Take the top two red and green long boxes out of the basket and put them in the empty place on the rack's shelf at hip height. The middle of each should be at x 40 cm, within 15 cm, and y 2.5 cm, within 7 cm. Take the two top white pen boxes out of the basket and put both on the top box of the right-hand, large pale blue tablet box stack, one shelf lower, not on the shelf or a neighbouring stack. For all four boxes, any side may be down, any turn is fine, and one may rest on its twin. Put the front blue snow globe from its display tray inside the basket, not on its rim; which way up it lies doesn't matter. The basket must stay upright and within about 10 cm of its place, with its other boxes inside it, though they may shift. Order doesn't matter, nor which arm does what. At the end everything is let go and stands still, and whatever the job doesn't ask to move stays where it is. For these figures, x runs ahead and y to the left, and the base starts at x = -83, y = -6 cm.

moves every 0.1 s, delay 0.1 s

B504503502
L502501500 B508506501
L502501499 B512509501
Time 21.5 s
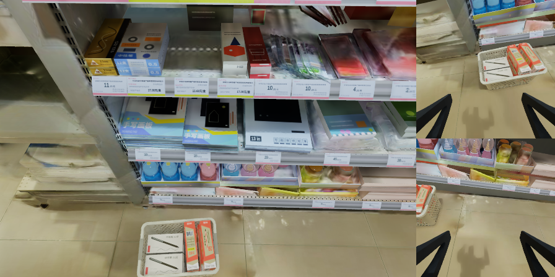C552 R575702261509551585599488497099e578682143 L446706264497553585599515494099e432682147

L502501500 B515511501
L502501500 B516513501
L502501500 B517513501
B517513501
B517513501
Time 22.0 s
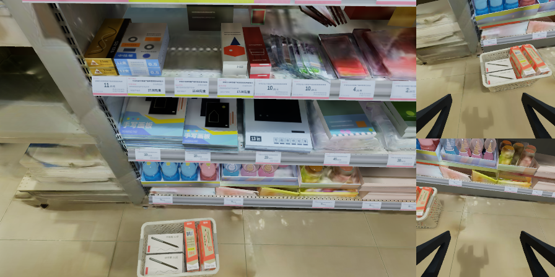C552 R572702265508551585599488498099e576682147 L443706268497553585599515494099e430682151

B517513501
B517513501
B517512500
B517512500
B516512500
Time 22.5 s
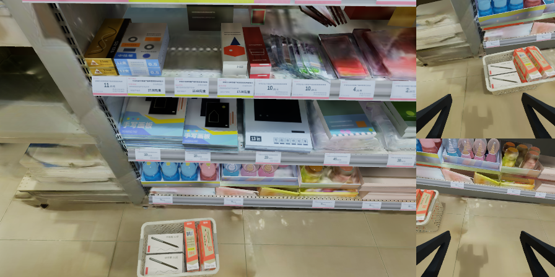C552 R568702271508551586599488498099e572682153 L439706274497553585599515494099e426682156

B516513501
B516513501
B517513501
B517513500
B517512500
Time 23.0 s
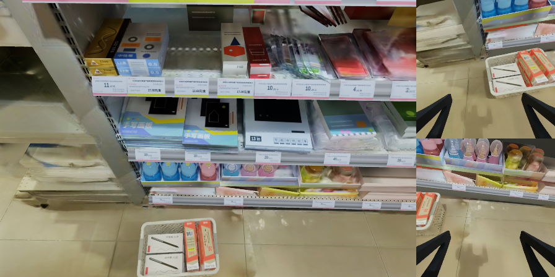C552 R564702276508551586599488498099e568682158 L435706279497553585599515495099e422682161

B517512501
B517512501
B517513501
B517513501
B517513500
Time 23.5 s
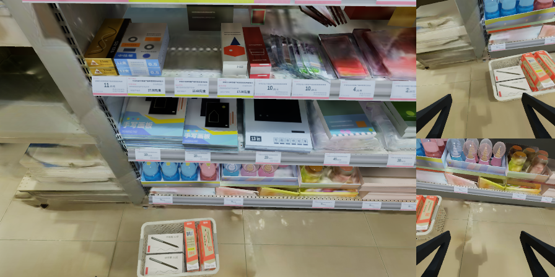C552 R560702281508551586599488498099e565682163 L432706283497553585599515495099e419682166

B517513500
B516513501
B516513501
B516512501
B517512500
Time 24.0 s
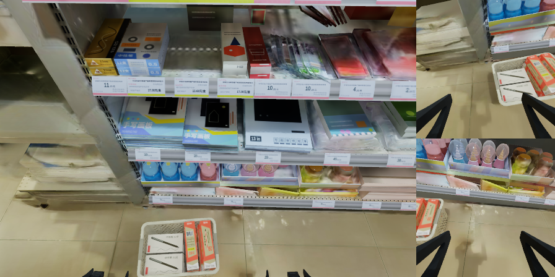C552 R557702286508551586599488498099e561682168 L428706288497553585599515495099e415682171

B517512500
B517513501
B517513501
B517513501
B517513501
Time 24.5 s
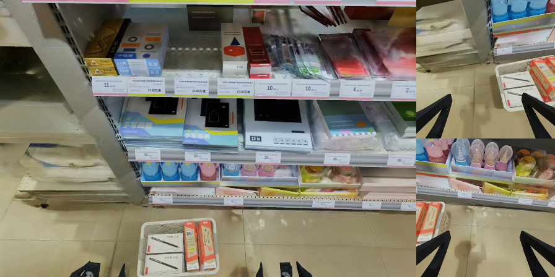C552 R553702292508551586599488498099e558682173 L424706293496553585599515495099e412682176

B517512500
B517512500
B516512501
B516513501
B516513501
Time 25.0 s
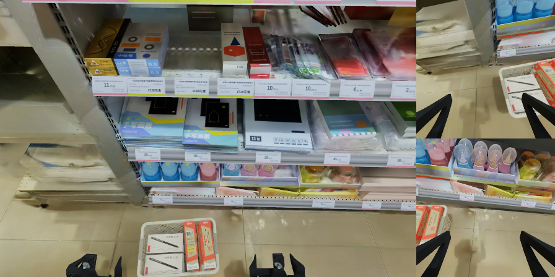C552 R549702297508551586599488498099e554682179 L420706299496553585599515495099e408682182

B517513500
B517513500
B517513501
B517513501
B517512501
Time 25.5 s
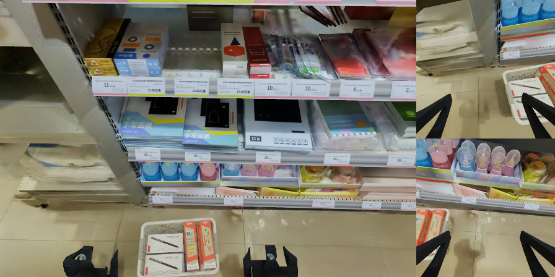C552 R545702302508551586599488499099e551682184 L417706304496553585599515495099e404682186

B517512500
B517512500
B517513500
B516513501
B516513501
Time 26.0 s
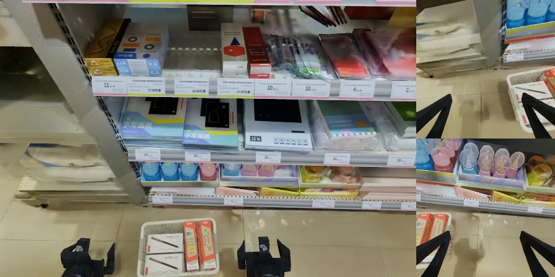C552 R542702307508551586599488499099e547682189 L413706309496553585599515495099e401682191

B516513501
B517512501
B517512501
B517512500
B517513500
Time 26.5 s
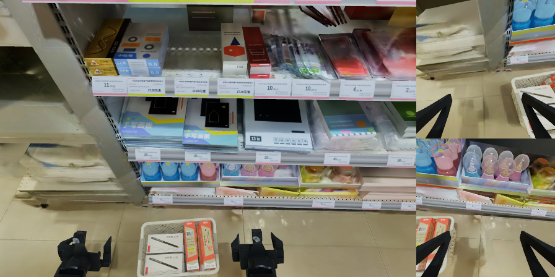C552 R538702312507551586599488499099e543682194 L409706314496553585599515495099e397682196

B517513501
B517513501
B517513500
B517513500
B517512501
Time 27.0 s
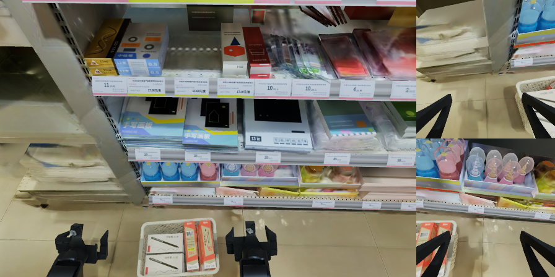C552 R534702318507551586599488499099e540682199 L406706319496553585599515496099e394682201

B516512501
B516512501
B516513500
B517513500
B517513501
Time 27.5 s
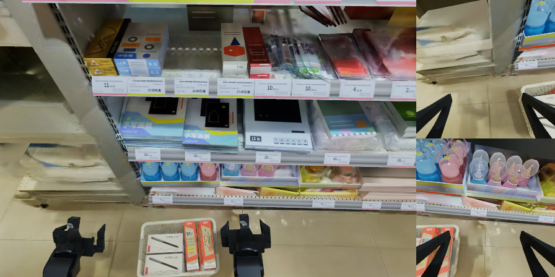C552 R530702323507551586599488499099e536682205 L401706324496553585599515496099e390682207

B517513501
B517513501
B517512500
B517512501
B517512501
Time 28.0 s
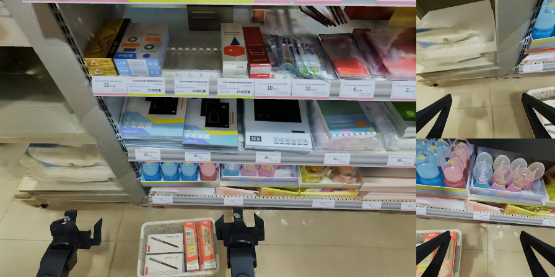C552 R527702328507551586599488499099e532682210 L398706329496553585599515496099e386682211

B517513500
B516513500
B516513501
B516513501
B517512501
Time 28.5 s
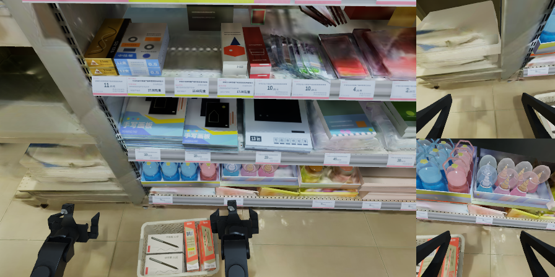C552 R523702333507551586599488499099e529682215 L394706334496553585599515496099e383682216

B517512500
B517512500
B517513501
B517513501
B517513500
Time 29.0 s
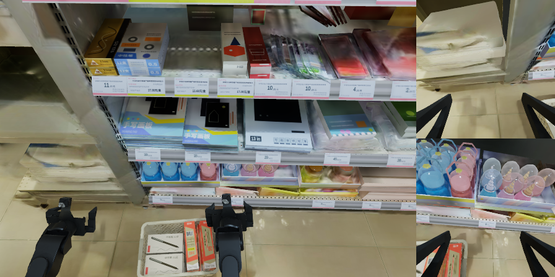C552 R519702339507551586599488499099e525682220 L390706339495553585599515496099e379682221

B513510500
B509507500
B505504500
hold
hold
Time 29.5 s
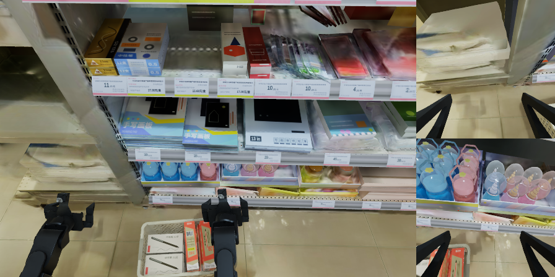C552 R517702342507551586599488499099e523682222 L388706342495553585599515496099e377682224

hold
R495507495499499500500
R491513489498499501500
R484521482497498502491
R477530475495498502491
R477528477495498502495
R478526479496497502493
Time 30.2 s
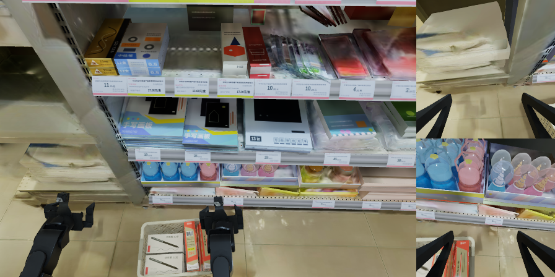C552 R511710335504554584599490501090e521683218 L388706342495553585599515496099e377682225

R480527478496497502493
R479532475495497502500
R476534473494497502494
R476533474494498502494
R477531475495498502500
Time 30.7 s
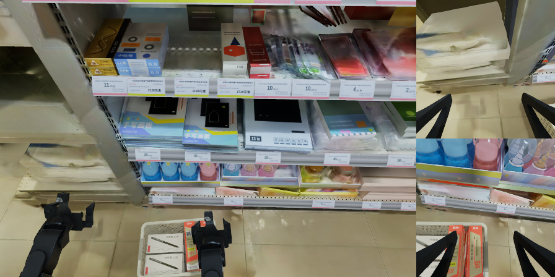C552 R503720326500558581600493505076e517684211 L388706342495553585599515496099e377682225

R477532473495497502493
R477533472494497502493
R478533473494497502500
R478530476495498502494
R482526478495498501494
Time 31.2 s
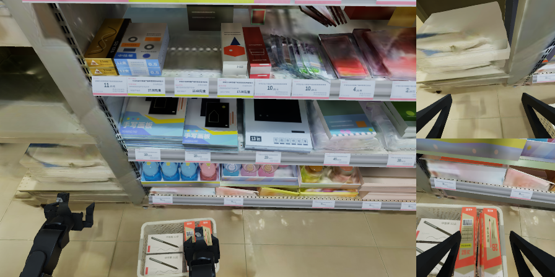C552 R494732317495562578600497509067e513684206 L388706342495553585599515496099e377682225

R484522481496498501500
R487518484497498501500
R488516485497498501500
R491511489497499501500
R491510490
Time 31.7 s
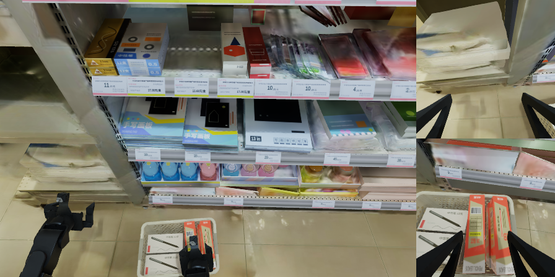C552 R490738312493565576599499511063e511684204 L388706342495553585599515496099e377682225

R491509491e503500499
R490512489e504500499
R490512488497497501500
R498513488497498500500
R499512489
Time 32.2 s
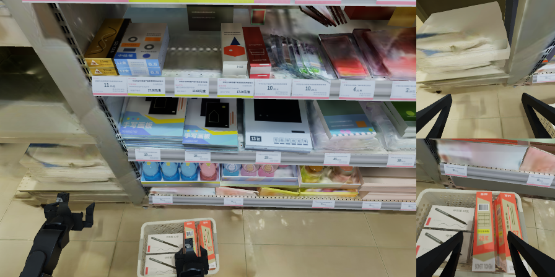C552 R486740311491565576599500511063e511684204 L388706342495553585599515496099e377682225

R498511490
R498508491
R499506493
R499505493
R499505493
R499505494
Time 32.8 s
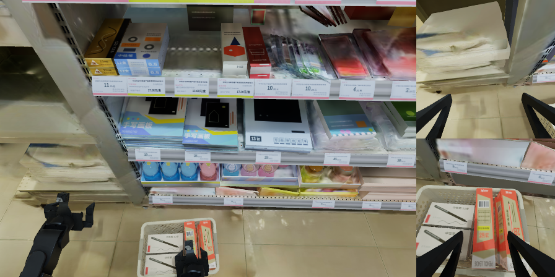C552 R486742309491566575599500512063e511684203 L388706342495553585599515496099e377682225

R500504496
R501503498
R501502498
hold
hold
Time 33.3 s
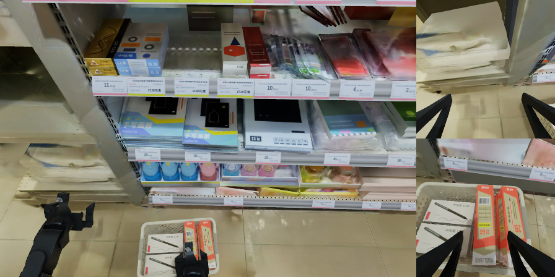C552 R486743308491566574599500512063e512684203 L388706342495553585599515496099e377682225

hold
hold
R498509501
R496518503499501500500
R494526504
R493523509
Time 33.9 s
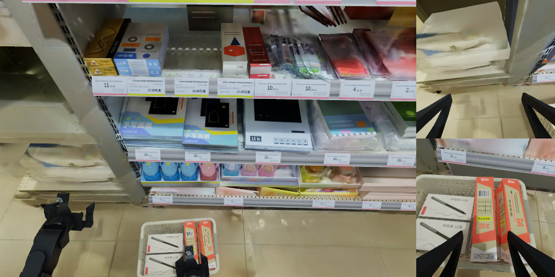C552 R486751306492568573599499512063e511684205 L388706342495553585599515496099e377682225

R491516513
R492514510
R494514508
R494513508
R494512509
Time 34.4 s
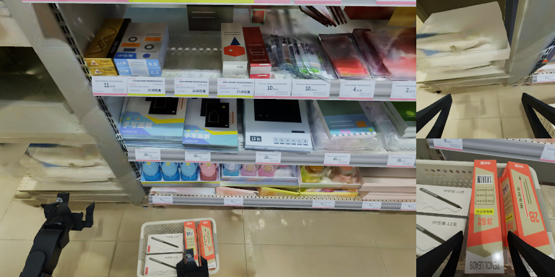C552 R486759307492568573599499512063e510685210 L388706342495553585599515496099e377682225

R494512509e500500519
R496506508e501500515
R496499508
R500497508501500499463
R501497508501500499463
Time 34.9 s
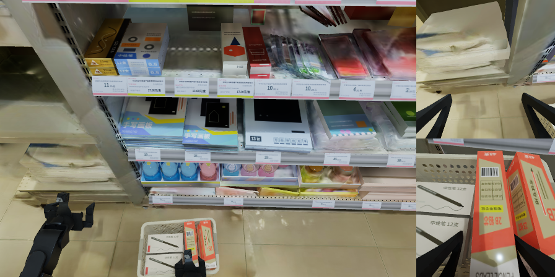C552 R483763307491567573599501511046e510685213 L388706342495553585599515496099e377682225

R500497508501500500477
R500497508501500500484
R500497507501500500484
R500497506501500500485
R500488506
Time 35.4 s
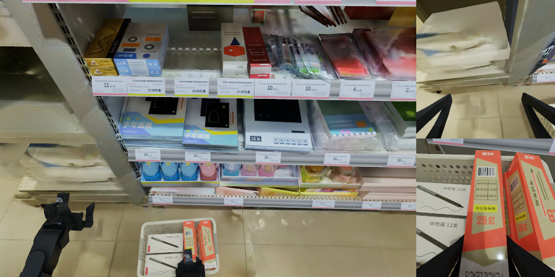C552 R483763308491567573599501511042e510685213 L388706342495553585599515496099e377682225

R500479505
R500463505
R499449507504500500490
R497452506505500501490
R496460505506499501490
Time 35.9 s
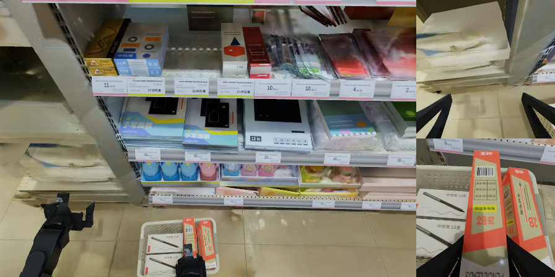C552 R484748310492568572599500511042e511685209 L388706342495553585599515496099e377682225

R497479499503499501490
R499491496
R499498495
R499498495
R499498495
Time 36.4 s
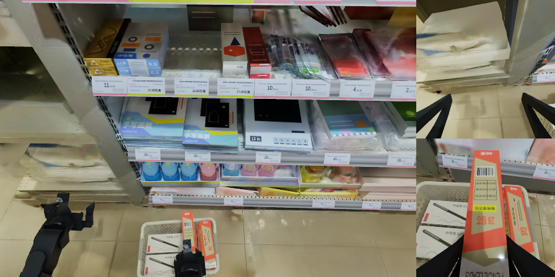C552 R484745310491568573599500511042e512685207 L388706342495553585599515496099e377682225

R499498497
hold
R499498501
hold
hold
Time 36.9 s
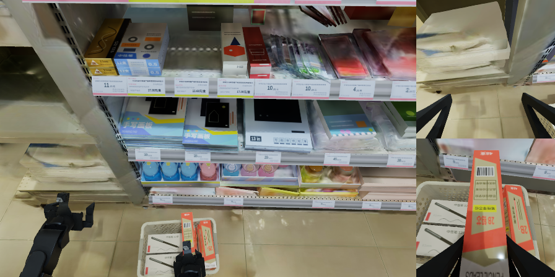C552 R484744310491567573599500512042e513684205 L388706342495553585599515496099e377682225

hold
R500490501501500500490
R500480502502499500490
R500462506505498501490
R501450508507497502490
R501440511509497502490
R501437511508497502490
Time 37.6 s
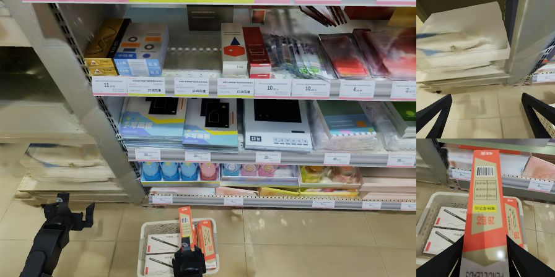C552 R484725312487562577599501516042e516684203 L388706342495553585599515496099e377682225

R500435511508497503490
R500435511509497503490
R502436510509497502490
R503436511509497502490
R505434512510498502490
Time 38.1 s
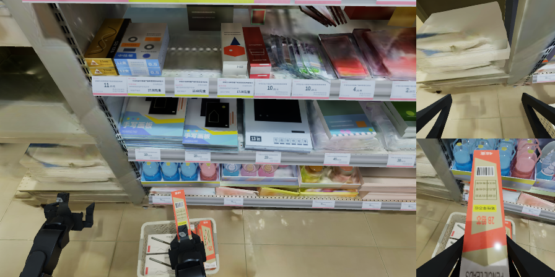C552 R482700313479555581597502523042e520683203 L388706342495553585599515496099e377682225

R506432515510498502490
R506429518511498503490
R506428518511498502490
R506430515510498502490
R505429515511498503490
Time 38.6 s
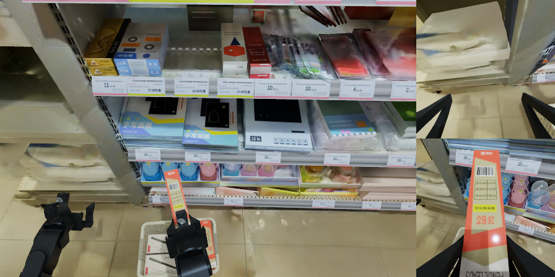C552 R482671317472545585595503530042e523682211 L388706342495553585599515496099e377682225

R506430515511498502490
R506431514510498502490
R506431513510499502490
R506430513510500502490
R504431512509500502490
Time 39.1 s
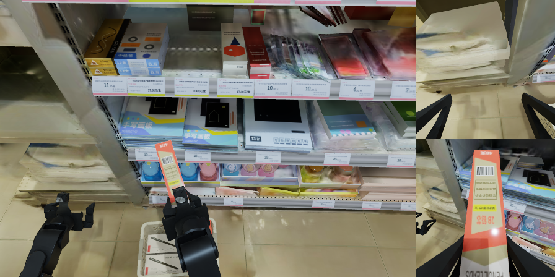C552 R483639322467534588594501535042e525679233 L388706342495553585599515496099e377682225

R503430512508500502490
R502431511507500503490
R502430512507501503490
R500431511505502503490
R499431510504503502490
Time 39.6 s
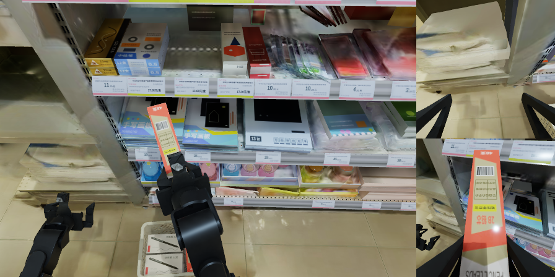C552 R484613326467530590594500534042e529667257 L388706342495553585599515496099e377682224

R497433510505503502490e527439565
R496437510504502502490e569408559
R502455508502502493490
R505465508502503494490
R495483506
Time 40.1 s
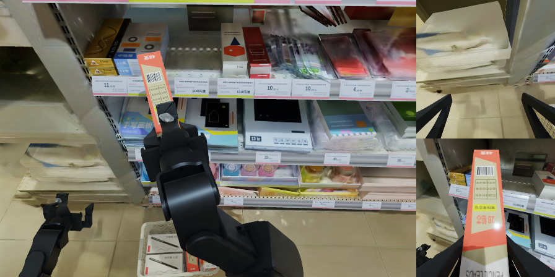C552 R483587329470525592595501531042e543639279 L388706342495553585599515496099e377682224

R498496505
R503496505
R503496505
R503496504
R503496504
R502496503
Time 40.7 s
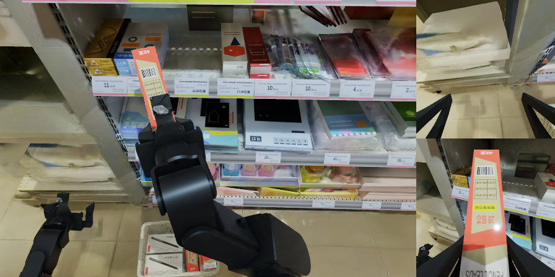C552 R482587329470526592595500531042e545634281 L388706342495553585599515496099e377682225

R501497502
R501498501
hold
hold
hold
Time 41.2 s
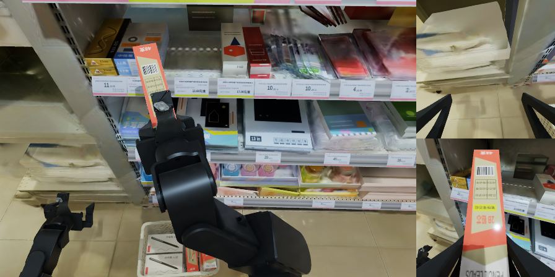C552 R483586330470526592595501531042e547628283 L388706342495553585599515496099e377682225

hold
R501501510497505500490
R502501519494509499490
R502499528493513495490e523420514
R503501532491515496490e514411514
R502502536490514494490
R502503538489514495490
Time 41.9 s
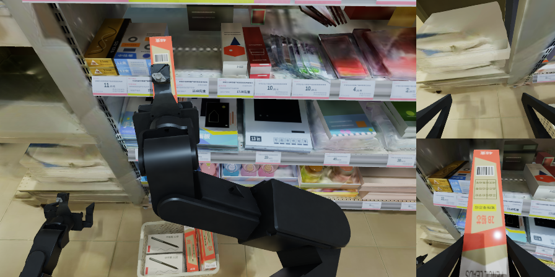C552 R485586344492541591600503507042e551601288 L388706342495553585599515496099e377682225

R500506526492509498490e490463507
R496501525494504497490
R496504530489502499490
R498503532490504500490e486485507
R499496533493503501490e487482506
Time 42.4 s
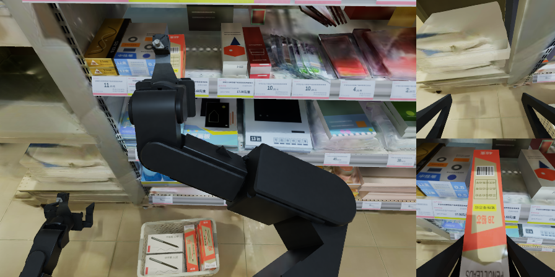C552 R485589358499557582600501500042e547589291 L388706342495553585599515496099e377682225

R499495534493501499490
R499502529493501501490
R498501530494501502490
R497500533495500501490e484485506
R498499527497502501490e487482504
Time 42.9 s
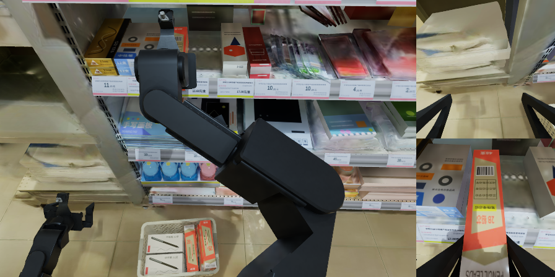C552 R485590372498565576600503501042e542584294 L388706342495553585599515496099e377682224

R501495526499502498490
R497499528
R496504524
R496504519498501502490
R496504517e488495504
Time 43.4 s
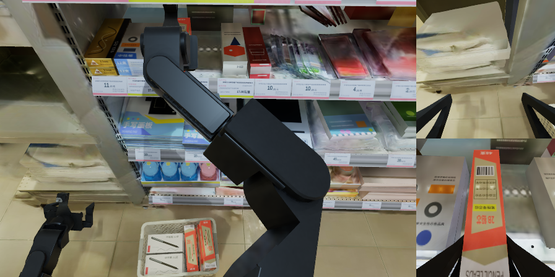C552 R487589383501566575600500499042e536580296 L388706342495553585599515496099e377682225

R496505516e488495504
R497501510
R495504505
R493507503499499499490
R492510502
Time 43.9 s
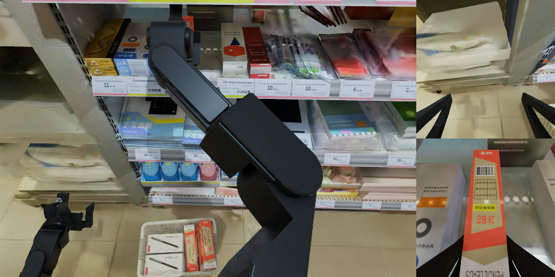C552 R488590388501567574600502498042e534579297 L388706342495553585599515496099e377682225

R492512502
R493514502
R493516502
R492515502
R492515501
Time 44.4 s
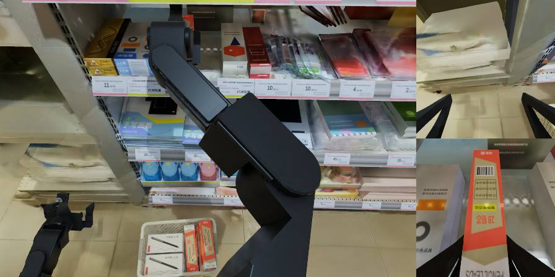C552 R488591389501566575600502497042e533579297 L388706342495553585599515496099e377682225

R492513500
R492511499498498500515
R492511499498498500515
R493511500499499500513
R494511500
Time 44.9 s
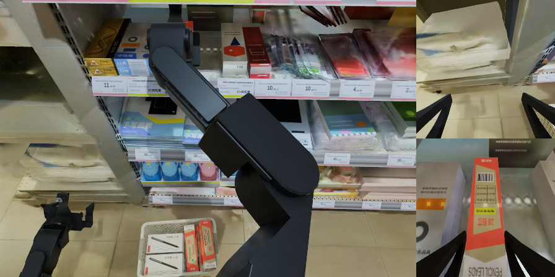C552 R487592389500566575600502498055e533580297 L388706342495553585599515496099e377682225

R496508499
R497504499
R497502499
R498502500
R498501500
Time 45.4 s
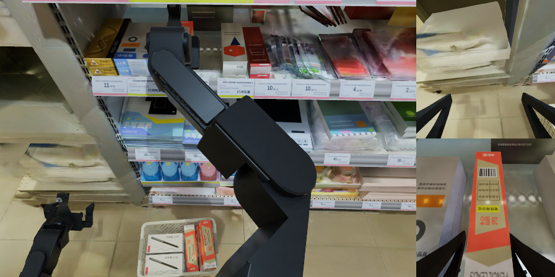C552 R486594389500567574600502498055e533581297 L388706342495553585599515496099e377682225

R498501499
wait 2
R501495495
R503489490
R504485484
R505482479503499499500
R503484475505499499500
R503485473506500499500
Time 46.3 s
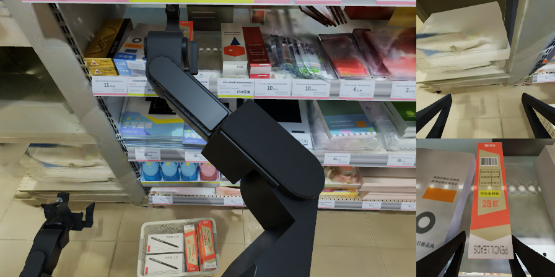C552 R485592380499567574600503499056e538581295 L388706342495553585599515496099e377682225

R504489468509500499500
R505491464511500499500
R504494468509499498500e521495488
R504500469509497498500e522499488
R506498465510496499500
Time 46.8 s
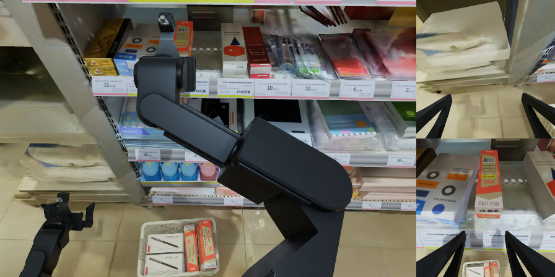C552 R484590366499556583600502499056e545582291 L388706342495553585599515496099e377682225

R509494461513495500500
R508500475507497500500
R508501474507495500500
R512496471511494500500
R514499466511493501500
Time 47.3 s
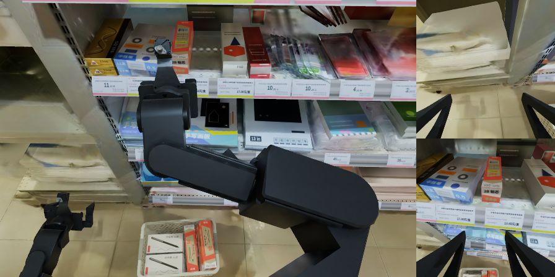C552 R485590352491541591600501510056e554587285 L388706342495553585599515496099e377682225

R517506469509494501500
R516513470508493501500
R519519470507493501500
R516512480505497501500
R514515487502498500500
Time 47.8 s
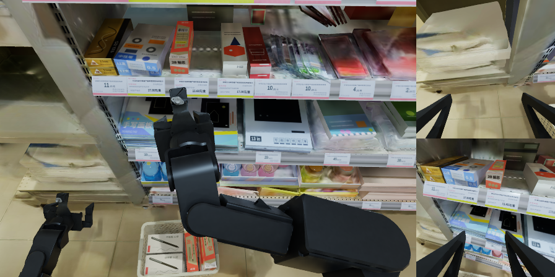C552 R491597338479528594598499522056e567601273 L388706342495553585599515496099e377682224

R513520490502497500500
R521534488499498500500e522532467
R520523492e518523473
R517520494501500501500
R515521493502499500500
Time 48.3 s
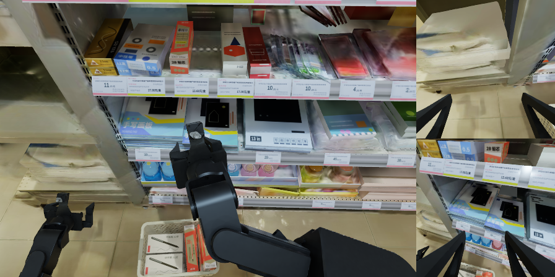C552 R494610334472526593596499529056e574612263 L388706342495553585599515496099e377682225

R522536491497500499500
R515525495
R515521496
R512524496500501500500
R515537493496501499500
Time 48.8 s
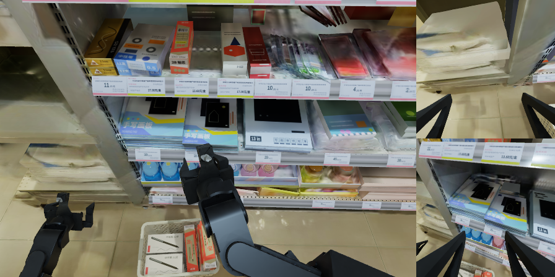C552 R497625329469529591595501532056e577618254 L388706342495553585599515496099e377682225

R515526496498502498500
R514526497498503498500e504510486
R512532498497503498500e502513487
R513540497495503498500
R512524501498503498500
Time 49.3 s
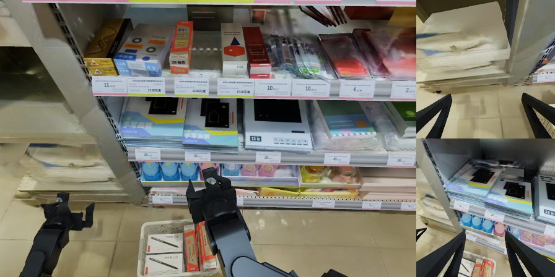C552 R499640326470533589595502531056e578623248 L388706342495553585599515496099e377682225

R510527499498503497500
R509533498498503497500
R509544495494503497500
R508532498496503497500
R506529499497503498500
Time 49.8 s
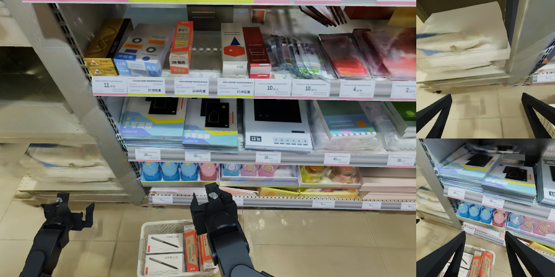C552 R501653324473538588596501529056e578628246 L388706342495553585599515496099e377682225

R505533498497503498500
R506543496495503497500e494519492
R505533497496502498500e496515493
R507530499497503499500
R509528501498504497500
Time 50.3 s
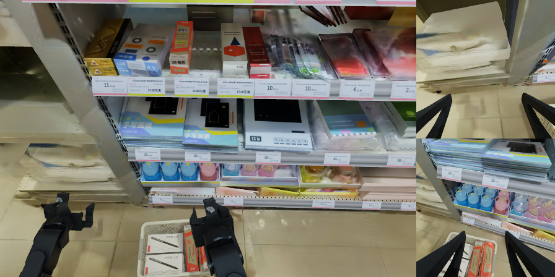C552 R500667321475542587596502527056e575635244 L388706342495553585599515496099e377682225

R508540497495504497500
R504532497496502498500
R506532497496502497500
R507534498497503497500
R505543495495503497500
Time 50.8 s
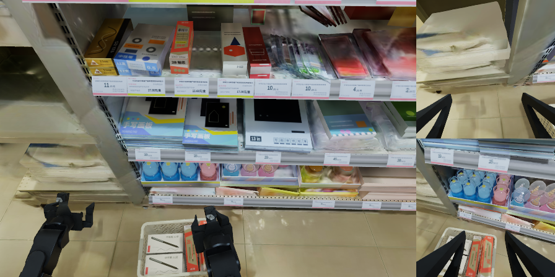C552 R500682319479547586597502523056e572641242 L388706342495553585599515496099e377682225

R505534496496502497500
R507532497496502497500e494513492
R508535497497503497500e493515491
R508541497496505498500
R508529500497503498500
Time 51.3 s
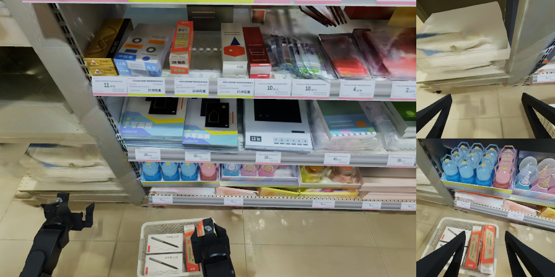C552 R499700315481553582598502521056e568649240 L388706342495553585599515496099e377682225

R509529499497503497500
R510535497496503497500
R507543494495503497500
R507533495496502497500
R508533496496502497500
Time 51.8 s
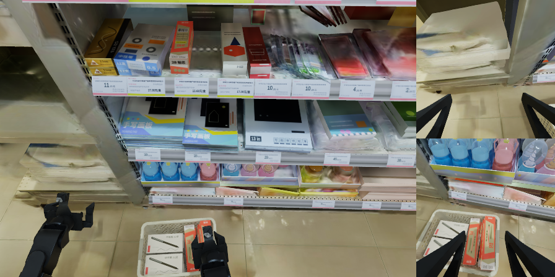C552 R499714314484558580598502518056e563655238 L388706342495553585599515496099e377682225

R508536496496503497500
R508544493494503497500e486517493
R506534494496502497500e490513493
R512529498497504496500
R513525503498503497500
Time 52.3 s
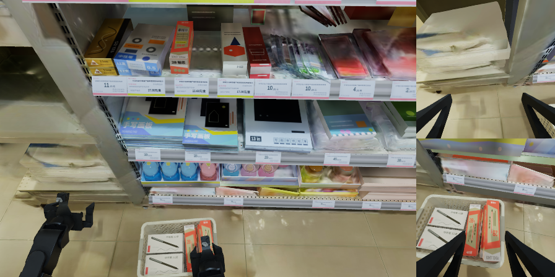C552 R498729310486563576599502516056e558661237 L388706342495553585599515496099e377682225

R511526501498503497500
R511525500498503497500
R509520499498502498500
R510516500498502498500
R510513501499502498500
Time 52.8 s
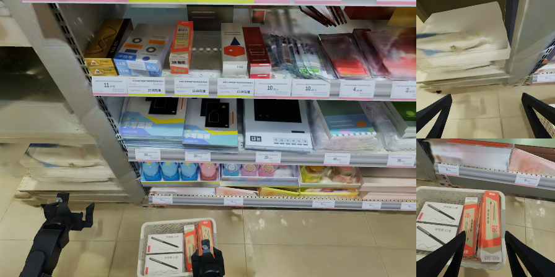C552 R499738309488565575599501515056e554664237 L388706342495553585599515496099e377682225

R510512501499502498500
R509511500498502498500
R509510501499502498500
R508510501
R508511500499502498500
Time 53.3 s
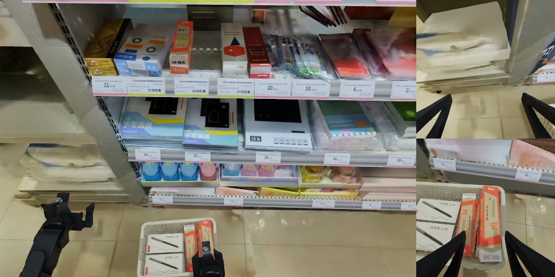C552 R499741309489566574599501514056e553665237 L388706342495553585599515496099e377682225

R509508500
R509504501
R509502502
R509502502
R509502502
R509502502
R508501502
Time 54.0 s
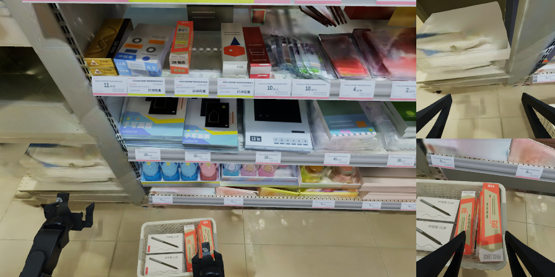C552 R499743308490567574599500513056e552665237 L388706342495553585599515496099e377682225

R506500502
R503500502
R503500503
R502499502
R501498503
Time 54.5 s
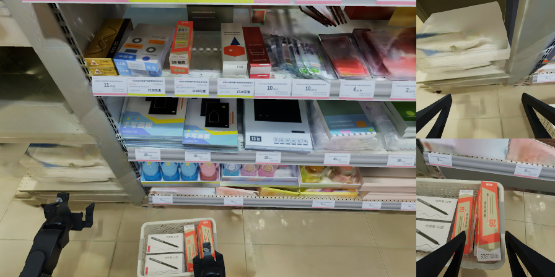C552 R500744308491567574599500512056e551666237 L388706342495553585599515496099e377682225

R501498503
R500498502
hold
R501509504
R502520507
R505529508499502500500
R499525510
R498514510
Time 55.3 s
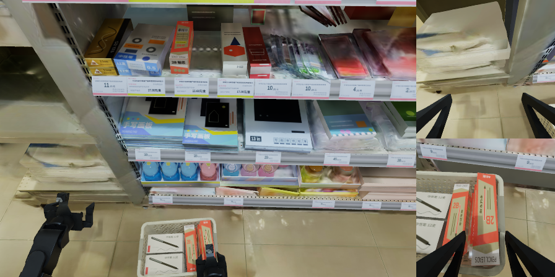C552 R501753309490568573599501512056e548667238 L388706342495553585599515496099e377682225

R500511507
R500512505
R498509504
R492503504
R488498505
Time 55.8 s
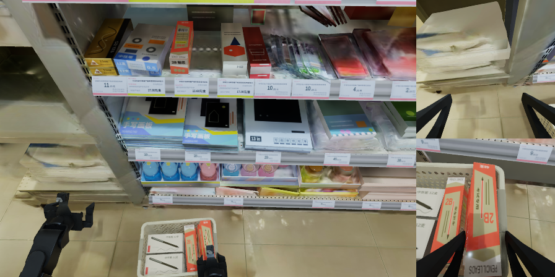C552 R503758309492568573599500511056e544669239 L388706342495553585599515496099e377682225

R485498504
R484497504
R484497503
R485497503
R484497503
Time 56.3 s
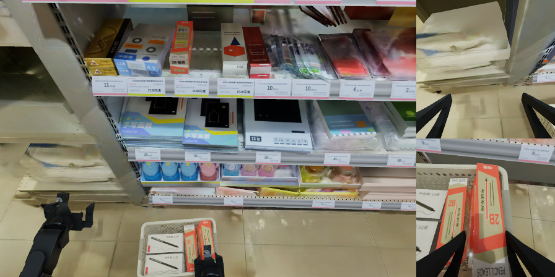C552 R500758309493568573600500509056e543670239 L388706342495553585599515496099e377682225

R485497503
R485497503
R487497503
R487497503
R487497503
R488497503
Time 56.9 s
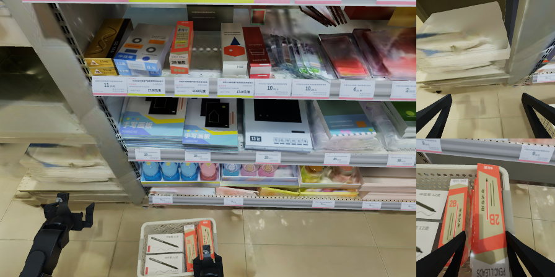C552 R499758310493568573600500509056e542671239 L388706342495553585599515496099e377682225

R489498502
R493498501
R497499500
hold
hold
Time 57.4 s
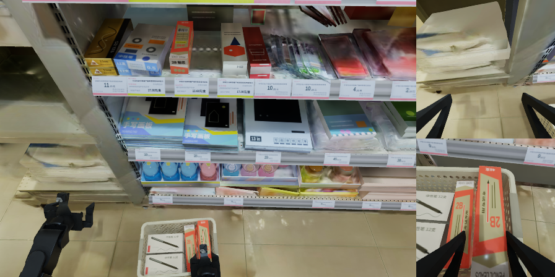C552 R497757310492567574599501511056e541671240 L388706342495553585599515496099e377682225

hold
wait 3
R501505501
R501509502500501500500
R503514501499503499500
R504516500499503499500
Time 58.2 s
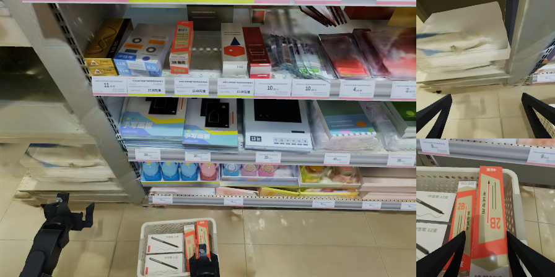C552 R495759311491567574599501511056e540671240 L388706342495553585599515496099e377682225

R505512500499503499470
R507508500499503499470
R506504500499502500483
R506504500499502499484
R506503500499502499484
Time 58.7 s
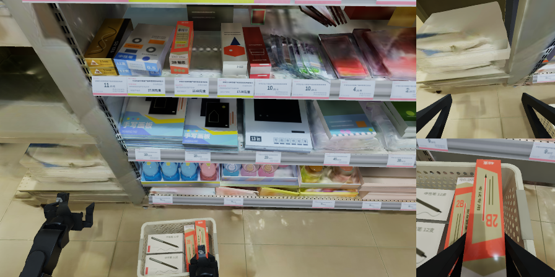C552 R495761311491567574599501511043e538672241 L388706342495553585599515496099e377682225

R506503500
R506494501
R506485500
R502468501
R500456500
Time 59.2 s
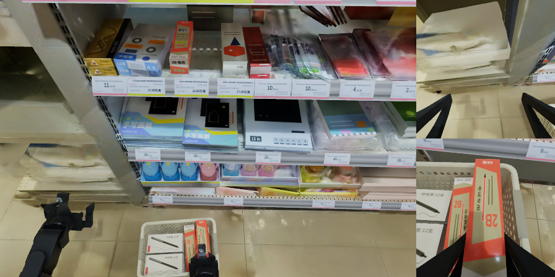C552 R497757311495569572600499508042e540671241 L388706342495553585599515496099e377682225

R496459499502498502490
R491467498502498503490
R493481497502498502490e508498492
R494491496e504501492
R502498496
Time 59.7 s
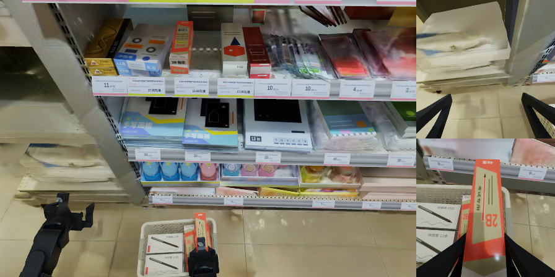C552 R496744313493566574600501509042e547668239 L388706342495553585599515496099e377682225

R502502493
R502501494
R502501494
R501500495
R501499498
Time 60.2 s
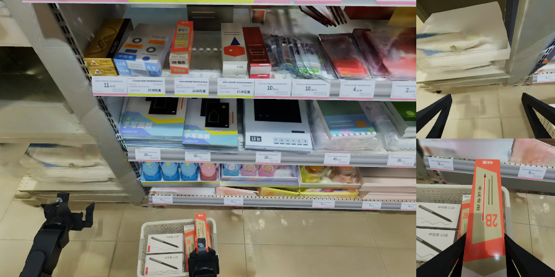C552 R496744311493567574600501509042e547668238 L388706342495553585599515496099e377682225

hold
hold
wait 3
R500490501
R500479503502499501490
R497460507505497502490
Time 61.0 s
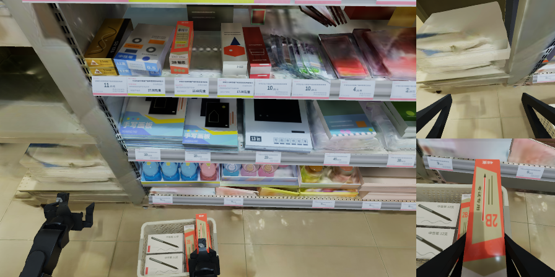C552 R496741311492567574600501510042e550666238 L388706342495553585599515496099e377682225

R496450509506496502490
R491440511508495503490
R490437512508495503490
R488433515509494504490e517484503
R490431516510494504490e516484503
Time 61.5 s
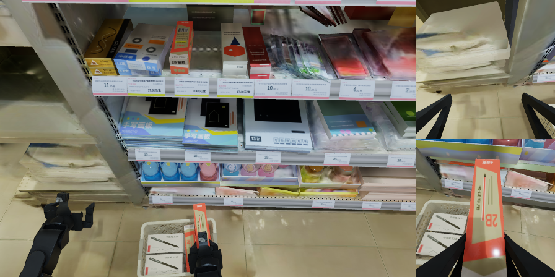C552 R496716313487560579599500516042e559659237 L388706342495553585599515496099e377682225

R493433514509496504490
R494433513509495503490
R493430516509495503490
R493430516510495503490
R492430515510495504490e510485508
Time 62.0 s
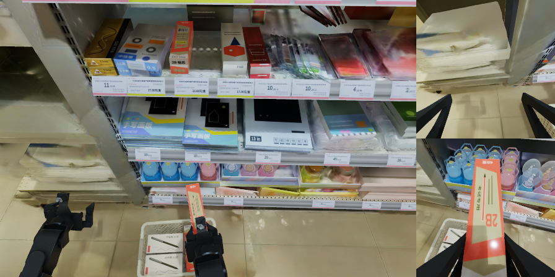C552 R494684318478549585597502524042e567650239 L388706342495553585599515496099e377682225

R494432513509495503490e509486507
R495432513510496503490
R496430513510496503490
R495430513510496503490
R495431512510495503490
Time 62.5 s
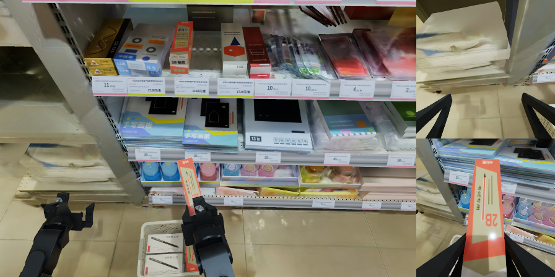C552 R493658322472538588595502530042e570643243 L388706342495553585599515496099e377682225

R494433511508495502490
R497433511508497502490
R496431511508498503490e498488519
R496433510507498502490e495489520
R494432510507498503490
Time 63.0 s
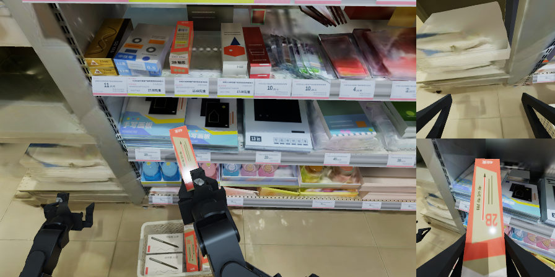C552 R493627327467530590594500534042e572633253 L388706342495553585599515496099e377682225

R492430510507499503490
R493431509505500502490
R492432509504500502490
R492433509504501502490e483475537
R494437510503502501490e482473535
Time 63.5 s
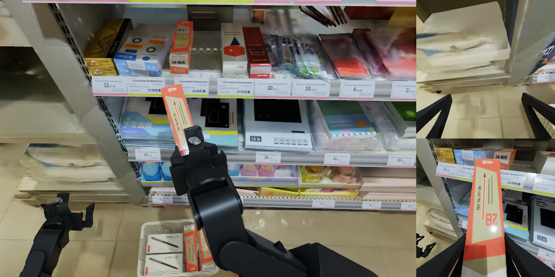C552 R492600330468527591594499533042e569624264 L388706342495553585599515496099e377682225

R495450511503502502490
R498460510503502501490
R500479507
R498489505
R498496504
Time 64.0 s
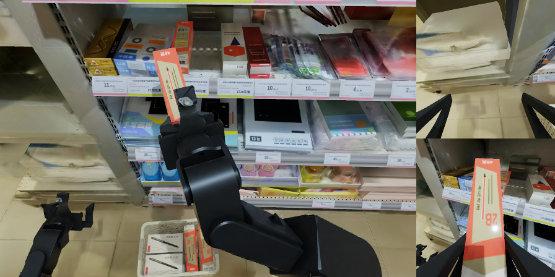C552 R491586332470526592595499531042e565616273 L388706342495553585599515496099e377682224

R498496504
R498496504
R498496504
R497496502
R498497501
hold
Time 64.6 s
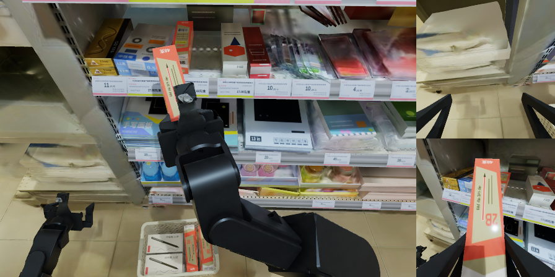C552 R490585333470525592595500531042e564615274 L388706342495553585599515496099e377682224

hold
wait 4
R505501509497504500490
R511501518494509499490
R516501528491514498490
R517502533489516498490e495463513
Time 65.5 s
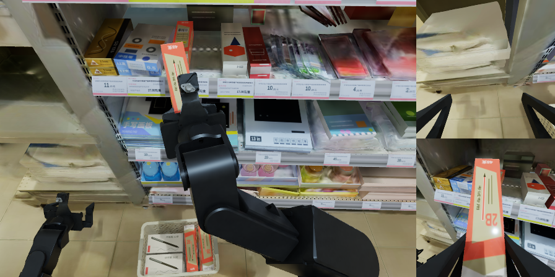C552 R494585338481532593598501520042e563611276 L388706342495553585599515496099e377682224

R511502523493510499490e500468506
R511502523493508497490
R514506528489510498490
R515504529490510499490
R507502531491505499490e493473507
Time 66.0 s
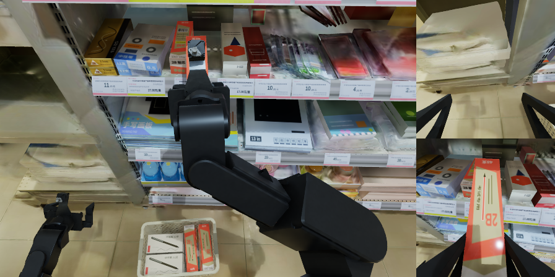C552 R500585351497546589600501503042e560598281 L388706342495553585599515496099e377682224

R504506533488503499490e492471507
R510501534490505497490
R506502535491503500490
R503507536490502500490
R504505531492503500490e487481507
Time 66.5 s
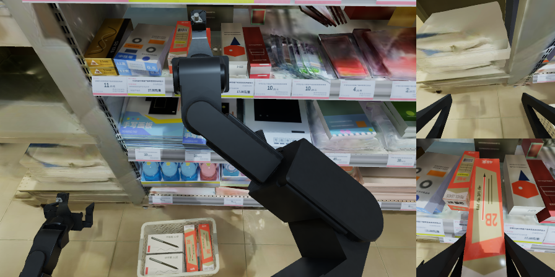C552 R500587367498561579600499503042e554588286 L388706342495553585599515496099e377682224

R506501531495503501490e487479506
R508499534497502499490
R506503528496502500490
R504506524496503500490
R503502523
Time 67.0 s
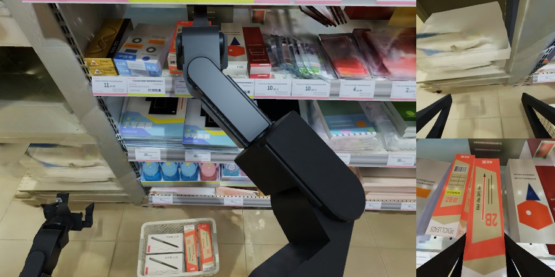C552 R501587381499566575600499502042e547583290 L388706342495553585599515496099e377682224

R503501523
R503503517
R504506511e495494502
R504507508e498495500
R505507506499501499490
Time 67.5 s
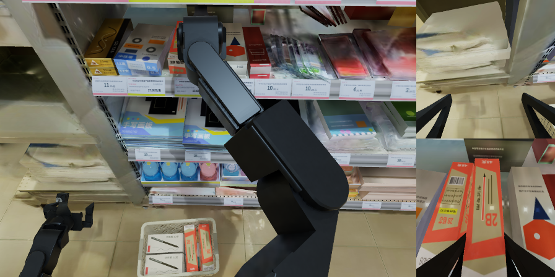C552 R501589389499566575600500501042e542581293 L388706342495553585599515496099e377682224

R503507505
R500509503
R499510502
R500513502
R500515502
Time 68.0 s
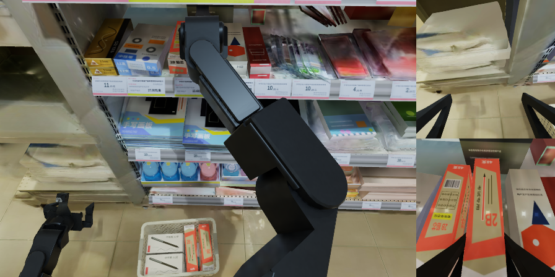C552 R502589390500565576600500500042e542580293 L388706342495553585599515496099e377682224

R500513501
R499513501497500500490
R499513500497500500515
R500512500497500500515
R500511500498500500512
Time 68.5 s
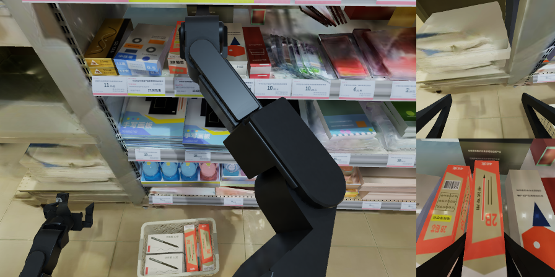C552 R502589391500566576600500500054e541581293 L388706342495553585599515496099e377682224

R500511500
R500511499
R500510499
R500506500
R500503500
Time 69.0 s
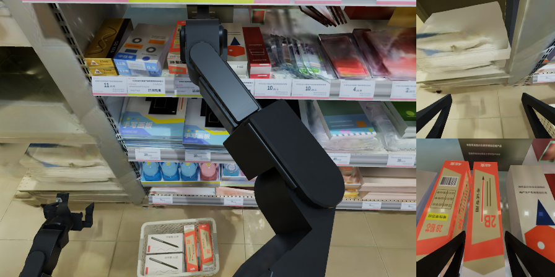C552 R502591391500567575600500500055e541581293 L388706342495553585599515496099e377682224

hold
hold
hold
hold
hold
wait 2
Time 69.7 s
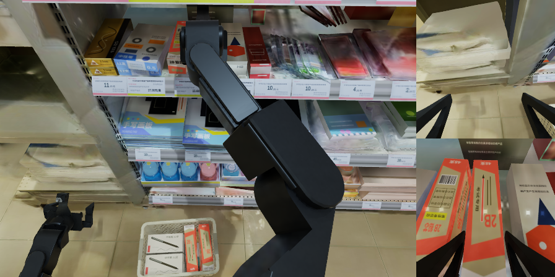C552 R502592391500567574600500500055e542582293 L388706342495553585599515496099e377682224

R501494495
R501489491
R499485484
R502482480503499500500
R502484476505499499500
R501486473506499499500
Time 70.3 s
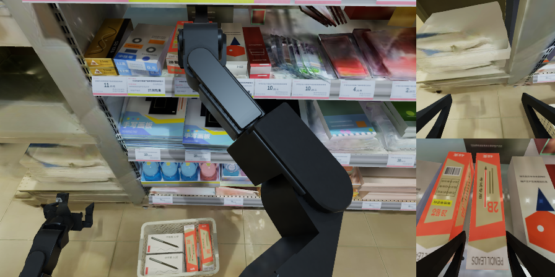C552 R502590384500567574600501499055e546582291 L388706342495553585599515496099e377682224

R497488467509498499500
R496491463511498499500
R496497472507498499500
R496497471508497500500
R499494467512497500500e521506484
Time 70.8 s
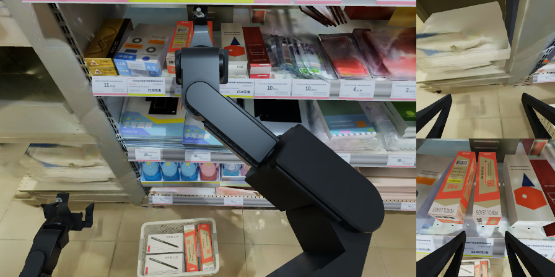C552 R501588370500558582600501499055e555585285 L388706342495553585599515496099e377682224

R500498459512495500500e526509481
R500497472508497499500
R497498472509494500500
R498497468511493501500
R503500460511492501500
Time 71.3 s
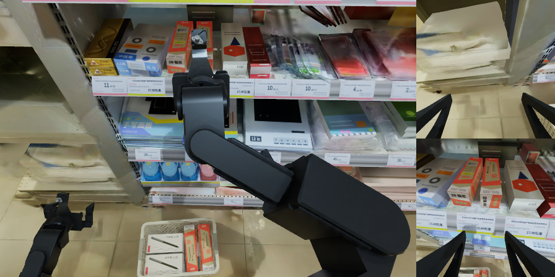C552 R500590353492543590600501509055e564592277 L388706342495553585599515496099e377682224

R504502463511492501505
R501508464510490501505
R500515464508490501500
R502508476504494501500
R500511483502494500508
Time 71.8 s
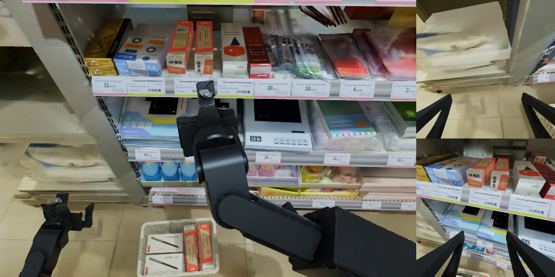C552 R500597340480533592598499522059e573602266 L388706342495553585599515496099e377682224

R500517487502493501508
R502532484499493500505e513526475
R505518490500497500500e509518482
R502514493501496500508
R499518493501493499508
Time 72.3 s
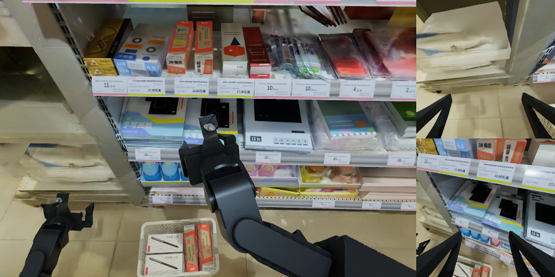C552 R498608335468532589594499534070e577610258 L388706342495553585599515496099e377682224

R503533492497494498500
R504521496498497499500
R503520498498497498505
R500526499498495497505
R501539498496495496500
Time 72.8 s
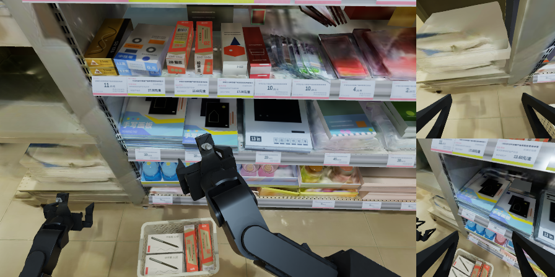C552 R495623331457538582588498547078e580613252 L388706342495553585599515496099e377682224

R504527500497497497500
R503525501497497496500
R500527502498495495500e499509497
R498538500496494494500e498512498
R501525502497497496500
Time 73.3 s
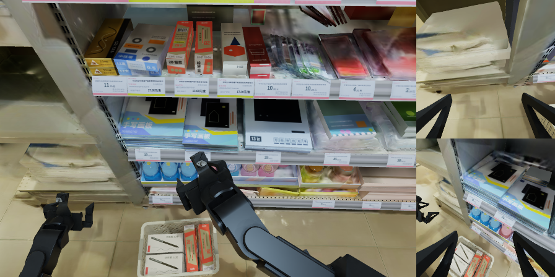C552 R493639328452547574582495556078e580616251 L388706342495553585599515496099e377682224

R497520504499497496500
R492526502499494495500
R490537500496492494500
R496526502497495496500
R497524505498496495500
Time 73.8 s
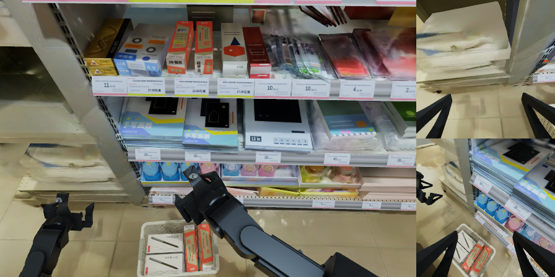C552 R489652327448554566575492566078e578619253 L388706342495553585599515496099e377682224

R494528503499494494500
R489536502497493493500
R494524503498496495500
R495523504498495496500e492512506
R494528502498493494500e491513507
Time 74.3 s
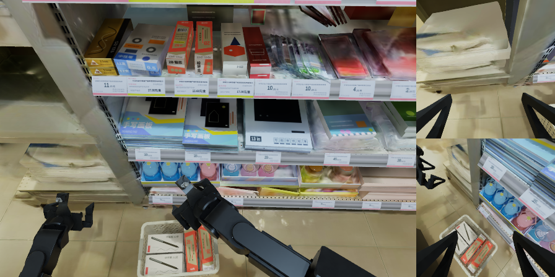C552 R485666326445562556564489576078e574623257 L388706342495553585599515496099e377682224

R492535504497494494500
R494522505499496495500
R496524505498496495500
R493527504498493494500
R491534505498492492500
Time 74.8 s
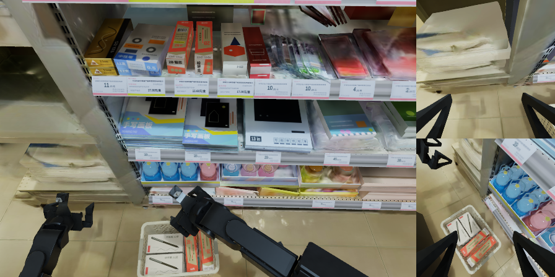C552 R480682323445571544553489584078e570628261 L388706342495553585599515496099e377682224

R494521506499496495500
R495519509500496495500
R493523508500493494500
R490531508498492493500
R493517509500495495500
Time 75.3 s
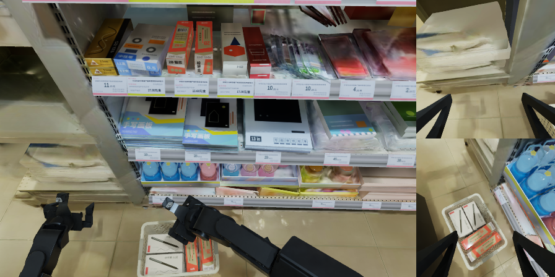C552 R476696321446577533541490591078e564632266 L388706342495553585599515496099e377682224

R496517512501496494500e486508510
R494522510500494493500e482509512
R490530510498494494500
R492520508500495496500
R496523507499496494500
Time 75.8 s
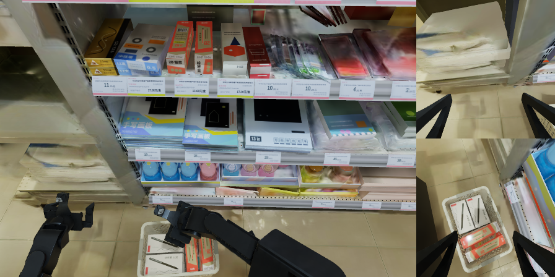C552 R471710321450583523529491595078e554637272 L388706342495553585599515496099e377682225

R495526507499493493500
R492533508498492492500
R492517512500495495500
R495517514501496495500
R496523512500493493500
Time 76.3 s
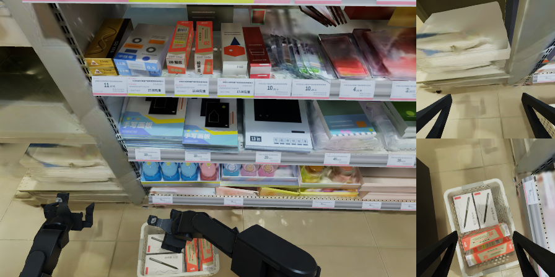C552 R467724319455589512516495599078e543641278 L388706342495553585599515496099e377682225

R494532511499493491500
R492518512500495495500e474506511
R494517513500495495500
R496524513500495494500
R496533511499494492500
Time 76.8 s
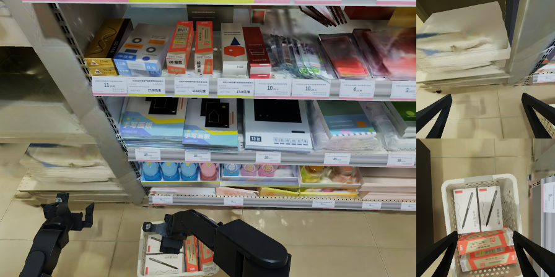C552 R464737319462593504504498600078e531644283 L388706342495553585599515496099e377682224

R493521507499495494500
R498519513501498495500
R503520515501499496500
R509523515501500495500
R502518512501499496500
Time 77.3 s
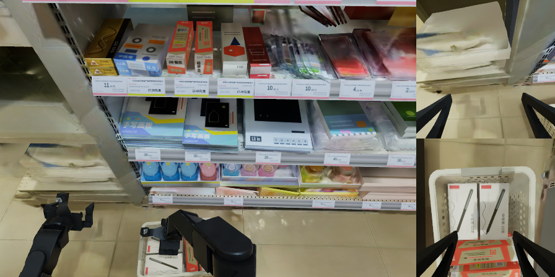C552 R460749320467594498497500600078e515647286 L388706342495553585599515496099e377682224

R502513511501499496500
R503507510501500497500
R505506509
R506507509
R504507508
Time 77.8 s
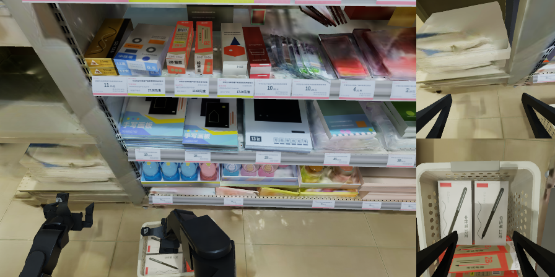C552 R460754322468595498496501600078e504648287 L388706342495553585599515496099e377682224

R501507505
R502508504
R503509504
R504507504
R505503504e493501499
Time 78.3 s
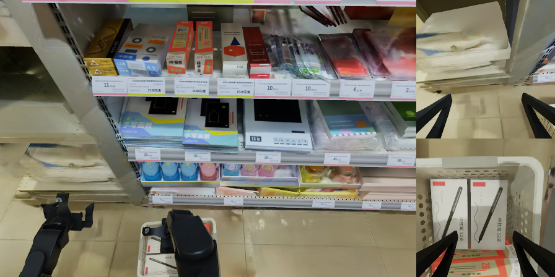C552 R459757323468595498495501600078e495648287 L388706342495553585599515496099e377682224

R505501503
R500499503
R502499504
R503499503
R501499503
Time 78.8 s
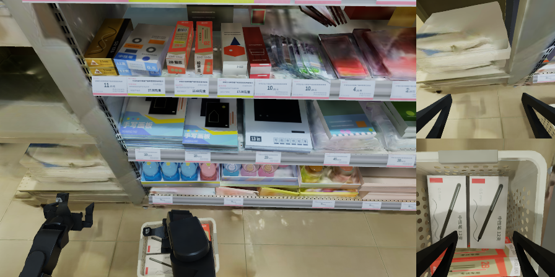C552 R461758323470595498496501600078e493649286 L388706342495553585599515496099e377682224

R498499501
R499499501
hold
R498499501
R498499501
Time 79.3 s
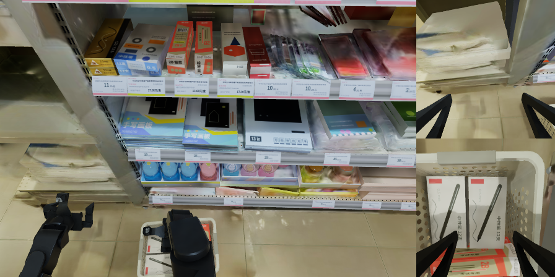C552 R460758323470595498496500600078e492649286 L388706342495553585599515496099e377683224

hold
R502500501
R501500501
hold
R498501503
R500509503
R500512504501501498500e486509498
R501514500
R504516501 L500504501
R503515500 L500504501
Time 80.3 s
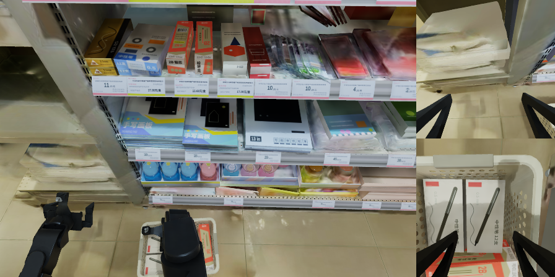C552 R459759324469595499495500600078e488650286 L388706342495554584599515496099e377684225

R503513500 L500503501
R503513500e490511497 L500502501
R503512500e490510497 L499502501
R501512500
R498512497
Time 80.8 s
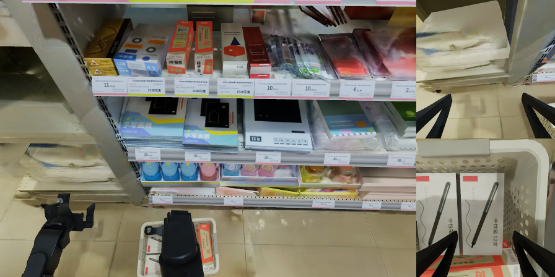C552 R460763325469595499497500600078e486654286 L389707341495553584599515496099e377688225

R499513498 L499498502
R499510498 L498497502
R499511498 L497498502
R499511498 L497499500
R499511498 L497499500
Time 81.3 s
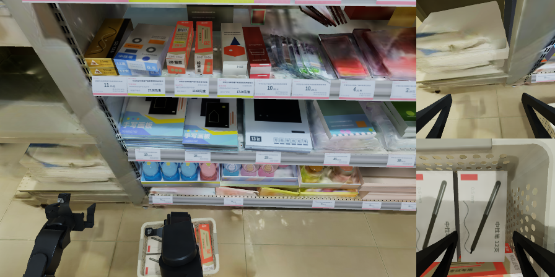C552 R460767325469595499496500600078e486658286 L389707342496553585599515496099e376692225

R500511498
R500511498
R500509498
R500506499
R500503500
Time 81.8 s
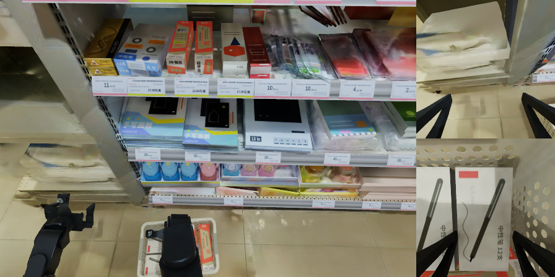C552 R460770324469595499496500600078e485660286 L388707342496553585599515496099e376694225

hold
R501500502
R500499502
R500499502
R500499503
R500499503
R500499502
hold
R499500503
R499504502
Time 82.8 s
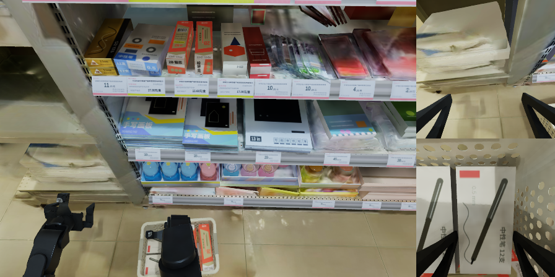C552 R460771324469595498496500600078e485662285 L388706342496553585599515496099e376695226

R498504504
R498506504
R498503504500500501476
R498501503500500501476
R498500504501500500486
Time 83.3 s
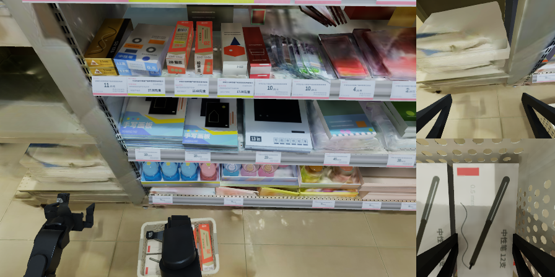C552 R460773324469595498496501600067e485663286 L388707342496553585599515496099e376697226

R499499503501500500488
R498499503501500500488
R499499503501500500488
R499489503
R499479503
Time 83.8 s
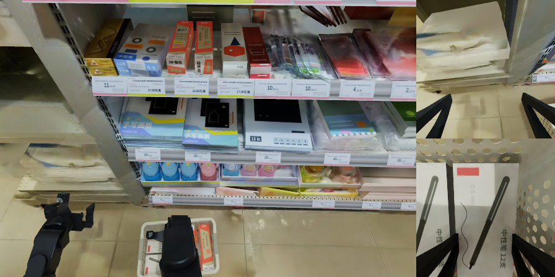C552 R459772325473596499496500600067e491663286 L388706342496553585599515496099e375697226

R501463500499499505490
R496451502500499505490
R486453504501498506490
R482461502501497506490
R488478500500498504490
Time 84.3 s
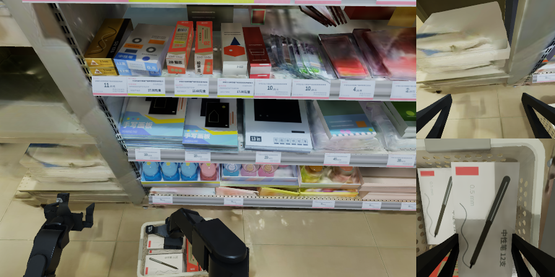C552 R461756325472596498496501600067e516660288 L388706342496553585599515496099e375697226

R494489501500499503490
R503496504
R503496504
R503496504e506502498
R502496504
R501499502
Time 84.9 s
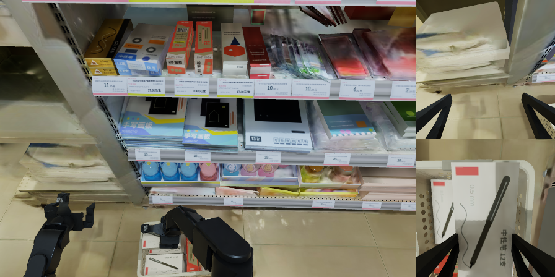C552 R460753326469595499495500600067e518659288 L388706342496553585599515496099e375697226

R500502497
R500502497
R500503497
R501502499
hold
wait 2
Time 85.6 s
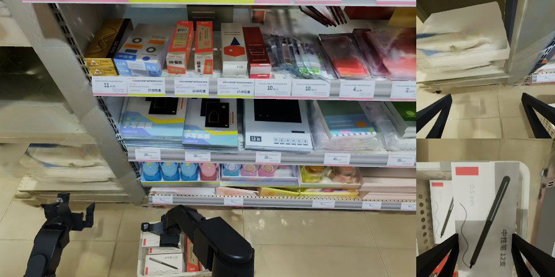C552 R459753325469595498495500600067e521659287 L388706342496553585599515496099e375697226

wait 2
R507492501501504501490
R513483501501507502490
R521470500502511505490
R523463499503513506490
R522455497503514508490
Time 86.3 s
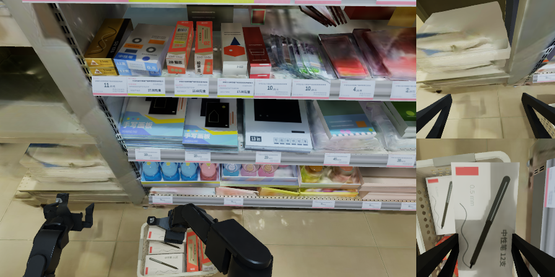C552 R471741328467594509515496599067e536657281 L388706342495553585599515496099e375697226

R522452497503514508490
R522449498504514508490
R523449498504515507490
R523450497504514507490e538495469
R523451497504514507490e534495469
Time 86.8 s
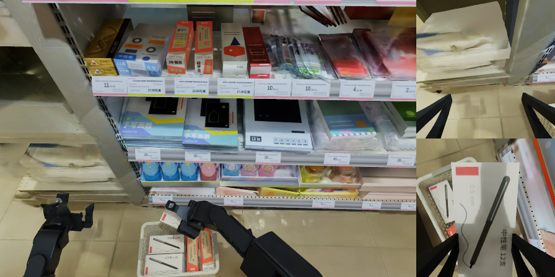C552 R487717330464590526545492589067e559652267 L388706342495553585599515496099e375697226

R523451498504515507490
R525450499505515506490
R526449500505515506490
R526451498504514506490
R526452499504515506490
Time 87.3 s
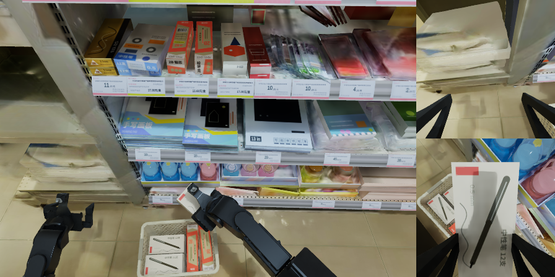C552 R503692332467584543571492570067e572646254 L388706342495553585599515496099e375697226

R527452500504515506490
R527452499504515506490
R528452500504516505490e513491480
R527452500504515505490e511492482
R525453501505515506490
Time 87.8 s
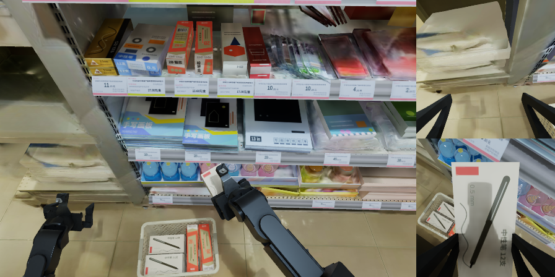C552 R518670333475579556589495546067e579639246 L388706342495553585599515496099e375697226

R526455501505514505490
R526455501504513505490
R519463502503511503490
R514466504504508502490
R504479502504503502490
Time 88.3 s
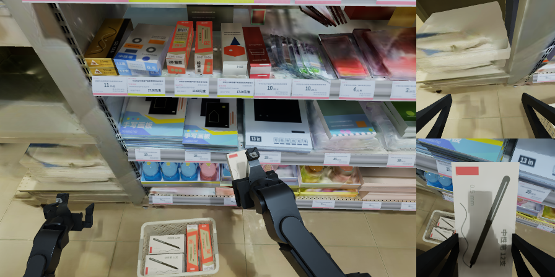C552 R531653333485575564597500524067e583635241 L388706342495553585599515496099e375697226

R500490501
R497496499
R497497500
R497497500
R497497500
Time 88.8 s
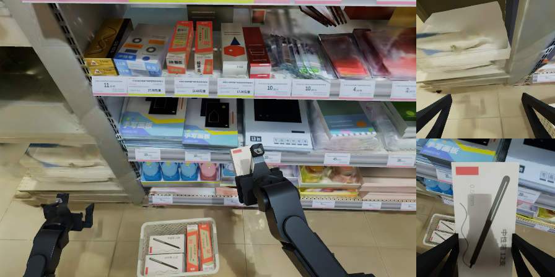C552 R532652333485575565597500523067e583634241 L388706342495553585599515496099e375697226

R498497500
R498498500
R499498501
hold
hold
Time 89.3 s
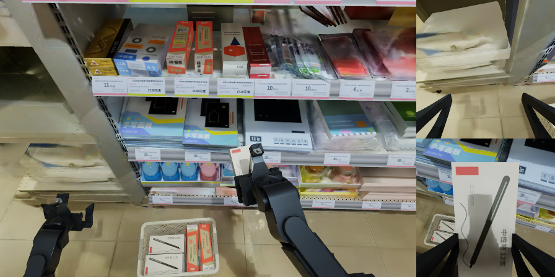C552 R531651333484574565597500523067e583634241 L388706342495553585599515496099e375697226

hold
hold
R505502508498503500490
R510503516496506500490
R516505528495510500490
R518510533493511500490
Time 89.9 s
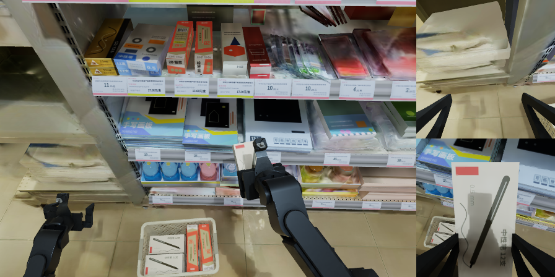C552 R535649338489576564599500516067e581633245 L388706342495553585599515496099e375697226

R516510530493510500490
R518509531493510500490e490491525
R519510533492511500490e489488527
R520509533492511500490
R515510535493508500490
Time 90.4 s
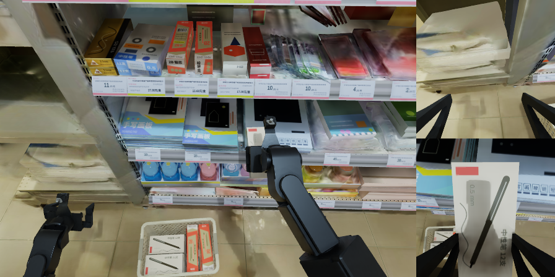C552 R543650353498582557600503500067e576630258 L388706342495553585599515496099e375697226

R511511537493506499490
R511510538493506499490
R508508538494504500490e479482532
R509509538494503499490e478479531
R510508531494503499490
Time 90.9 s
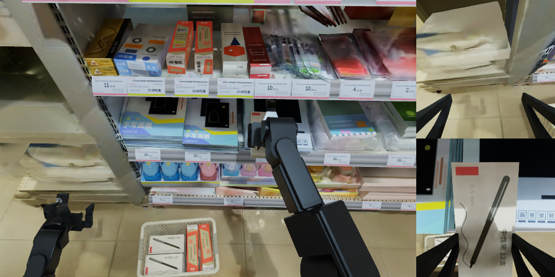C552 R546651371500587550600502496067e567625272 L388706342495553585599515496099e375697226

R508508527495503500490
R506510523495502499490
R506509515497502499490
R505507512498502499490
R505508511497501498490
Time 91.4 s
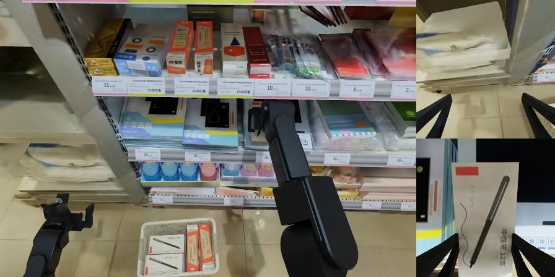C552 R547652381500589546600503495067e559619282 L388706342495553585599515496099e375697226

R505506513497502499490e486487513
R501505508e490489509
R503507504497501498490
R504511504497501498490
R502512505497501499490
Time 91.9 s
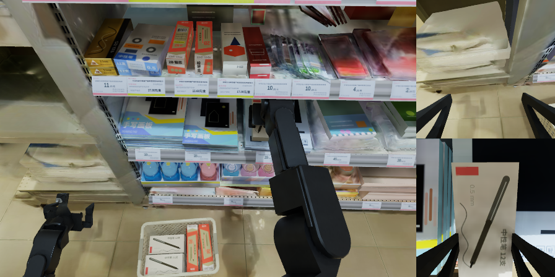C552 R549654385501590544600502493067e555616285 L388706342495553585599515496099e375697226

R499511504497500499490
R500510503497500499490
R502509502
R502507501498501499514
R501505500499501499506
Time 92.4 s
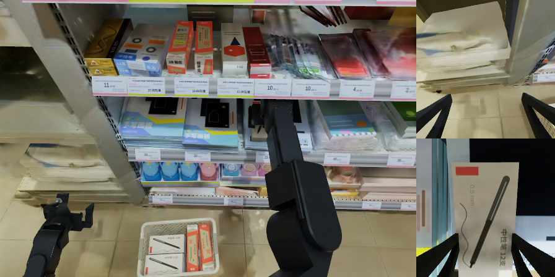C552 R548656386501591542600502493069e552615287 L388706342495553585599515496099e375697226

R501505500
R500507499
R500507499
R500506499
R500506499
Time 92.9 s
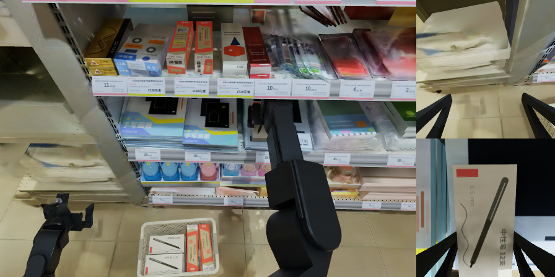C552 R549656386501591542600502493073e552615288 L388706342495553585599515496099e375697226

R500505499499500500516
R500505499499500500516
R500503499499500500509
hold
hold
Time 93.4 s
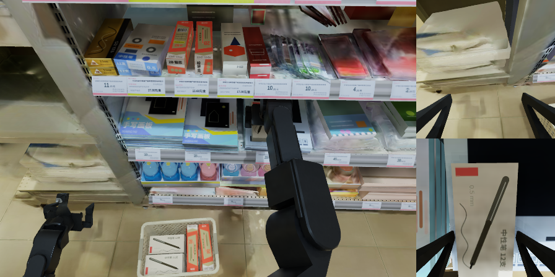C552 R549657386501591541600502493087e553615287 L388706342495553585599515496099e375697226

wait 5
R501497500502500500500
R502492499504500500500
R503488498506500500500
R506487496506500499500
R507492486506500500500
R503494477507499500500
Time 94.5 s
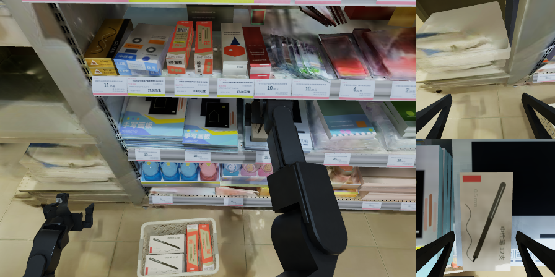C552 R549652384503587549600501492087e559617282 L388706342495553585599515496099e375697226

R500497467507498500500
R497496463508498500500
R493495461508497500500
R492495473505497500500
R493495474505497500500
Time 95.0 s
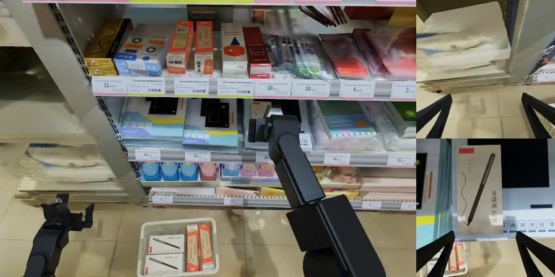C552 R549652370504583556600501492087e570623269 L388706342495553585599515496099e375697226

R495494469507499500500
R496498458507498499500
R499498468505498499500
R490501472504494500500
R485506471503493500500
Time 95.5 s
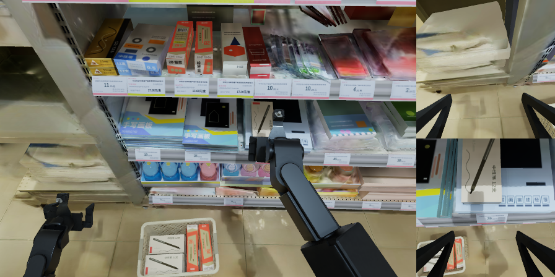C552 R546652355502577564600501495087e578626256 L388706342495553585599515496099e375697226

R482514464502491499500
R490508474502494500500
R488510480499492500493
R481515485498489499493
R477523482497488499500
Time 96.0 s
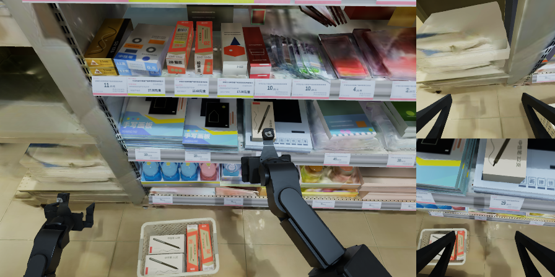C552 R537659346493577563599500511080e581628250 L388706342496553585599515496099e375697226

R486518486498493499500
R486520485497492499495
R482522485497489498495
R478529481495488498500
R486520486496492499500
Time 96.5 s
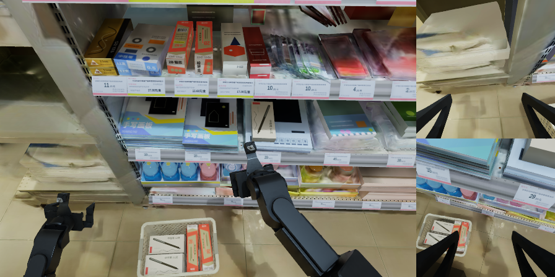C552 R529669340484581557596499527075e581630250 L388706342496553585599515496099e375697226

R485518487497492499495
R480522486497489499495
R474531481495487499500
R481522487496492500500
R482519489497492499495
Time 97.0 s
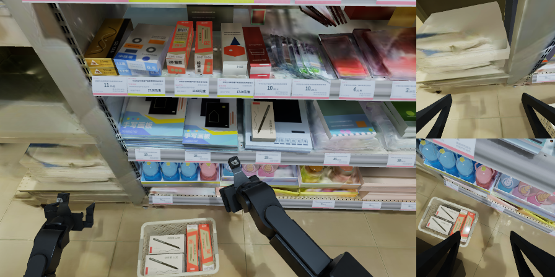C552 R520678335477584550591501541070e580633250 L388706342496553585599515496099e375697226

R480521487497489499495
R475529483495487499500
R485522488496492499500e495514502
R488521490497493499495e494514502
R484523490497491499495
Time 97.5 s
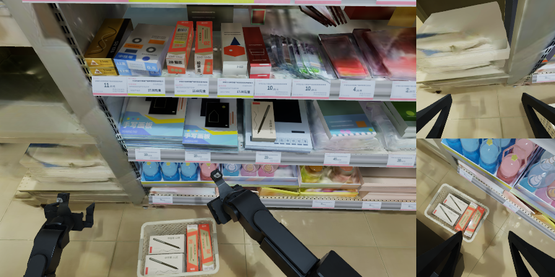C552 R511687330470586540582502558063e577637253 L388706342496553585599515496099e375697226

R479527488496489499500
R485520490497493499500
R487522489497493498495
R484524487497490498495
R478530485495488499500
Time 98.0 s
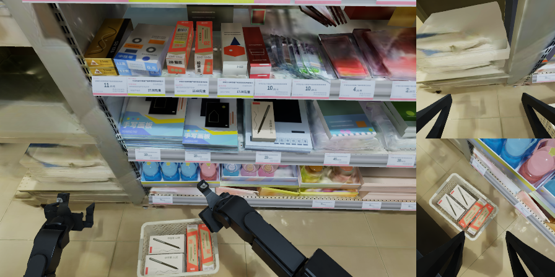C552 R500697325465589529569503573055e573641257 L388706342496553585599515496099e375697226

R485521489496493500500
R488522491497494499495
R485525488497490498495
R479531484495488498500
R484521489497493499500
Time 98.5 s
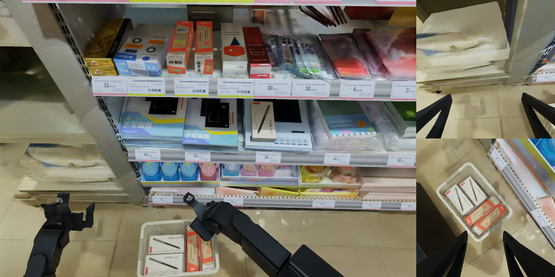C552 R492707320462591519556506583050e568645261 L388706342496553585599515496099e375697226

R487520491497494499496
R485525488496490498500
R480531486495488498500
R484519491497493499500e486515506
R487518493498494498495e487513505
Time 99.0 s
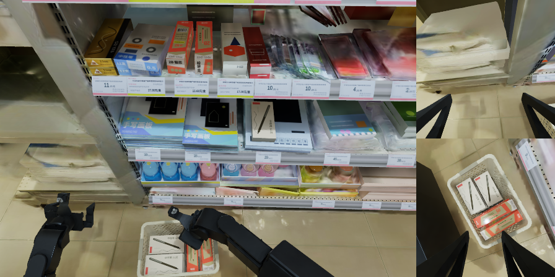C552 R482716315461592507541511590046e561651266 L388706342496553585599515496099e375697226

R484522490497491499495
R480529487496489498500
R484520491497493499500
R487519492497493499495
R486523490497491498495
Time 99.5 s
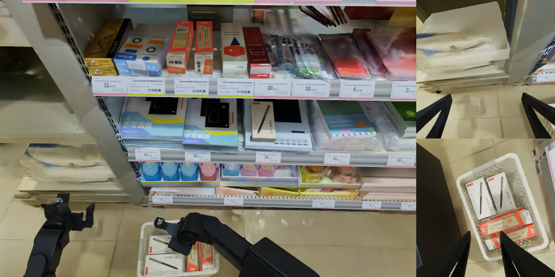C552 R473727309463593495525515596037e551657272 L388706342496553585599515496099e375697226

R481529488496489497500
R483517492498492500500
R487518494498493499495
R489523492497491498495
R482529490496489497500
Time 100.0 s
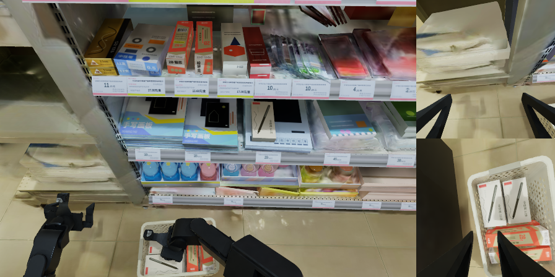C552 R466737303465592484510520597031e542660276 L388706342496553585599515496099e375697226

R483516495498493499500
R491517500500496498500
R499522502500496498500
R499526500499497497500
R493520499499497498500e481510501
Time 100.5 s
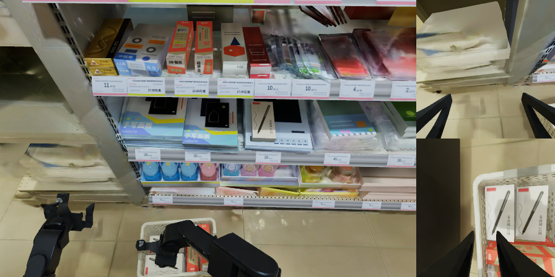C552 R459747301469592477498523597031e531664280 L388706342495553585599515496099e375697226

R494516497499497499500
R498514500
R502513499
R503512498
R502511498
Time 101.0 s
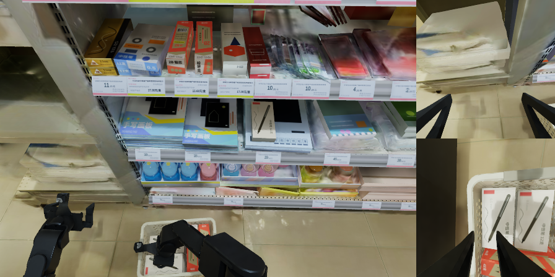C552 R457752302470593477496523597031e525666281 L388706342495553585599515496099e375697226

R500511496
R501512496
R502512495
R502509495
R502506495
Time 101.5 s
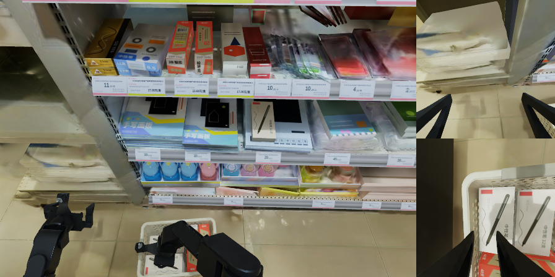C552 R457755302470592477496523597031e523666281 L388706342495553585599515496099e375697226

R501504495
R501504495
R501504495
R501503497
R500502498
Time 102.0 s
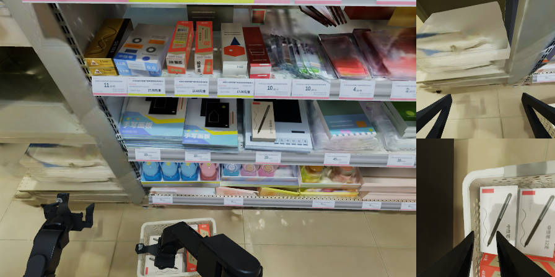C552 R457756301470592476496524597031e523667281 L388706342495553585599515496099e375697226

hold
hold
R500509499
R501518498
R501524496
R502526495
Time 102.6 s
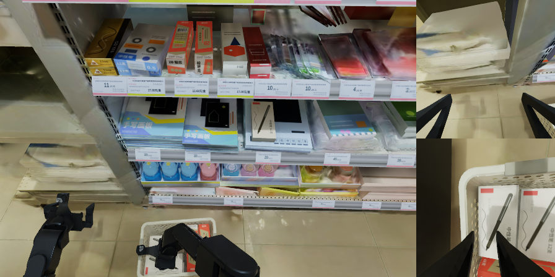C552 R457762300469592477495523597031e520668280 L388706342495553585599515496099e375697226

R502522496
R503518497
R503515498
R502515498
R501509502499501499509
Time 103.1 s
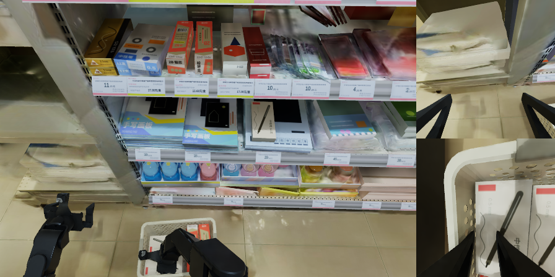C552 R457769299469592476495523597031e514670280 L388706342495553585599515496099e375697226

R501504505499501499509
R501502508500501499520
R502502510501501499518
R503501511501500498524
R504501511500500498517
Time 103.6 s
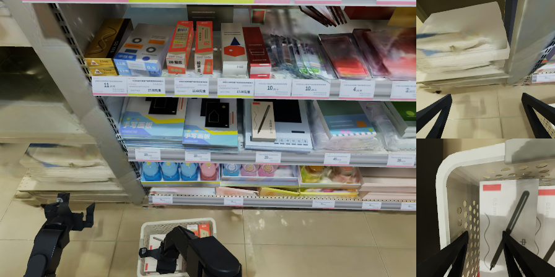C552 R456769302468591475496525597057e510669282 L388706342496553585599515496099e375697226

R504502509500500498512
R506503505501501498505
R506496505e511500499
R504488505
R507485513508502501521
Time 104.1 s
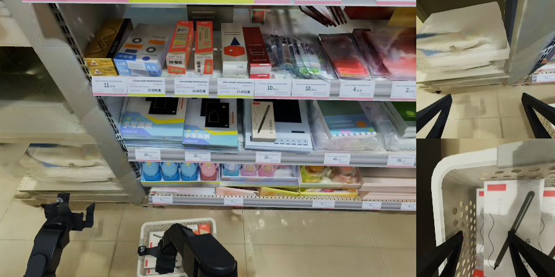C552 R456767302471592475495524597064e511668282 L388706342496553585599515496099e375697226

R508485519516501502520
R504487512513499504527
R497490504507499504518
R497493505506500502510
R497492506507500503500
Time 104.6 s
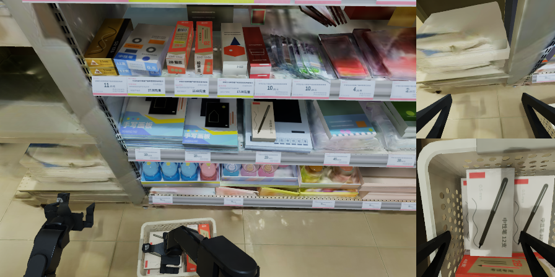C552 R459763309470595496496503600099e522668280 L388706342496553585599515496099e375697226

R501494506505500502500
R505497503
R502498503
R500497502
R500497502
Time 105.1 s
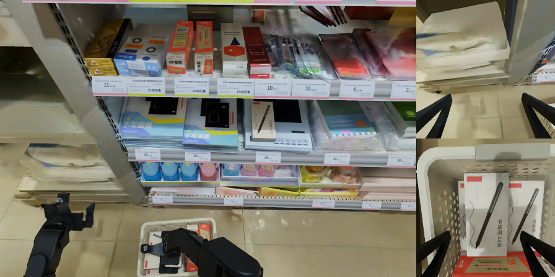C552 R459763310470595498496501600099e524668280 L388706342496553585599515496099e375697226

R500498502
R501499503
R502500502
R502500502
hold
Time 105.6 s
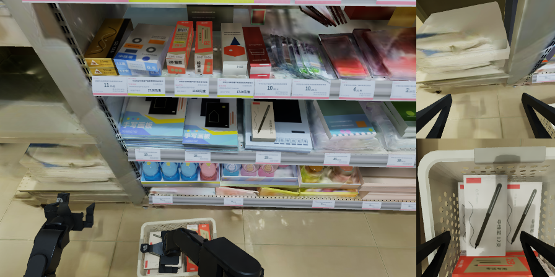C552 R460762310469595498496500600099e524668280 L388706342496553585599515496099e375697226

hold
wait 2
R498507500
R497514499501499500500
R500520498
R497520494
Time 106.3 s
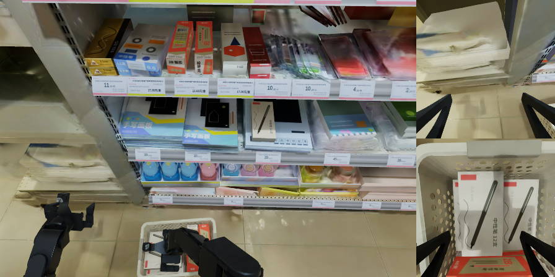C552 R460766311468595500496499600099e522668280 L388706342496553585599515496099e375697226

R498519494
R500518498
R501517500
R500515501
R500510500500500499460
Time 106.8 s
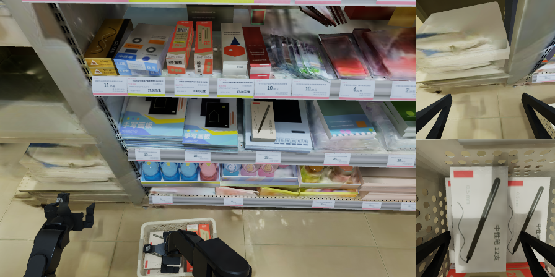C552 R459771312468595500496499600099e517669280 L388706342496553585599515496099e375697226

R500506499500500498460
R501504498500499499469
R499504498499499499488
R501504498499499499488
R500503498500499499488
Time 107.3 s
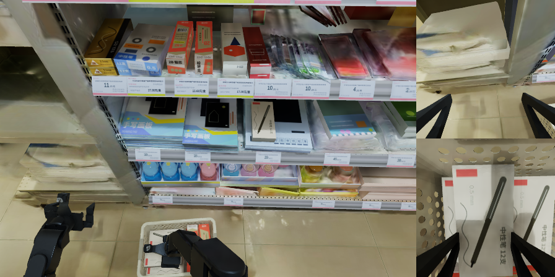C552 R459772312468595500497499600067e516669280 L388706342496553585599515496099e375697226

R501493498
R500482498
R500466499
R499454504
R494454507501500505490
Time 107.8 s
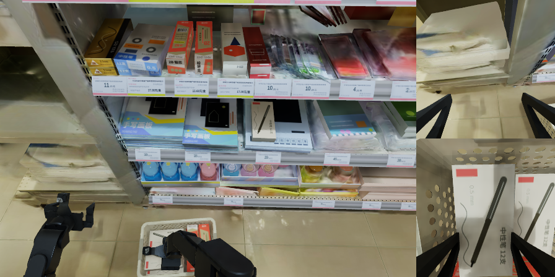C552 R462765308472596497496502600067e521668280 L388706342496553585599515496099e375697226

R490458511503499505490
R491472512503500504490
R490483509502500504490
R497490509
R497491509
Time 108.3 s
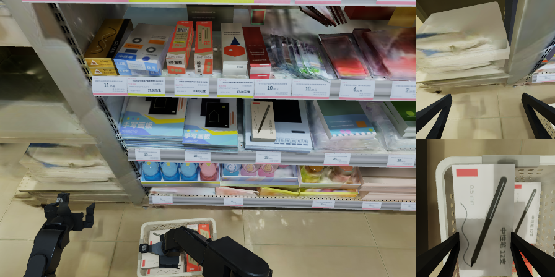C552 R460757308470595497494501600067e528666279 L388706342496553585599515496099e375697226

R497491509
R497491509
R498492509
R500495507
R500498503e502503497
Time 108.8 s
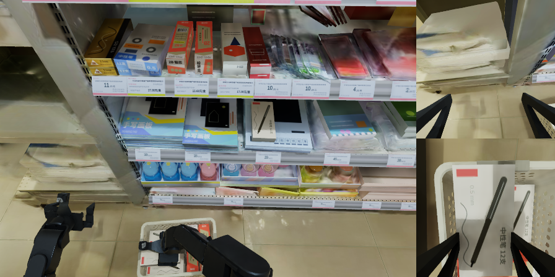C552 R460754311469595499495500600067e529665279 L388706342496553585599515496099e375697226

R500500499e501504496
R499503498
R500505494
R501505495
R501505495
R501504496
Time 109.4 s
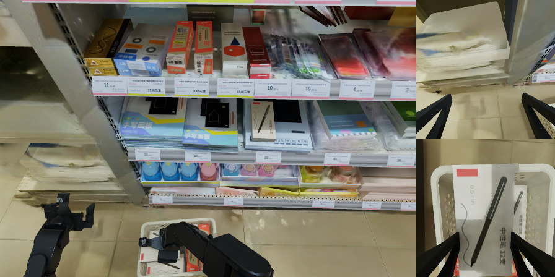C552 R459753312468595500496499600067e529665279 L388706342496553585599515496099e375697226

R501503497
R500502499
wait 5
R508492502501503501490
R516483504501507502490
R527469507501511504490
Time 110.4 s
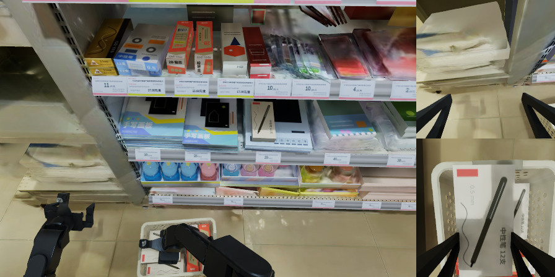C552 R462752312468595501499499600067e534664277 L388706342495553585599515496099e375697226

R533461511503513505490
R534454512504514506490
R535452509504515507490
R534450509505515507490
R535450508504514506490
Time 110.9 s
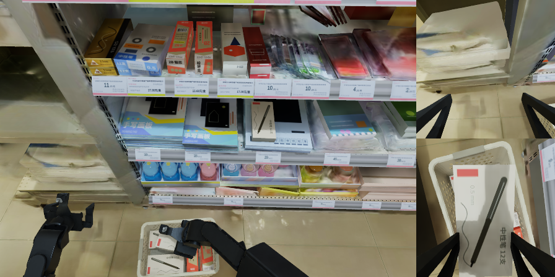C552 R482733317465592515527495596067e555658266 L388706342495553585599515496099e375697226

R535450509505514506490
R535450511505515506490e534484471
R537450509504515506490e532483470
R536450510505515506490
R538450511505515505490
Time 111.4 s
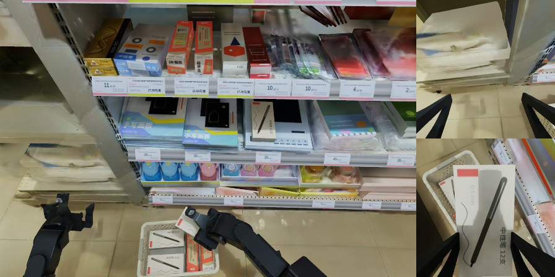C552 R503708321464588532556493583067e573647251 L388706342495553585599515496099e375697226

R539450511505515505490
R539451510505515505490
R539451509505515505490
R539451510505515504490
R539451510505515504490
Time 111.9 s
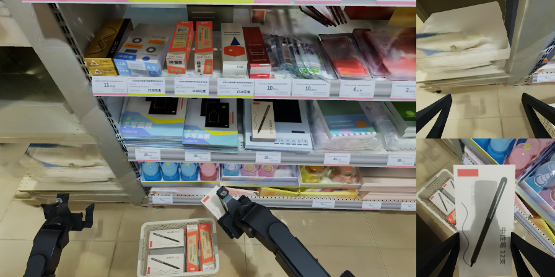C552 R524686326469583547578494563067e582635240 L388706342495553585599515496099e375697226

R538450511505515505490
R540449511505515504490
R541448512505515504490e509483481
R540447513506516504490e507485483
R538449514507516504490
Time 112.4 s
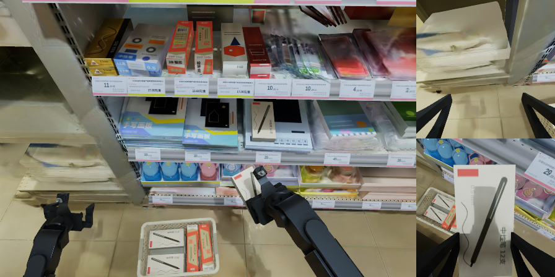C552 R542666330476578558591497540067e587626232 L388706342495553585599515496099e375697226

R537457508504513503490
R531461509504511503490
R529461512505511502490
R516474508504506502490
R507484505503502501490
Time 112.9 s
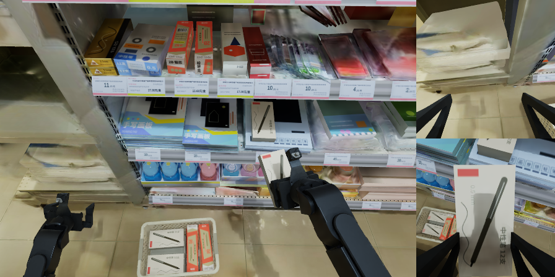C552 R555654332484576563597500524067e589622228 L388706342495553585599515496099e375697226

R503490502
R503490503
R503490503
R503490503
R503492502
R503494502
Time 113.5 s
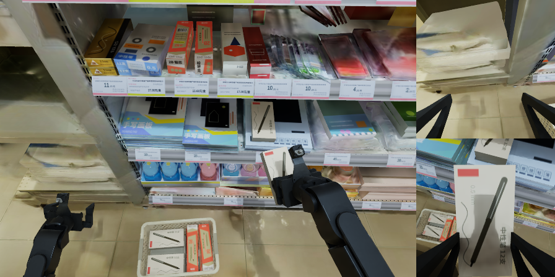C552 R555652333484575564597500524067e589621228 L388706342495553585599515496099e375697226

R502498501
hold
hold
hold
R504500508500503500490
R509501516498506500490
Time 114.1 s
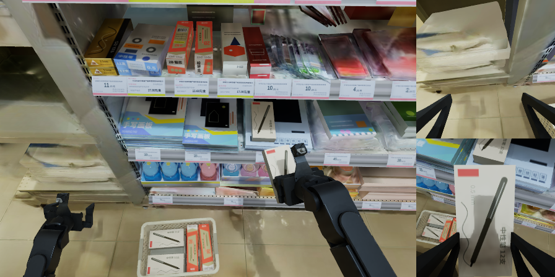C552 R557651333486575564598500522067e588622230 L388706342495553585599515496099e375697226

R514503527498509500490
R513507532496511501490
R512510528495510501490
R511508530496509501490
R514509531495509500490
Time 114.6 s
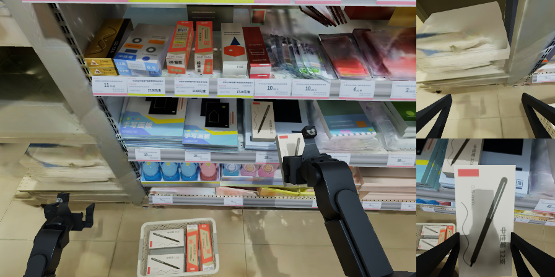C552 R566650346497578562600500504067e584626241 L388706342496553585599515496099e375697226

R513509534496509500490
R509509535495507500490
R506510536494505500490
R504508538495504500490
R502509537495502500490
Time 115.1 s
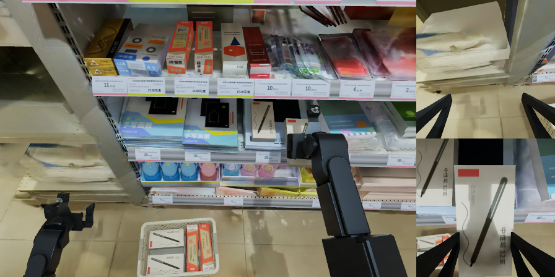C552 R572650363503582557600501493067e577626258 L388706342496553585599515496099e375697226

R502509537494501500490
R502509530494502500490
R501509526495502500490
R501510521496501499490
R501508514497501500490
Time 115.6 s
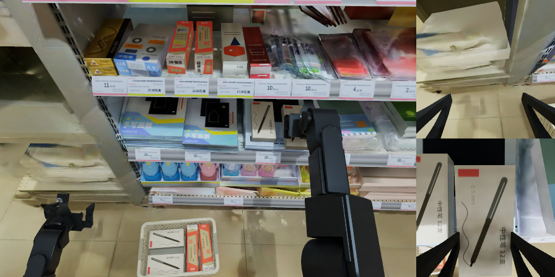C552 R573651377503585552600501492067e567621273 L388706342495553585599515496099e375697226

R499507512
R500507513498500498490
R497506514497500498490
R494505509
R496507506
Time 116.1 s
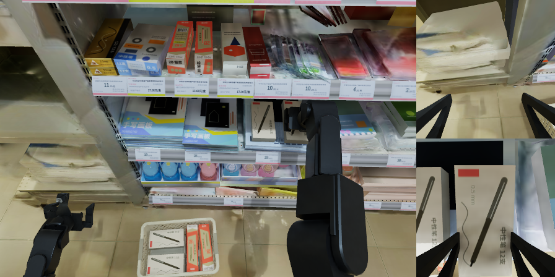C552 R573652382502586550600502492067e561616280 L388706342495553585599515496099e375697226

R499510504497500498490
R499511505496500498490
R495509506497499499490
R494510505497499499490
R497510503497500498490
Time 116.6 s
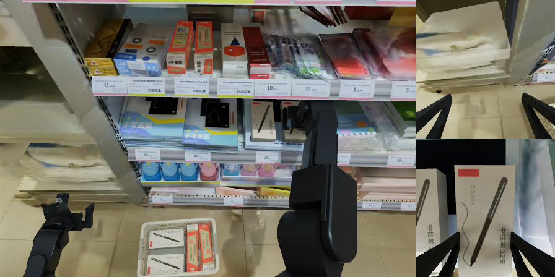C552 R573655384501588548600503492067e558614284 L388706342495553585599515496099e375697226

R498507501498500498514
R496504501499499498506
R496504501
R496504501
R496504501
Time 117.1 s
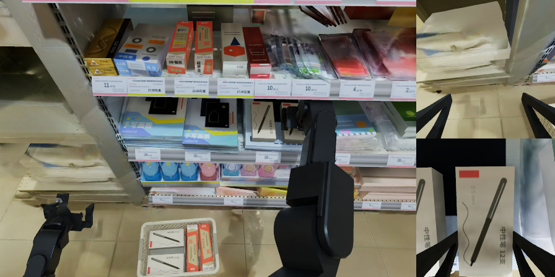C552 R574656384502588547600502491073e556613285 L388706342495553585599515496099e375697226

R496504501
R496504501
R496503501500499499516
R496503501500499500516
R497502501500499500509
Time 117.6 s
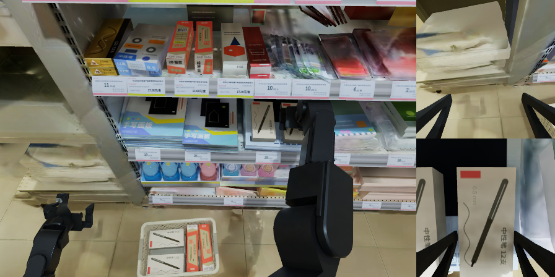C552 R573655385503588547600501493087e556613285 L388706342495553585599515496099e375697226

R501503499
R502503499
R503502499
R503502499
R502502499
R501502499
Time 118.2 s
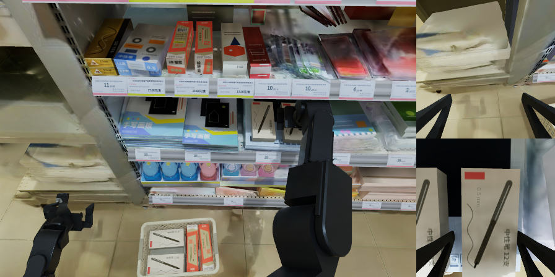C552 R573656385503588547600501493087e556613285 L388706342495553585599515496099e375697226

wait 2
R503497499501500500500
R504493498503500500500
R504490498505500500500
R507491497505500500500
R506493493505500501500
R503492491506500501500
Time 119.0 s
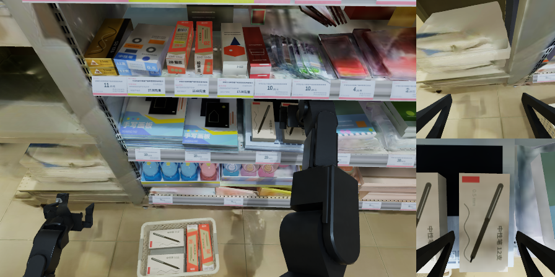C552 R575652384505585552600500491087e561616280 L388706342495553585599515496099e375697226

R500494478507499500500
R498496467508498500500
R495496470507497499500
R493493471507497500500
R488490469508497501500
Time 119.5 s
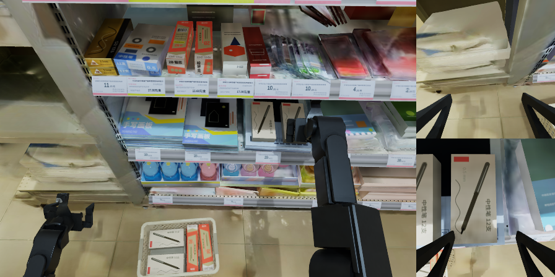C552 R577651371506580560599501489087e573624264 L388706342496553585599515496099e375697226

R490495462507497499500
R496496474505498499500
R493496475506498500500
R490498471508499501500
R489506460507497499500
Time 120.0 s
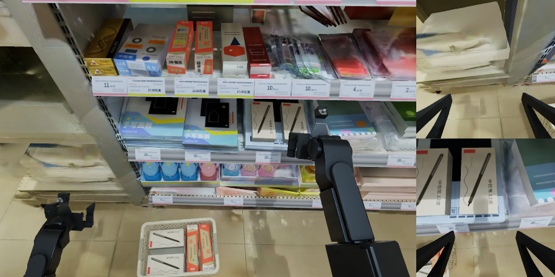C552 R573651357506573568600501490087e581629249 L388706342496553585599515496099e375697226

R494500473505498499500e510507472
R488506483505499499500e504512482
R479516490509500500500
R470532484507497499500
R472532487506498500496
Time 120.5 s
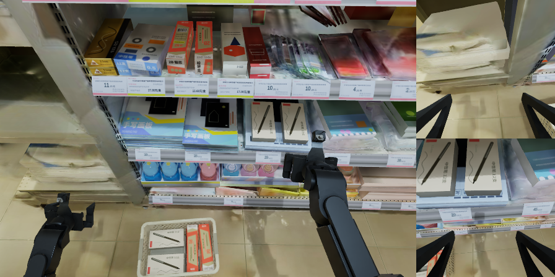C552 R568660347508563577599500489087e584635237 L388706342496553585599515496099e375697226

R475526493507499500500
R473527496507499500500
R479521496503498501500
R479522496503498501500
R481523497506500500500
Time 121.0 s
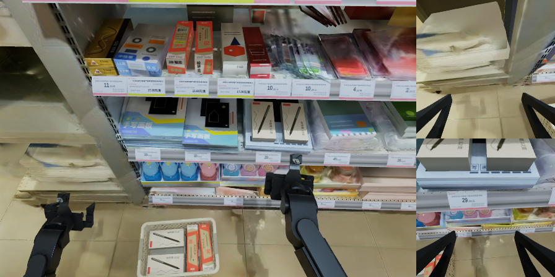C552 R561668347510554583599499489084e582643235 L388706342496553585599515496099e375697226

R473537493505499501500
R476529494
R479527494502499501495
R482523497506501499495e487527497
R475536494504500501500e482533496
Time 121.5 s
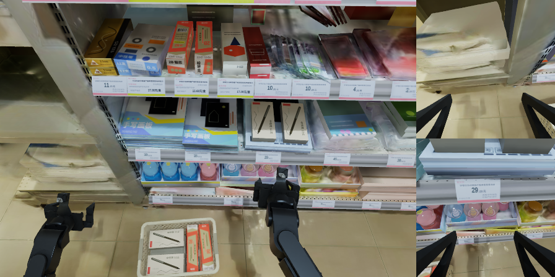C552 R553680346512545588599497488078e577652234 L388706342496553585599515496099e375697226

R478530494501499504500
R488524496503501501500
R492524498506502498500
R481540494504502500500
R482535493
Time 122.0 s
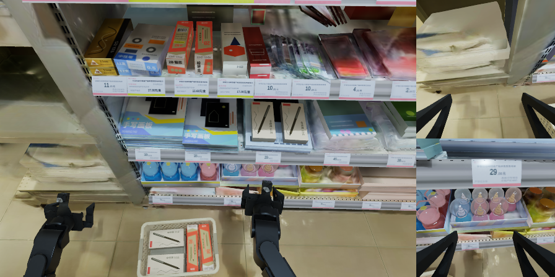C552 R541694345511536593599500488078e570664234 L388706342496553585599515496099e375697226

R484532496500500501495
R488527501505501499495
R483538500504502500500
R482535496
R487527507499500501500
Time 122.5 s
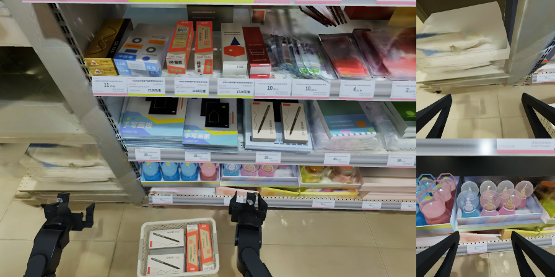C552 R533705346512530595599501487073e561673236 L388706342496553585599515496099e375697226

R493516522502501499500
R491520530501502499500
R485512534
R492507530e478507523
R499504525501502499500e483504519
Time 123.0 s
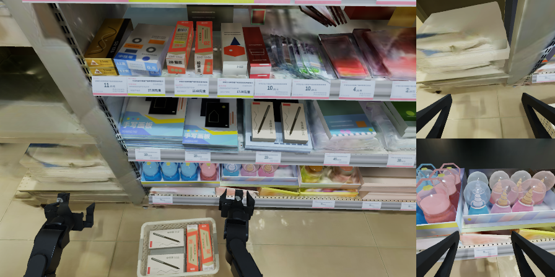C552 R528713358511527596599499488073e552677245 L388706342496553585599515496099e375697226

R502503521501503501500
R501501519
R502498512
R498500510
R497501509
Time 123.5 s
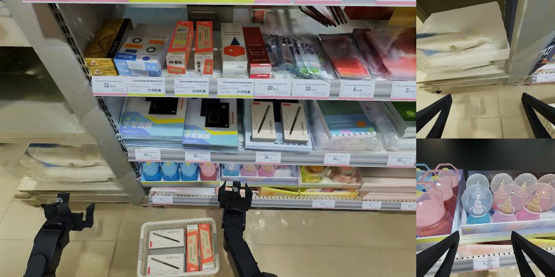C552 R528714363513527595599499487073e548678250 L388706342496553585599515496099e375697226

R496500511
R497498511
R497499511
R497499511
R497499509
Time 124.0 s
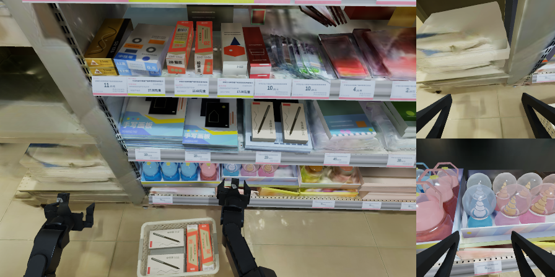C552 R527714367513527595599499487073e546677253 L388706342496553585599515496099e375697226

R498498505
R500498503
R499498503
R500498503
R500498503
R500498502
R499499502
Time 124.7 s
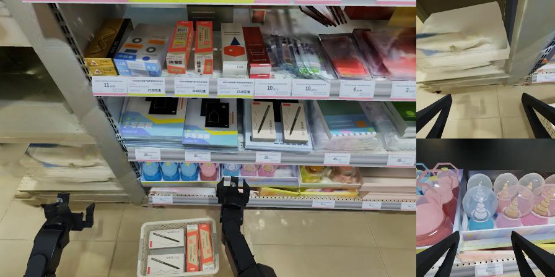C552 R527714368513527595599499486073e545677255 L388706342496553585599515496099e375697226

hold
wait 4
R498501508
R496502517501500500500
R496501524
R498503524
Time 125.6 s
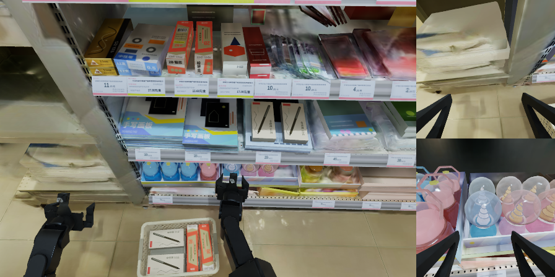C552 R525713374512525596599500487073e542676259 L388706342496553585599515496099e375697226

R504505520
R508506517
R508505516
R506504517
R504503517
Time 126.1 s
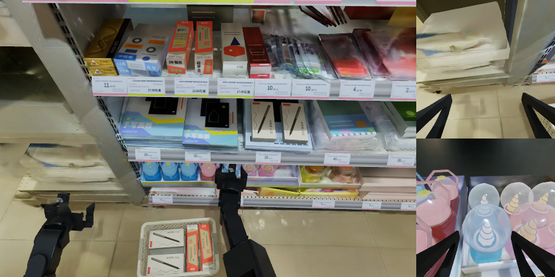C552 R526714385512525596599500487073e536671270 L388706342496553585599515496099e375697226

R504504517
R505505509499501500477
R505505501499501499477
R504505497499500499484
R503505497499500499484
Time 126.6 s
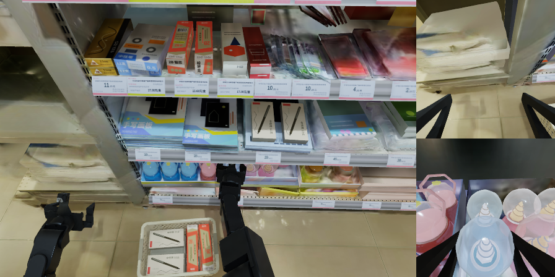C552 R526713389512525596599501487066e533668274 L388706342496553585599515496099e375697226

R503505497500501499484
R503499494504501499490
R502494490509500500490
R499486487513499501490
R502483485514500501490
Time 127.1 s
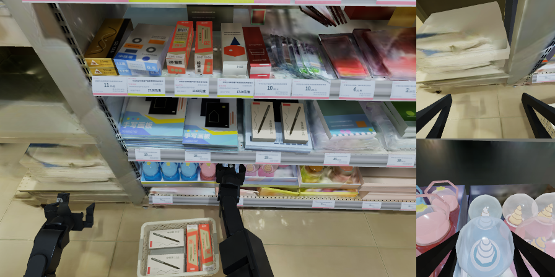C552 R526711387513515598599501487066e534670272 L388706342496553585599515496099e375697226

R502475489513500501490
R502471491511500500490
R502471493510500500490
R502475493508500501490
R503484496505500500490
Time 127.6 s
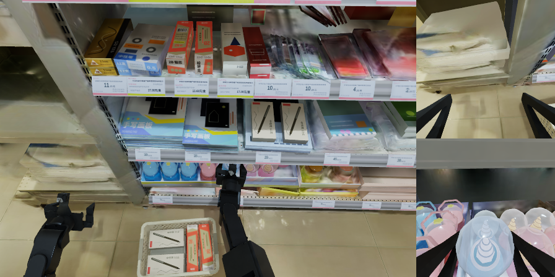C552 R525701383513499599599503487066e538673266 L388706342496553585599515496099e375697226

R504492497
R506496498
R506497498
R506497498
R506497498
R505497498
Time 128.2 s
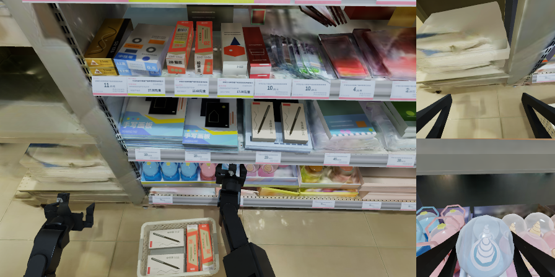C552 R526699382513497599599503487066e538674265 L388706342496553585599515496099e375697226

R502499499
hold
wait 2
R500500489
R499500479
R499501468
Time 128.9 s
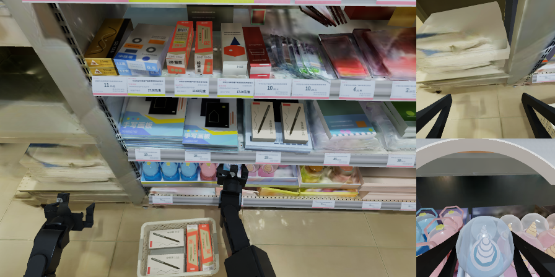C552 R526699377514496599599503486066e542676259 L388706342496553585599515496099e375697226

R500499464
R498495463
R492495465501496501490
R486498466500494500490
R485500465500494500490
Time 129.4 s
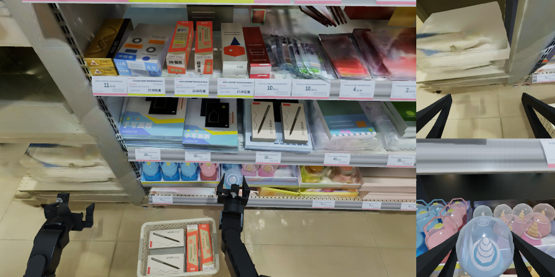C552 R524699359510497599599503490066e548680246 L388706342496553585599515496099e375697226

R490501478500496500490
R481506486498491499490
R471511488497486498490
R472510488498487497490e503501494
R471515487497488497490e501502494
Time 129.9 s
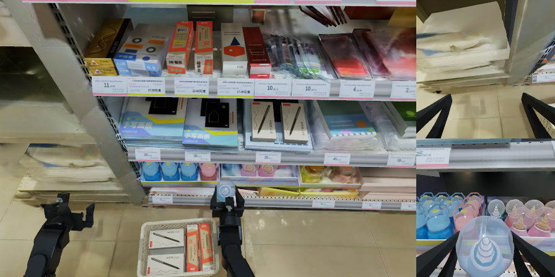C552 R515701352494498600600500506066e552680240 L388706342496553585599515496099e375697226

R469519485495486499490
R471514488496487499490
R473514488496488497490
R470516487496486497490
R471514488497487498490
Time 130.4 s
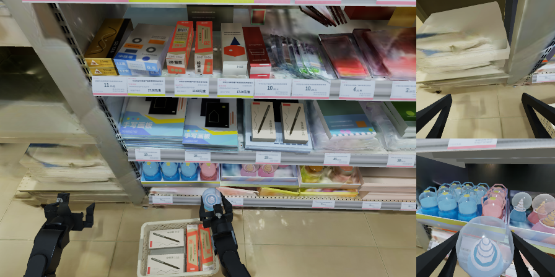C552 R501708346472505596596499528066e553679239 L388706342496553585599515496099e375697226

R473515489497487497490
R472516489497486497490
R478514493497489497490
R478512495497488496490
R473512494497486496490
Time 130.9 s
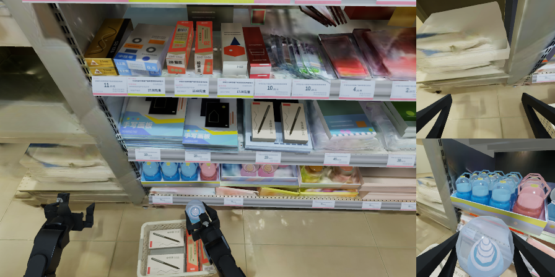C552 R486715339451512586587499550066e553678241 L388706342496553585599515496099e375697226

R477511495498489497490e494500511
R476513494498489497490e492501511
R471516493496487497490
R471512495497488498490
R470510495498488498490
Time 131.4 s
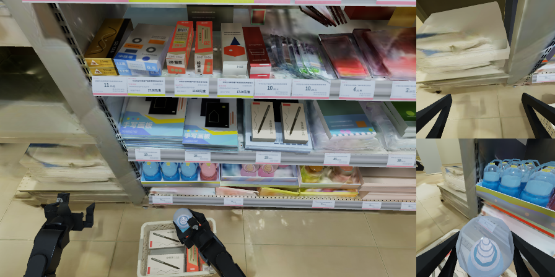C552 R473721333432519571572498570066e551677246 L388706342496553585599515496099e375697226

R468513493497486498490
R472512494497488498490
R472514496498489498490
R472519494498487497490
R473522495498488497490
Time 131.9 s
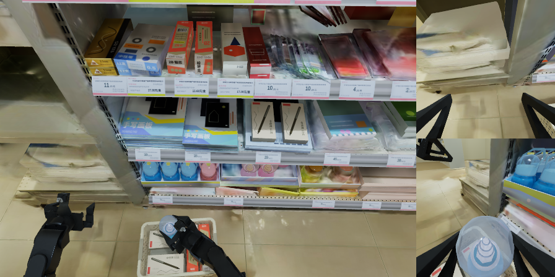C552 R461728328419523554556500583066e545678253 L388706342496553585599515496099e375697226

R479526499498492498490
R486533501498494498490
R490535501498496497490
R495536503498498497490
R498533504
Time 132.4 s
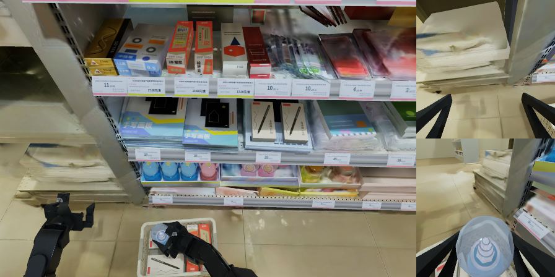C552 R453741325414524544546501589066e535679260 L388706342496553585599515496099e375697226

R500531507500501497490
R501523506500501497490
R500518505
R500514506
R498512507
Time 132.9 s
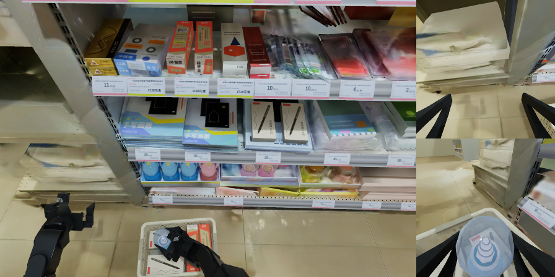C552 R454752325414525545547501588066e526681264 L388706342496553585599515496099e375697226

R497510506
R498507506
R499506505
R499506506
R498507506
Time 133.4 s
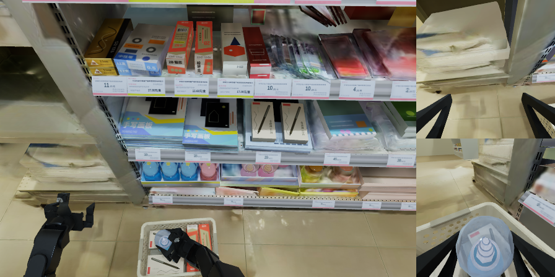C552 R454756325414525545547501588066e521681266 L388706342496553585599515496099e375697226

R496506506
R497504505
R499504502
R500503502
R500503502
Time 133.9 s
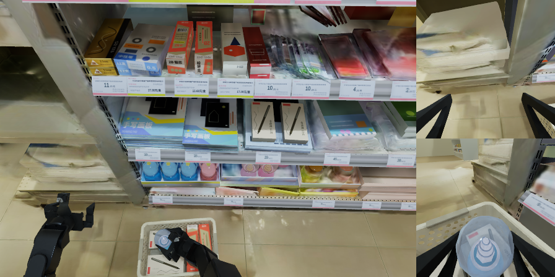C552 R453757326414524546547501588066e518680268 L388706342496553585599515496099e375697226

R500503502
R500503502
R500502502
R500501502
hold
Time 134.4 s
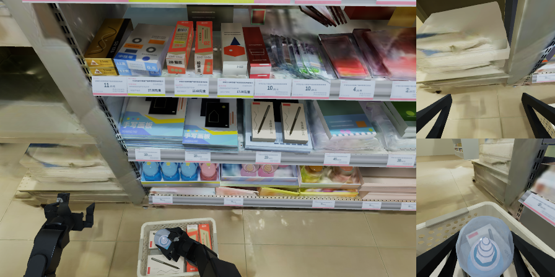C552 R453757327414525545547501588066e517680269 L388706342496553585599515496099e375697226

R500501500500500500514
hold
hold
R499499501500500500493
R499499501500500500491
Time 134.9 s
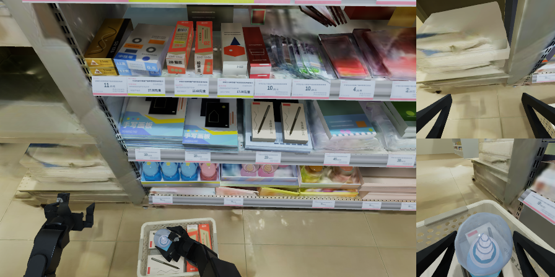C552 R454758327415527545547501588076e517680269 L388706342496553585599515496099e375697226

R499498500500500501495
R499498501
R499498501
hold
R500499501500500501518
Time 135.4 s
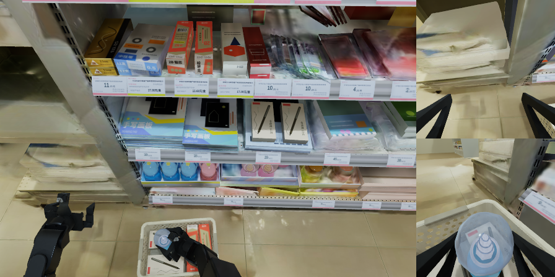C552 R453757326414526545546501589070e517680269 L388706342496553585599515496099e375697226

R500499500500500500518
R502501501500500499511
hold
R502502500
R501502501
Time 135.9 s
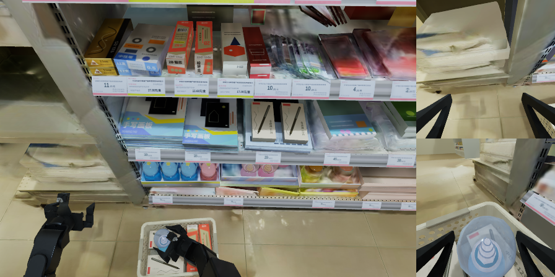C552 R452757326414526544546501589087e518680269 L388706342496553585599515496099e375697226

R502502501
R504492500
R504481498
R506465496501500503500
R506464488
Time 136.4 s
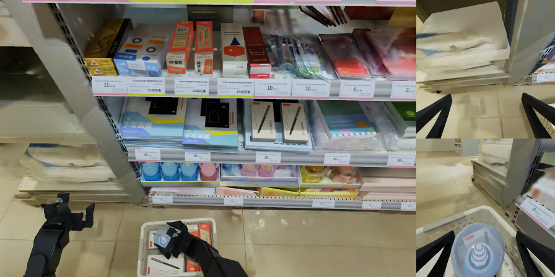C552 R455750329415529545547499588087e527678266 L388706342496553585599515496099e375697226

R504458483498499499500
R504450485497499495500
R506440485497498494500
R508439485495498492500
R504451484497497494500
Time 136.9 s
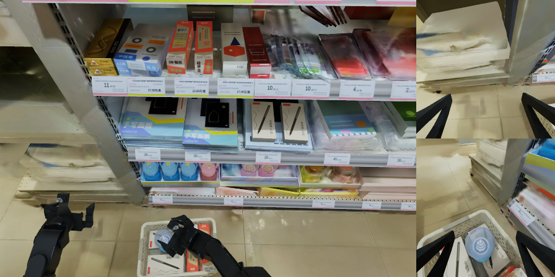C552 R463729325422547542548501588088e547673258 L388706342496553585599515496099e375697226

R501463487499497496500e518494488
R498481492e507500492
R495490494
R497503492
R499505492
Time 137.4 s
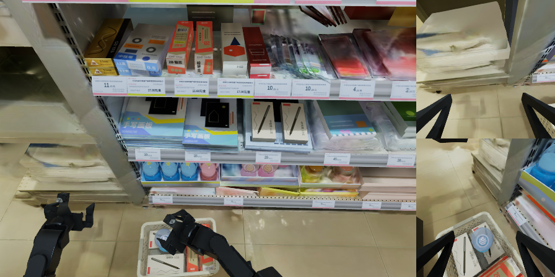C552 R463719324424550540546498589088e554670255 L388706342496553585599515496099e375697226

R499505492
R499504492
R499503494
hold
hold
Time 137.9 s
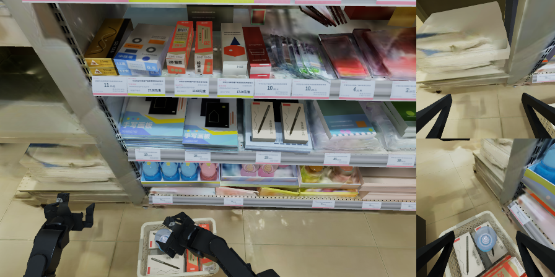C552 R463720322423550540546500589087e554670254 L388706342496553585599515496099e375697226

hold
hold
hold
hold
hold
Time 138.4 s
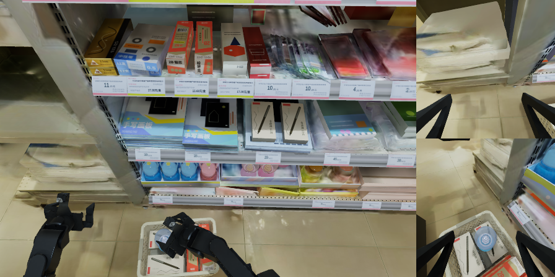C552 R463720322423550540546500589088e554670254 L388706342496553585599515496099e375697226

hold
hold
hold
hold
hold
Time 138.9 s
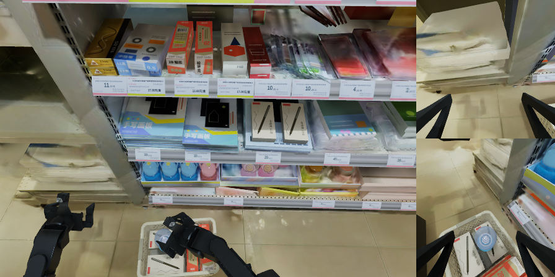C552 R463720322423550540546500589088e554670254 L388706342496553585599515496099e375697226

hold
hold
hold
hold
hold
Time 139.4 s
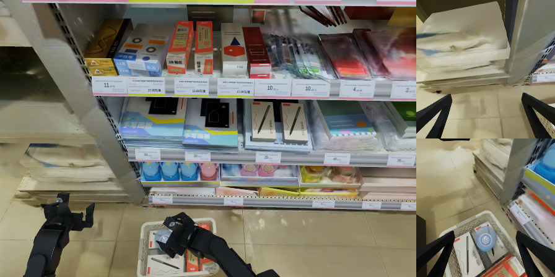C552 R463720322423550540546500589088e554670254 L388706342496553585599515496099e375697226

done
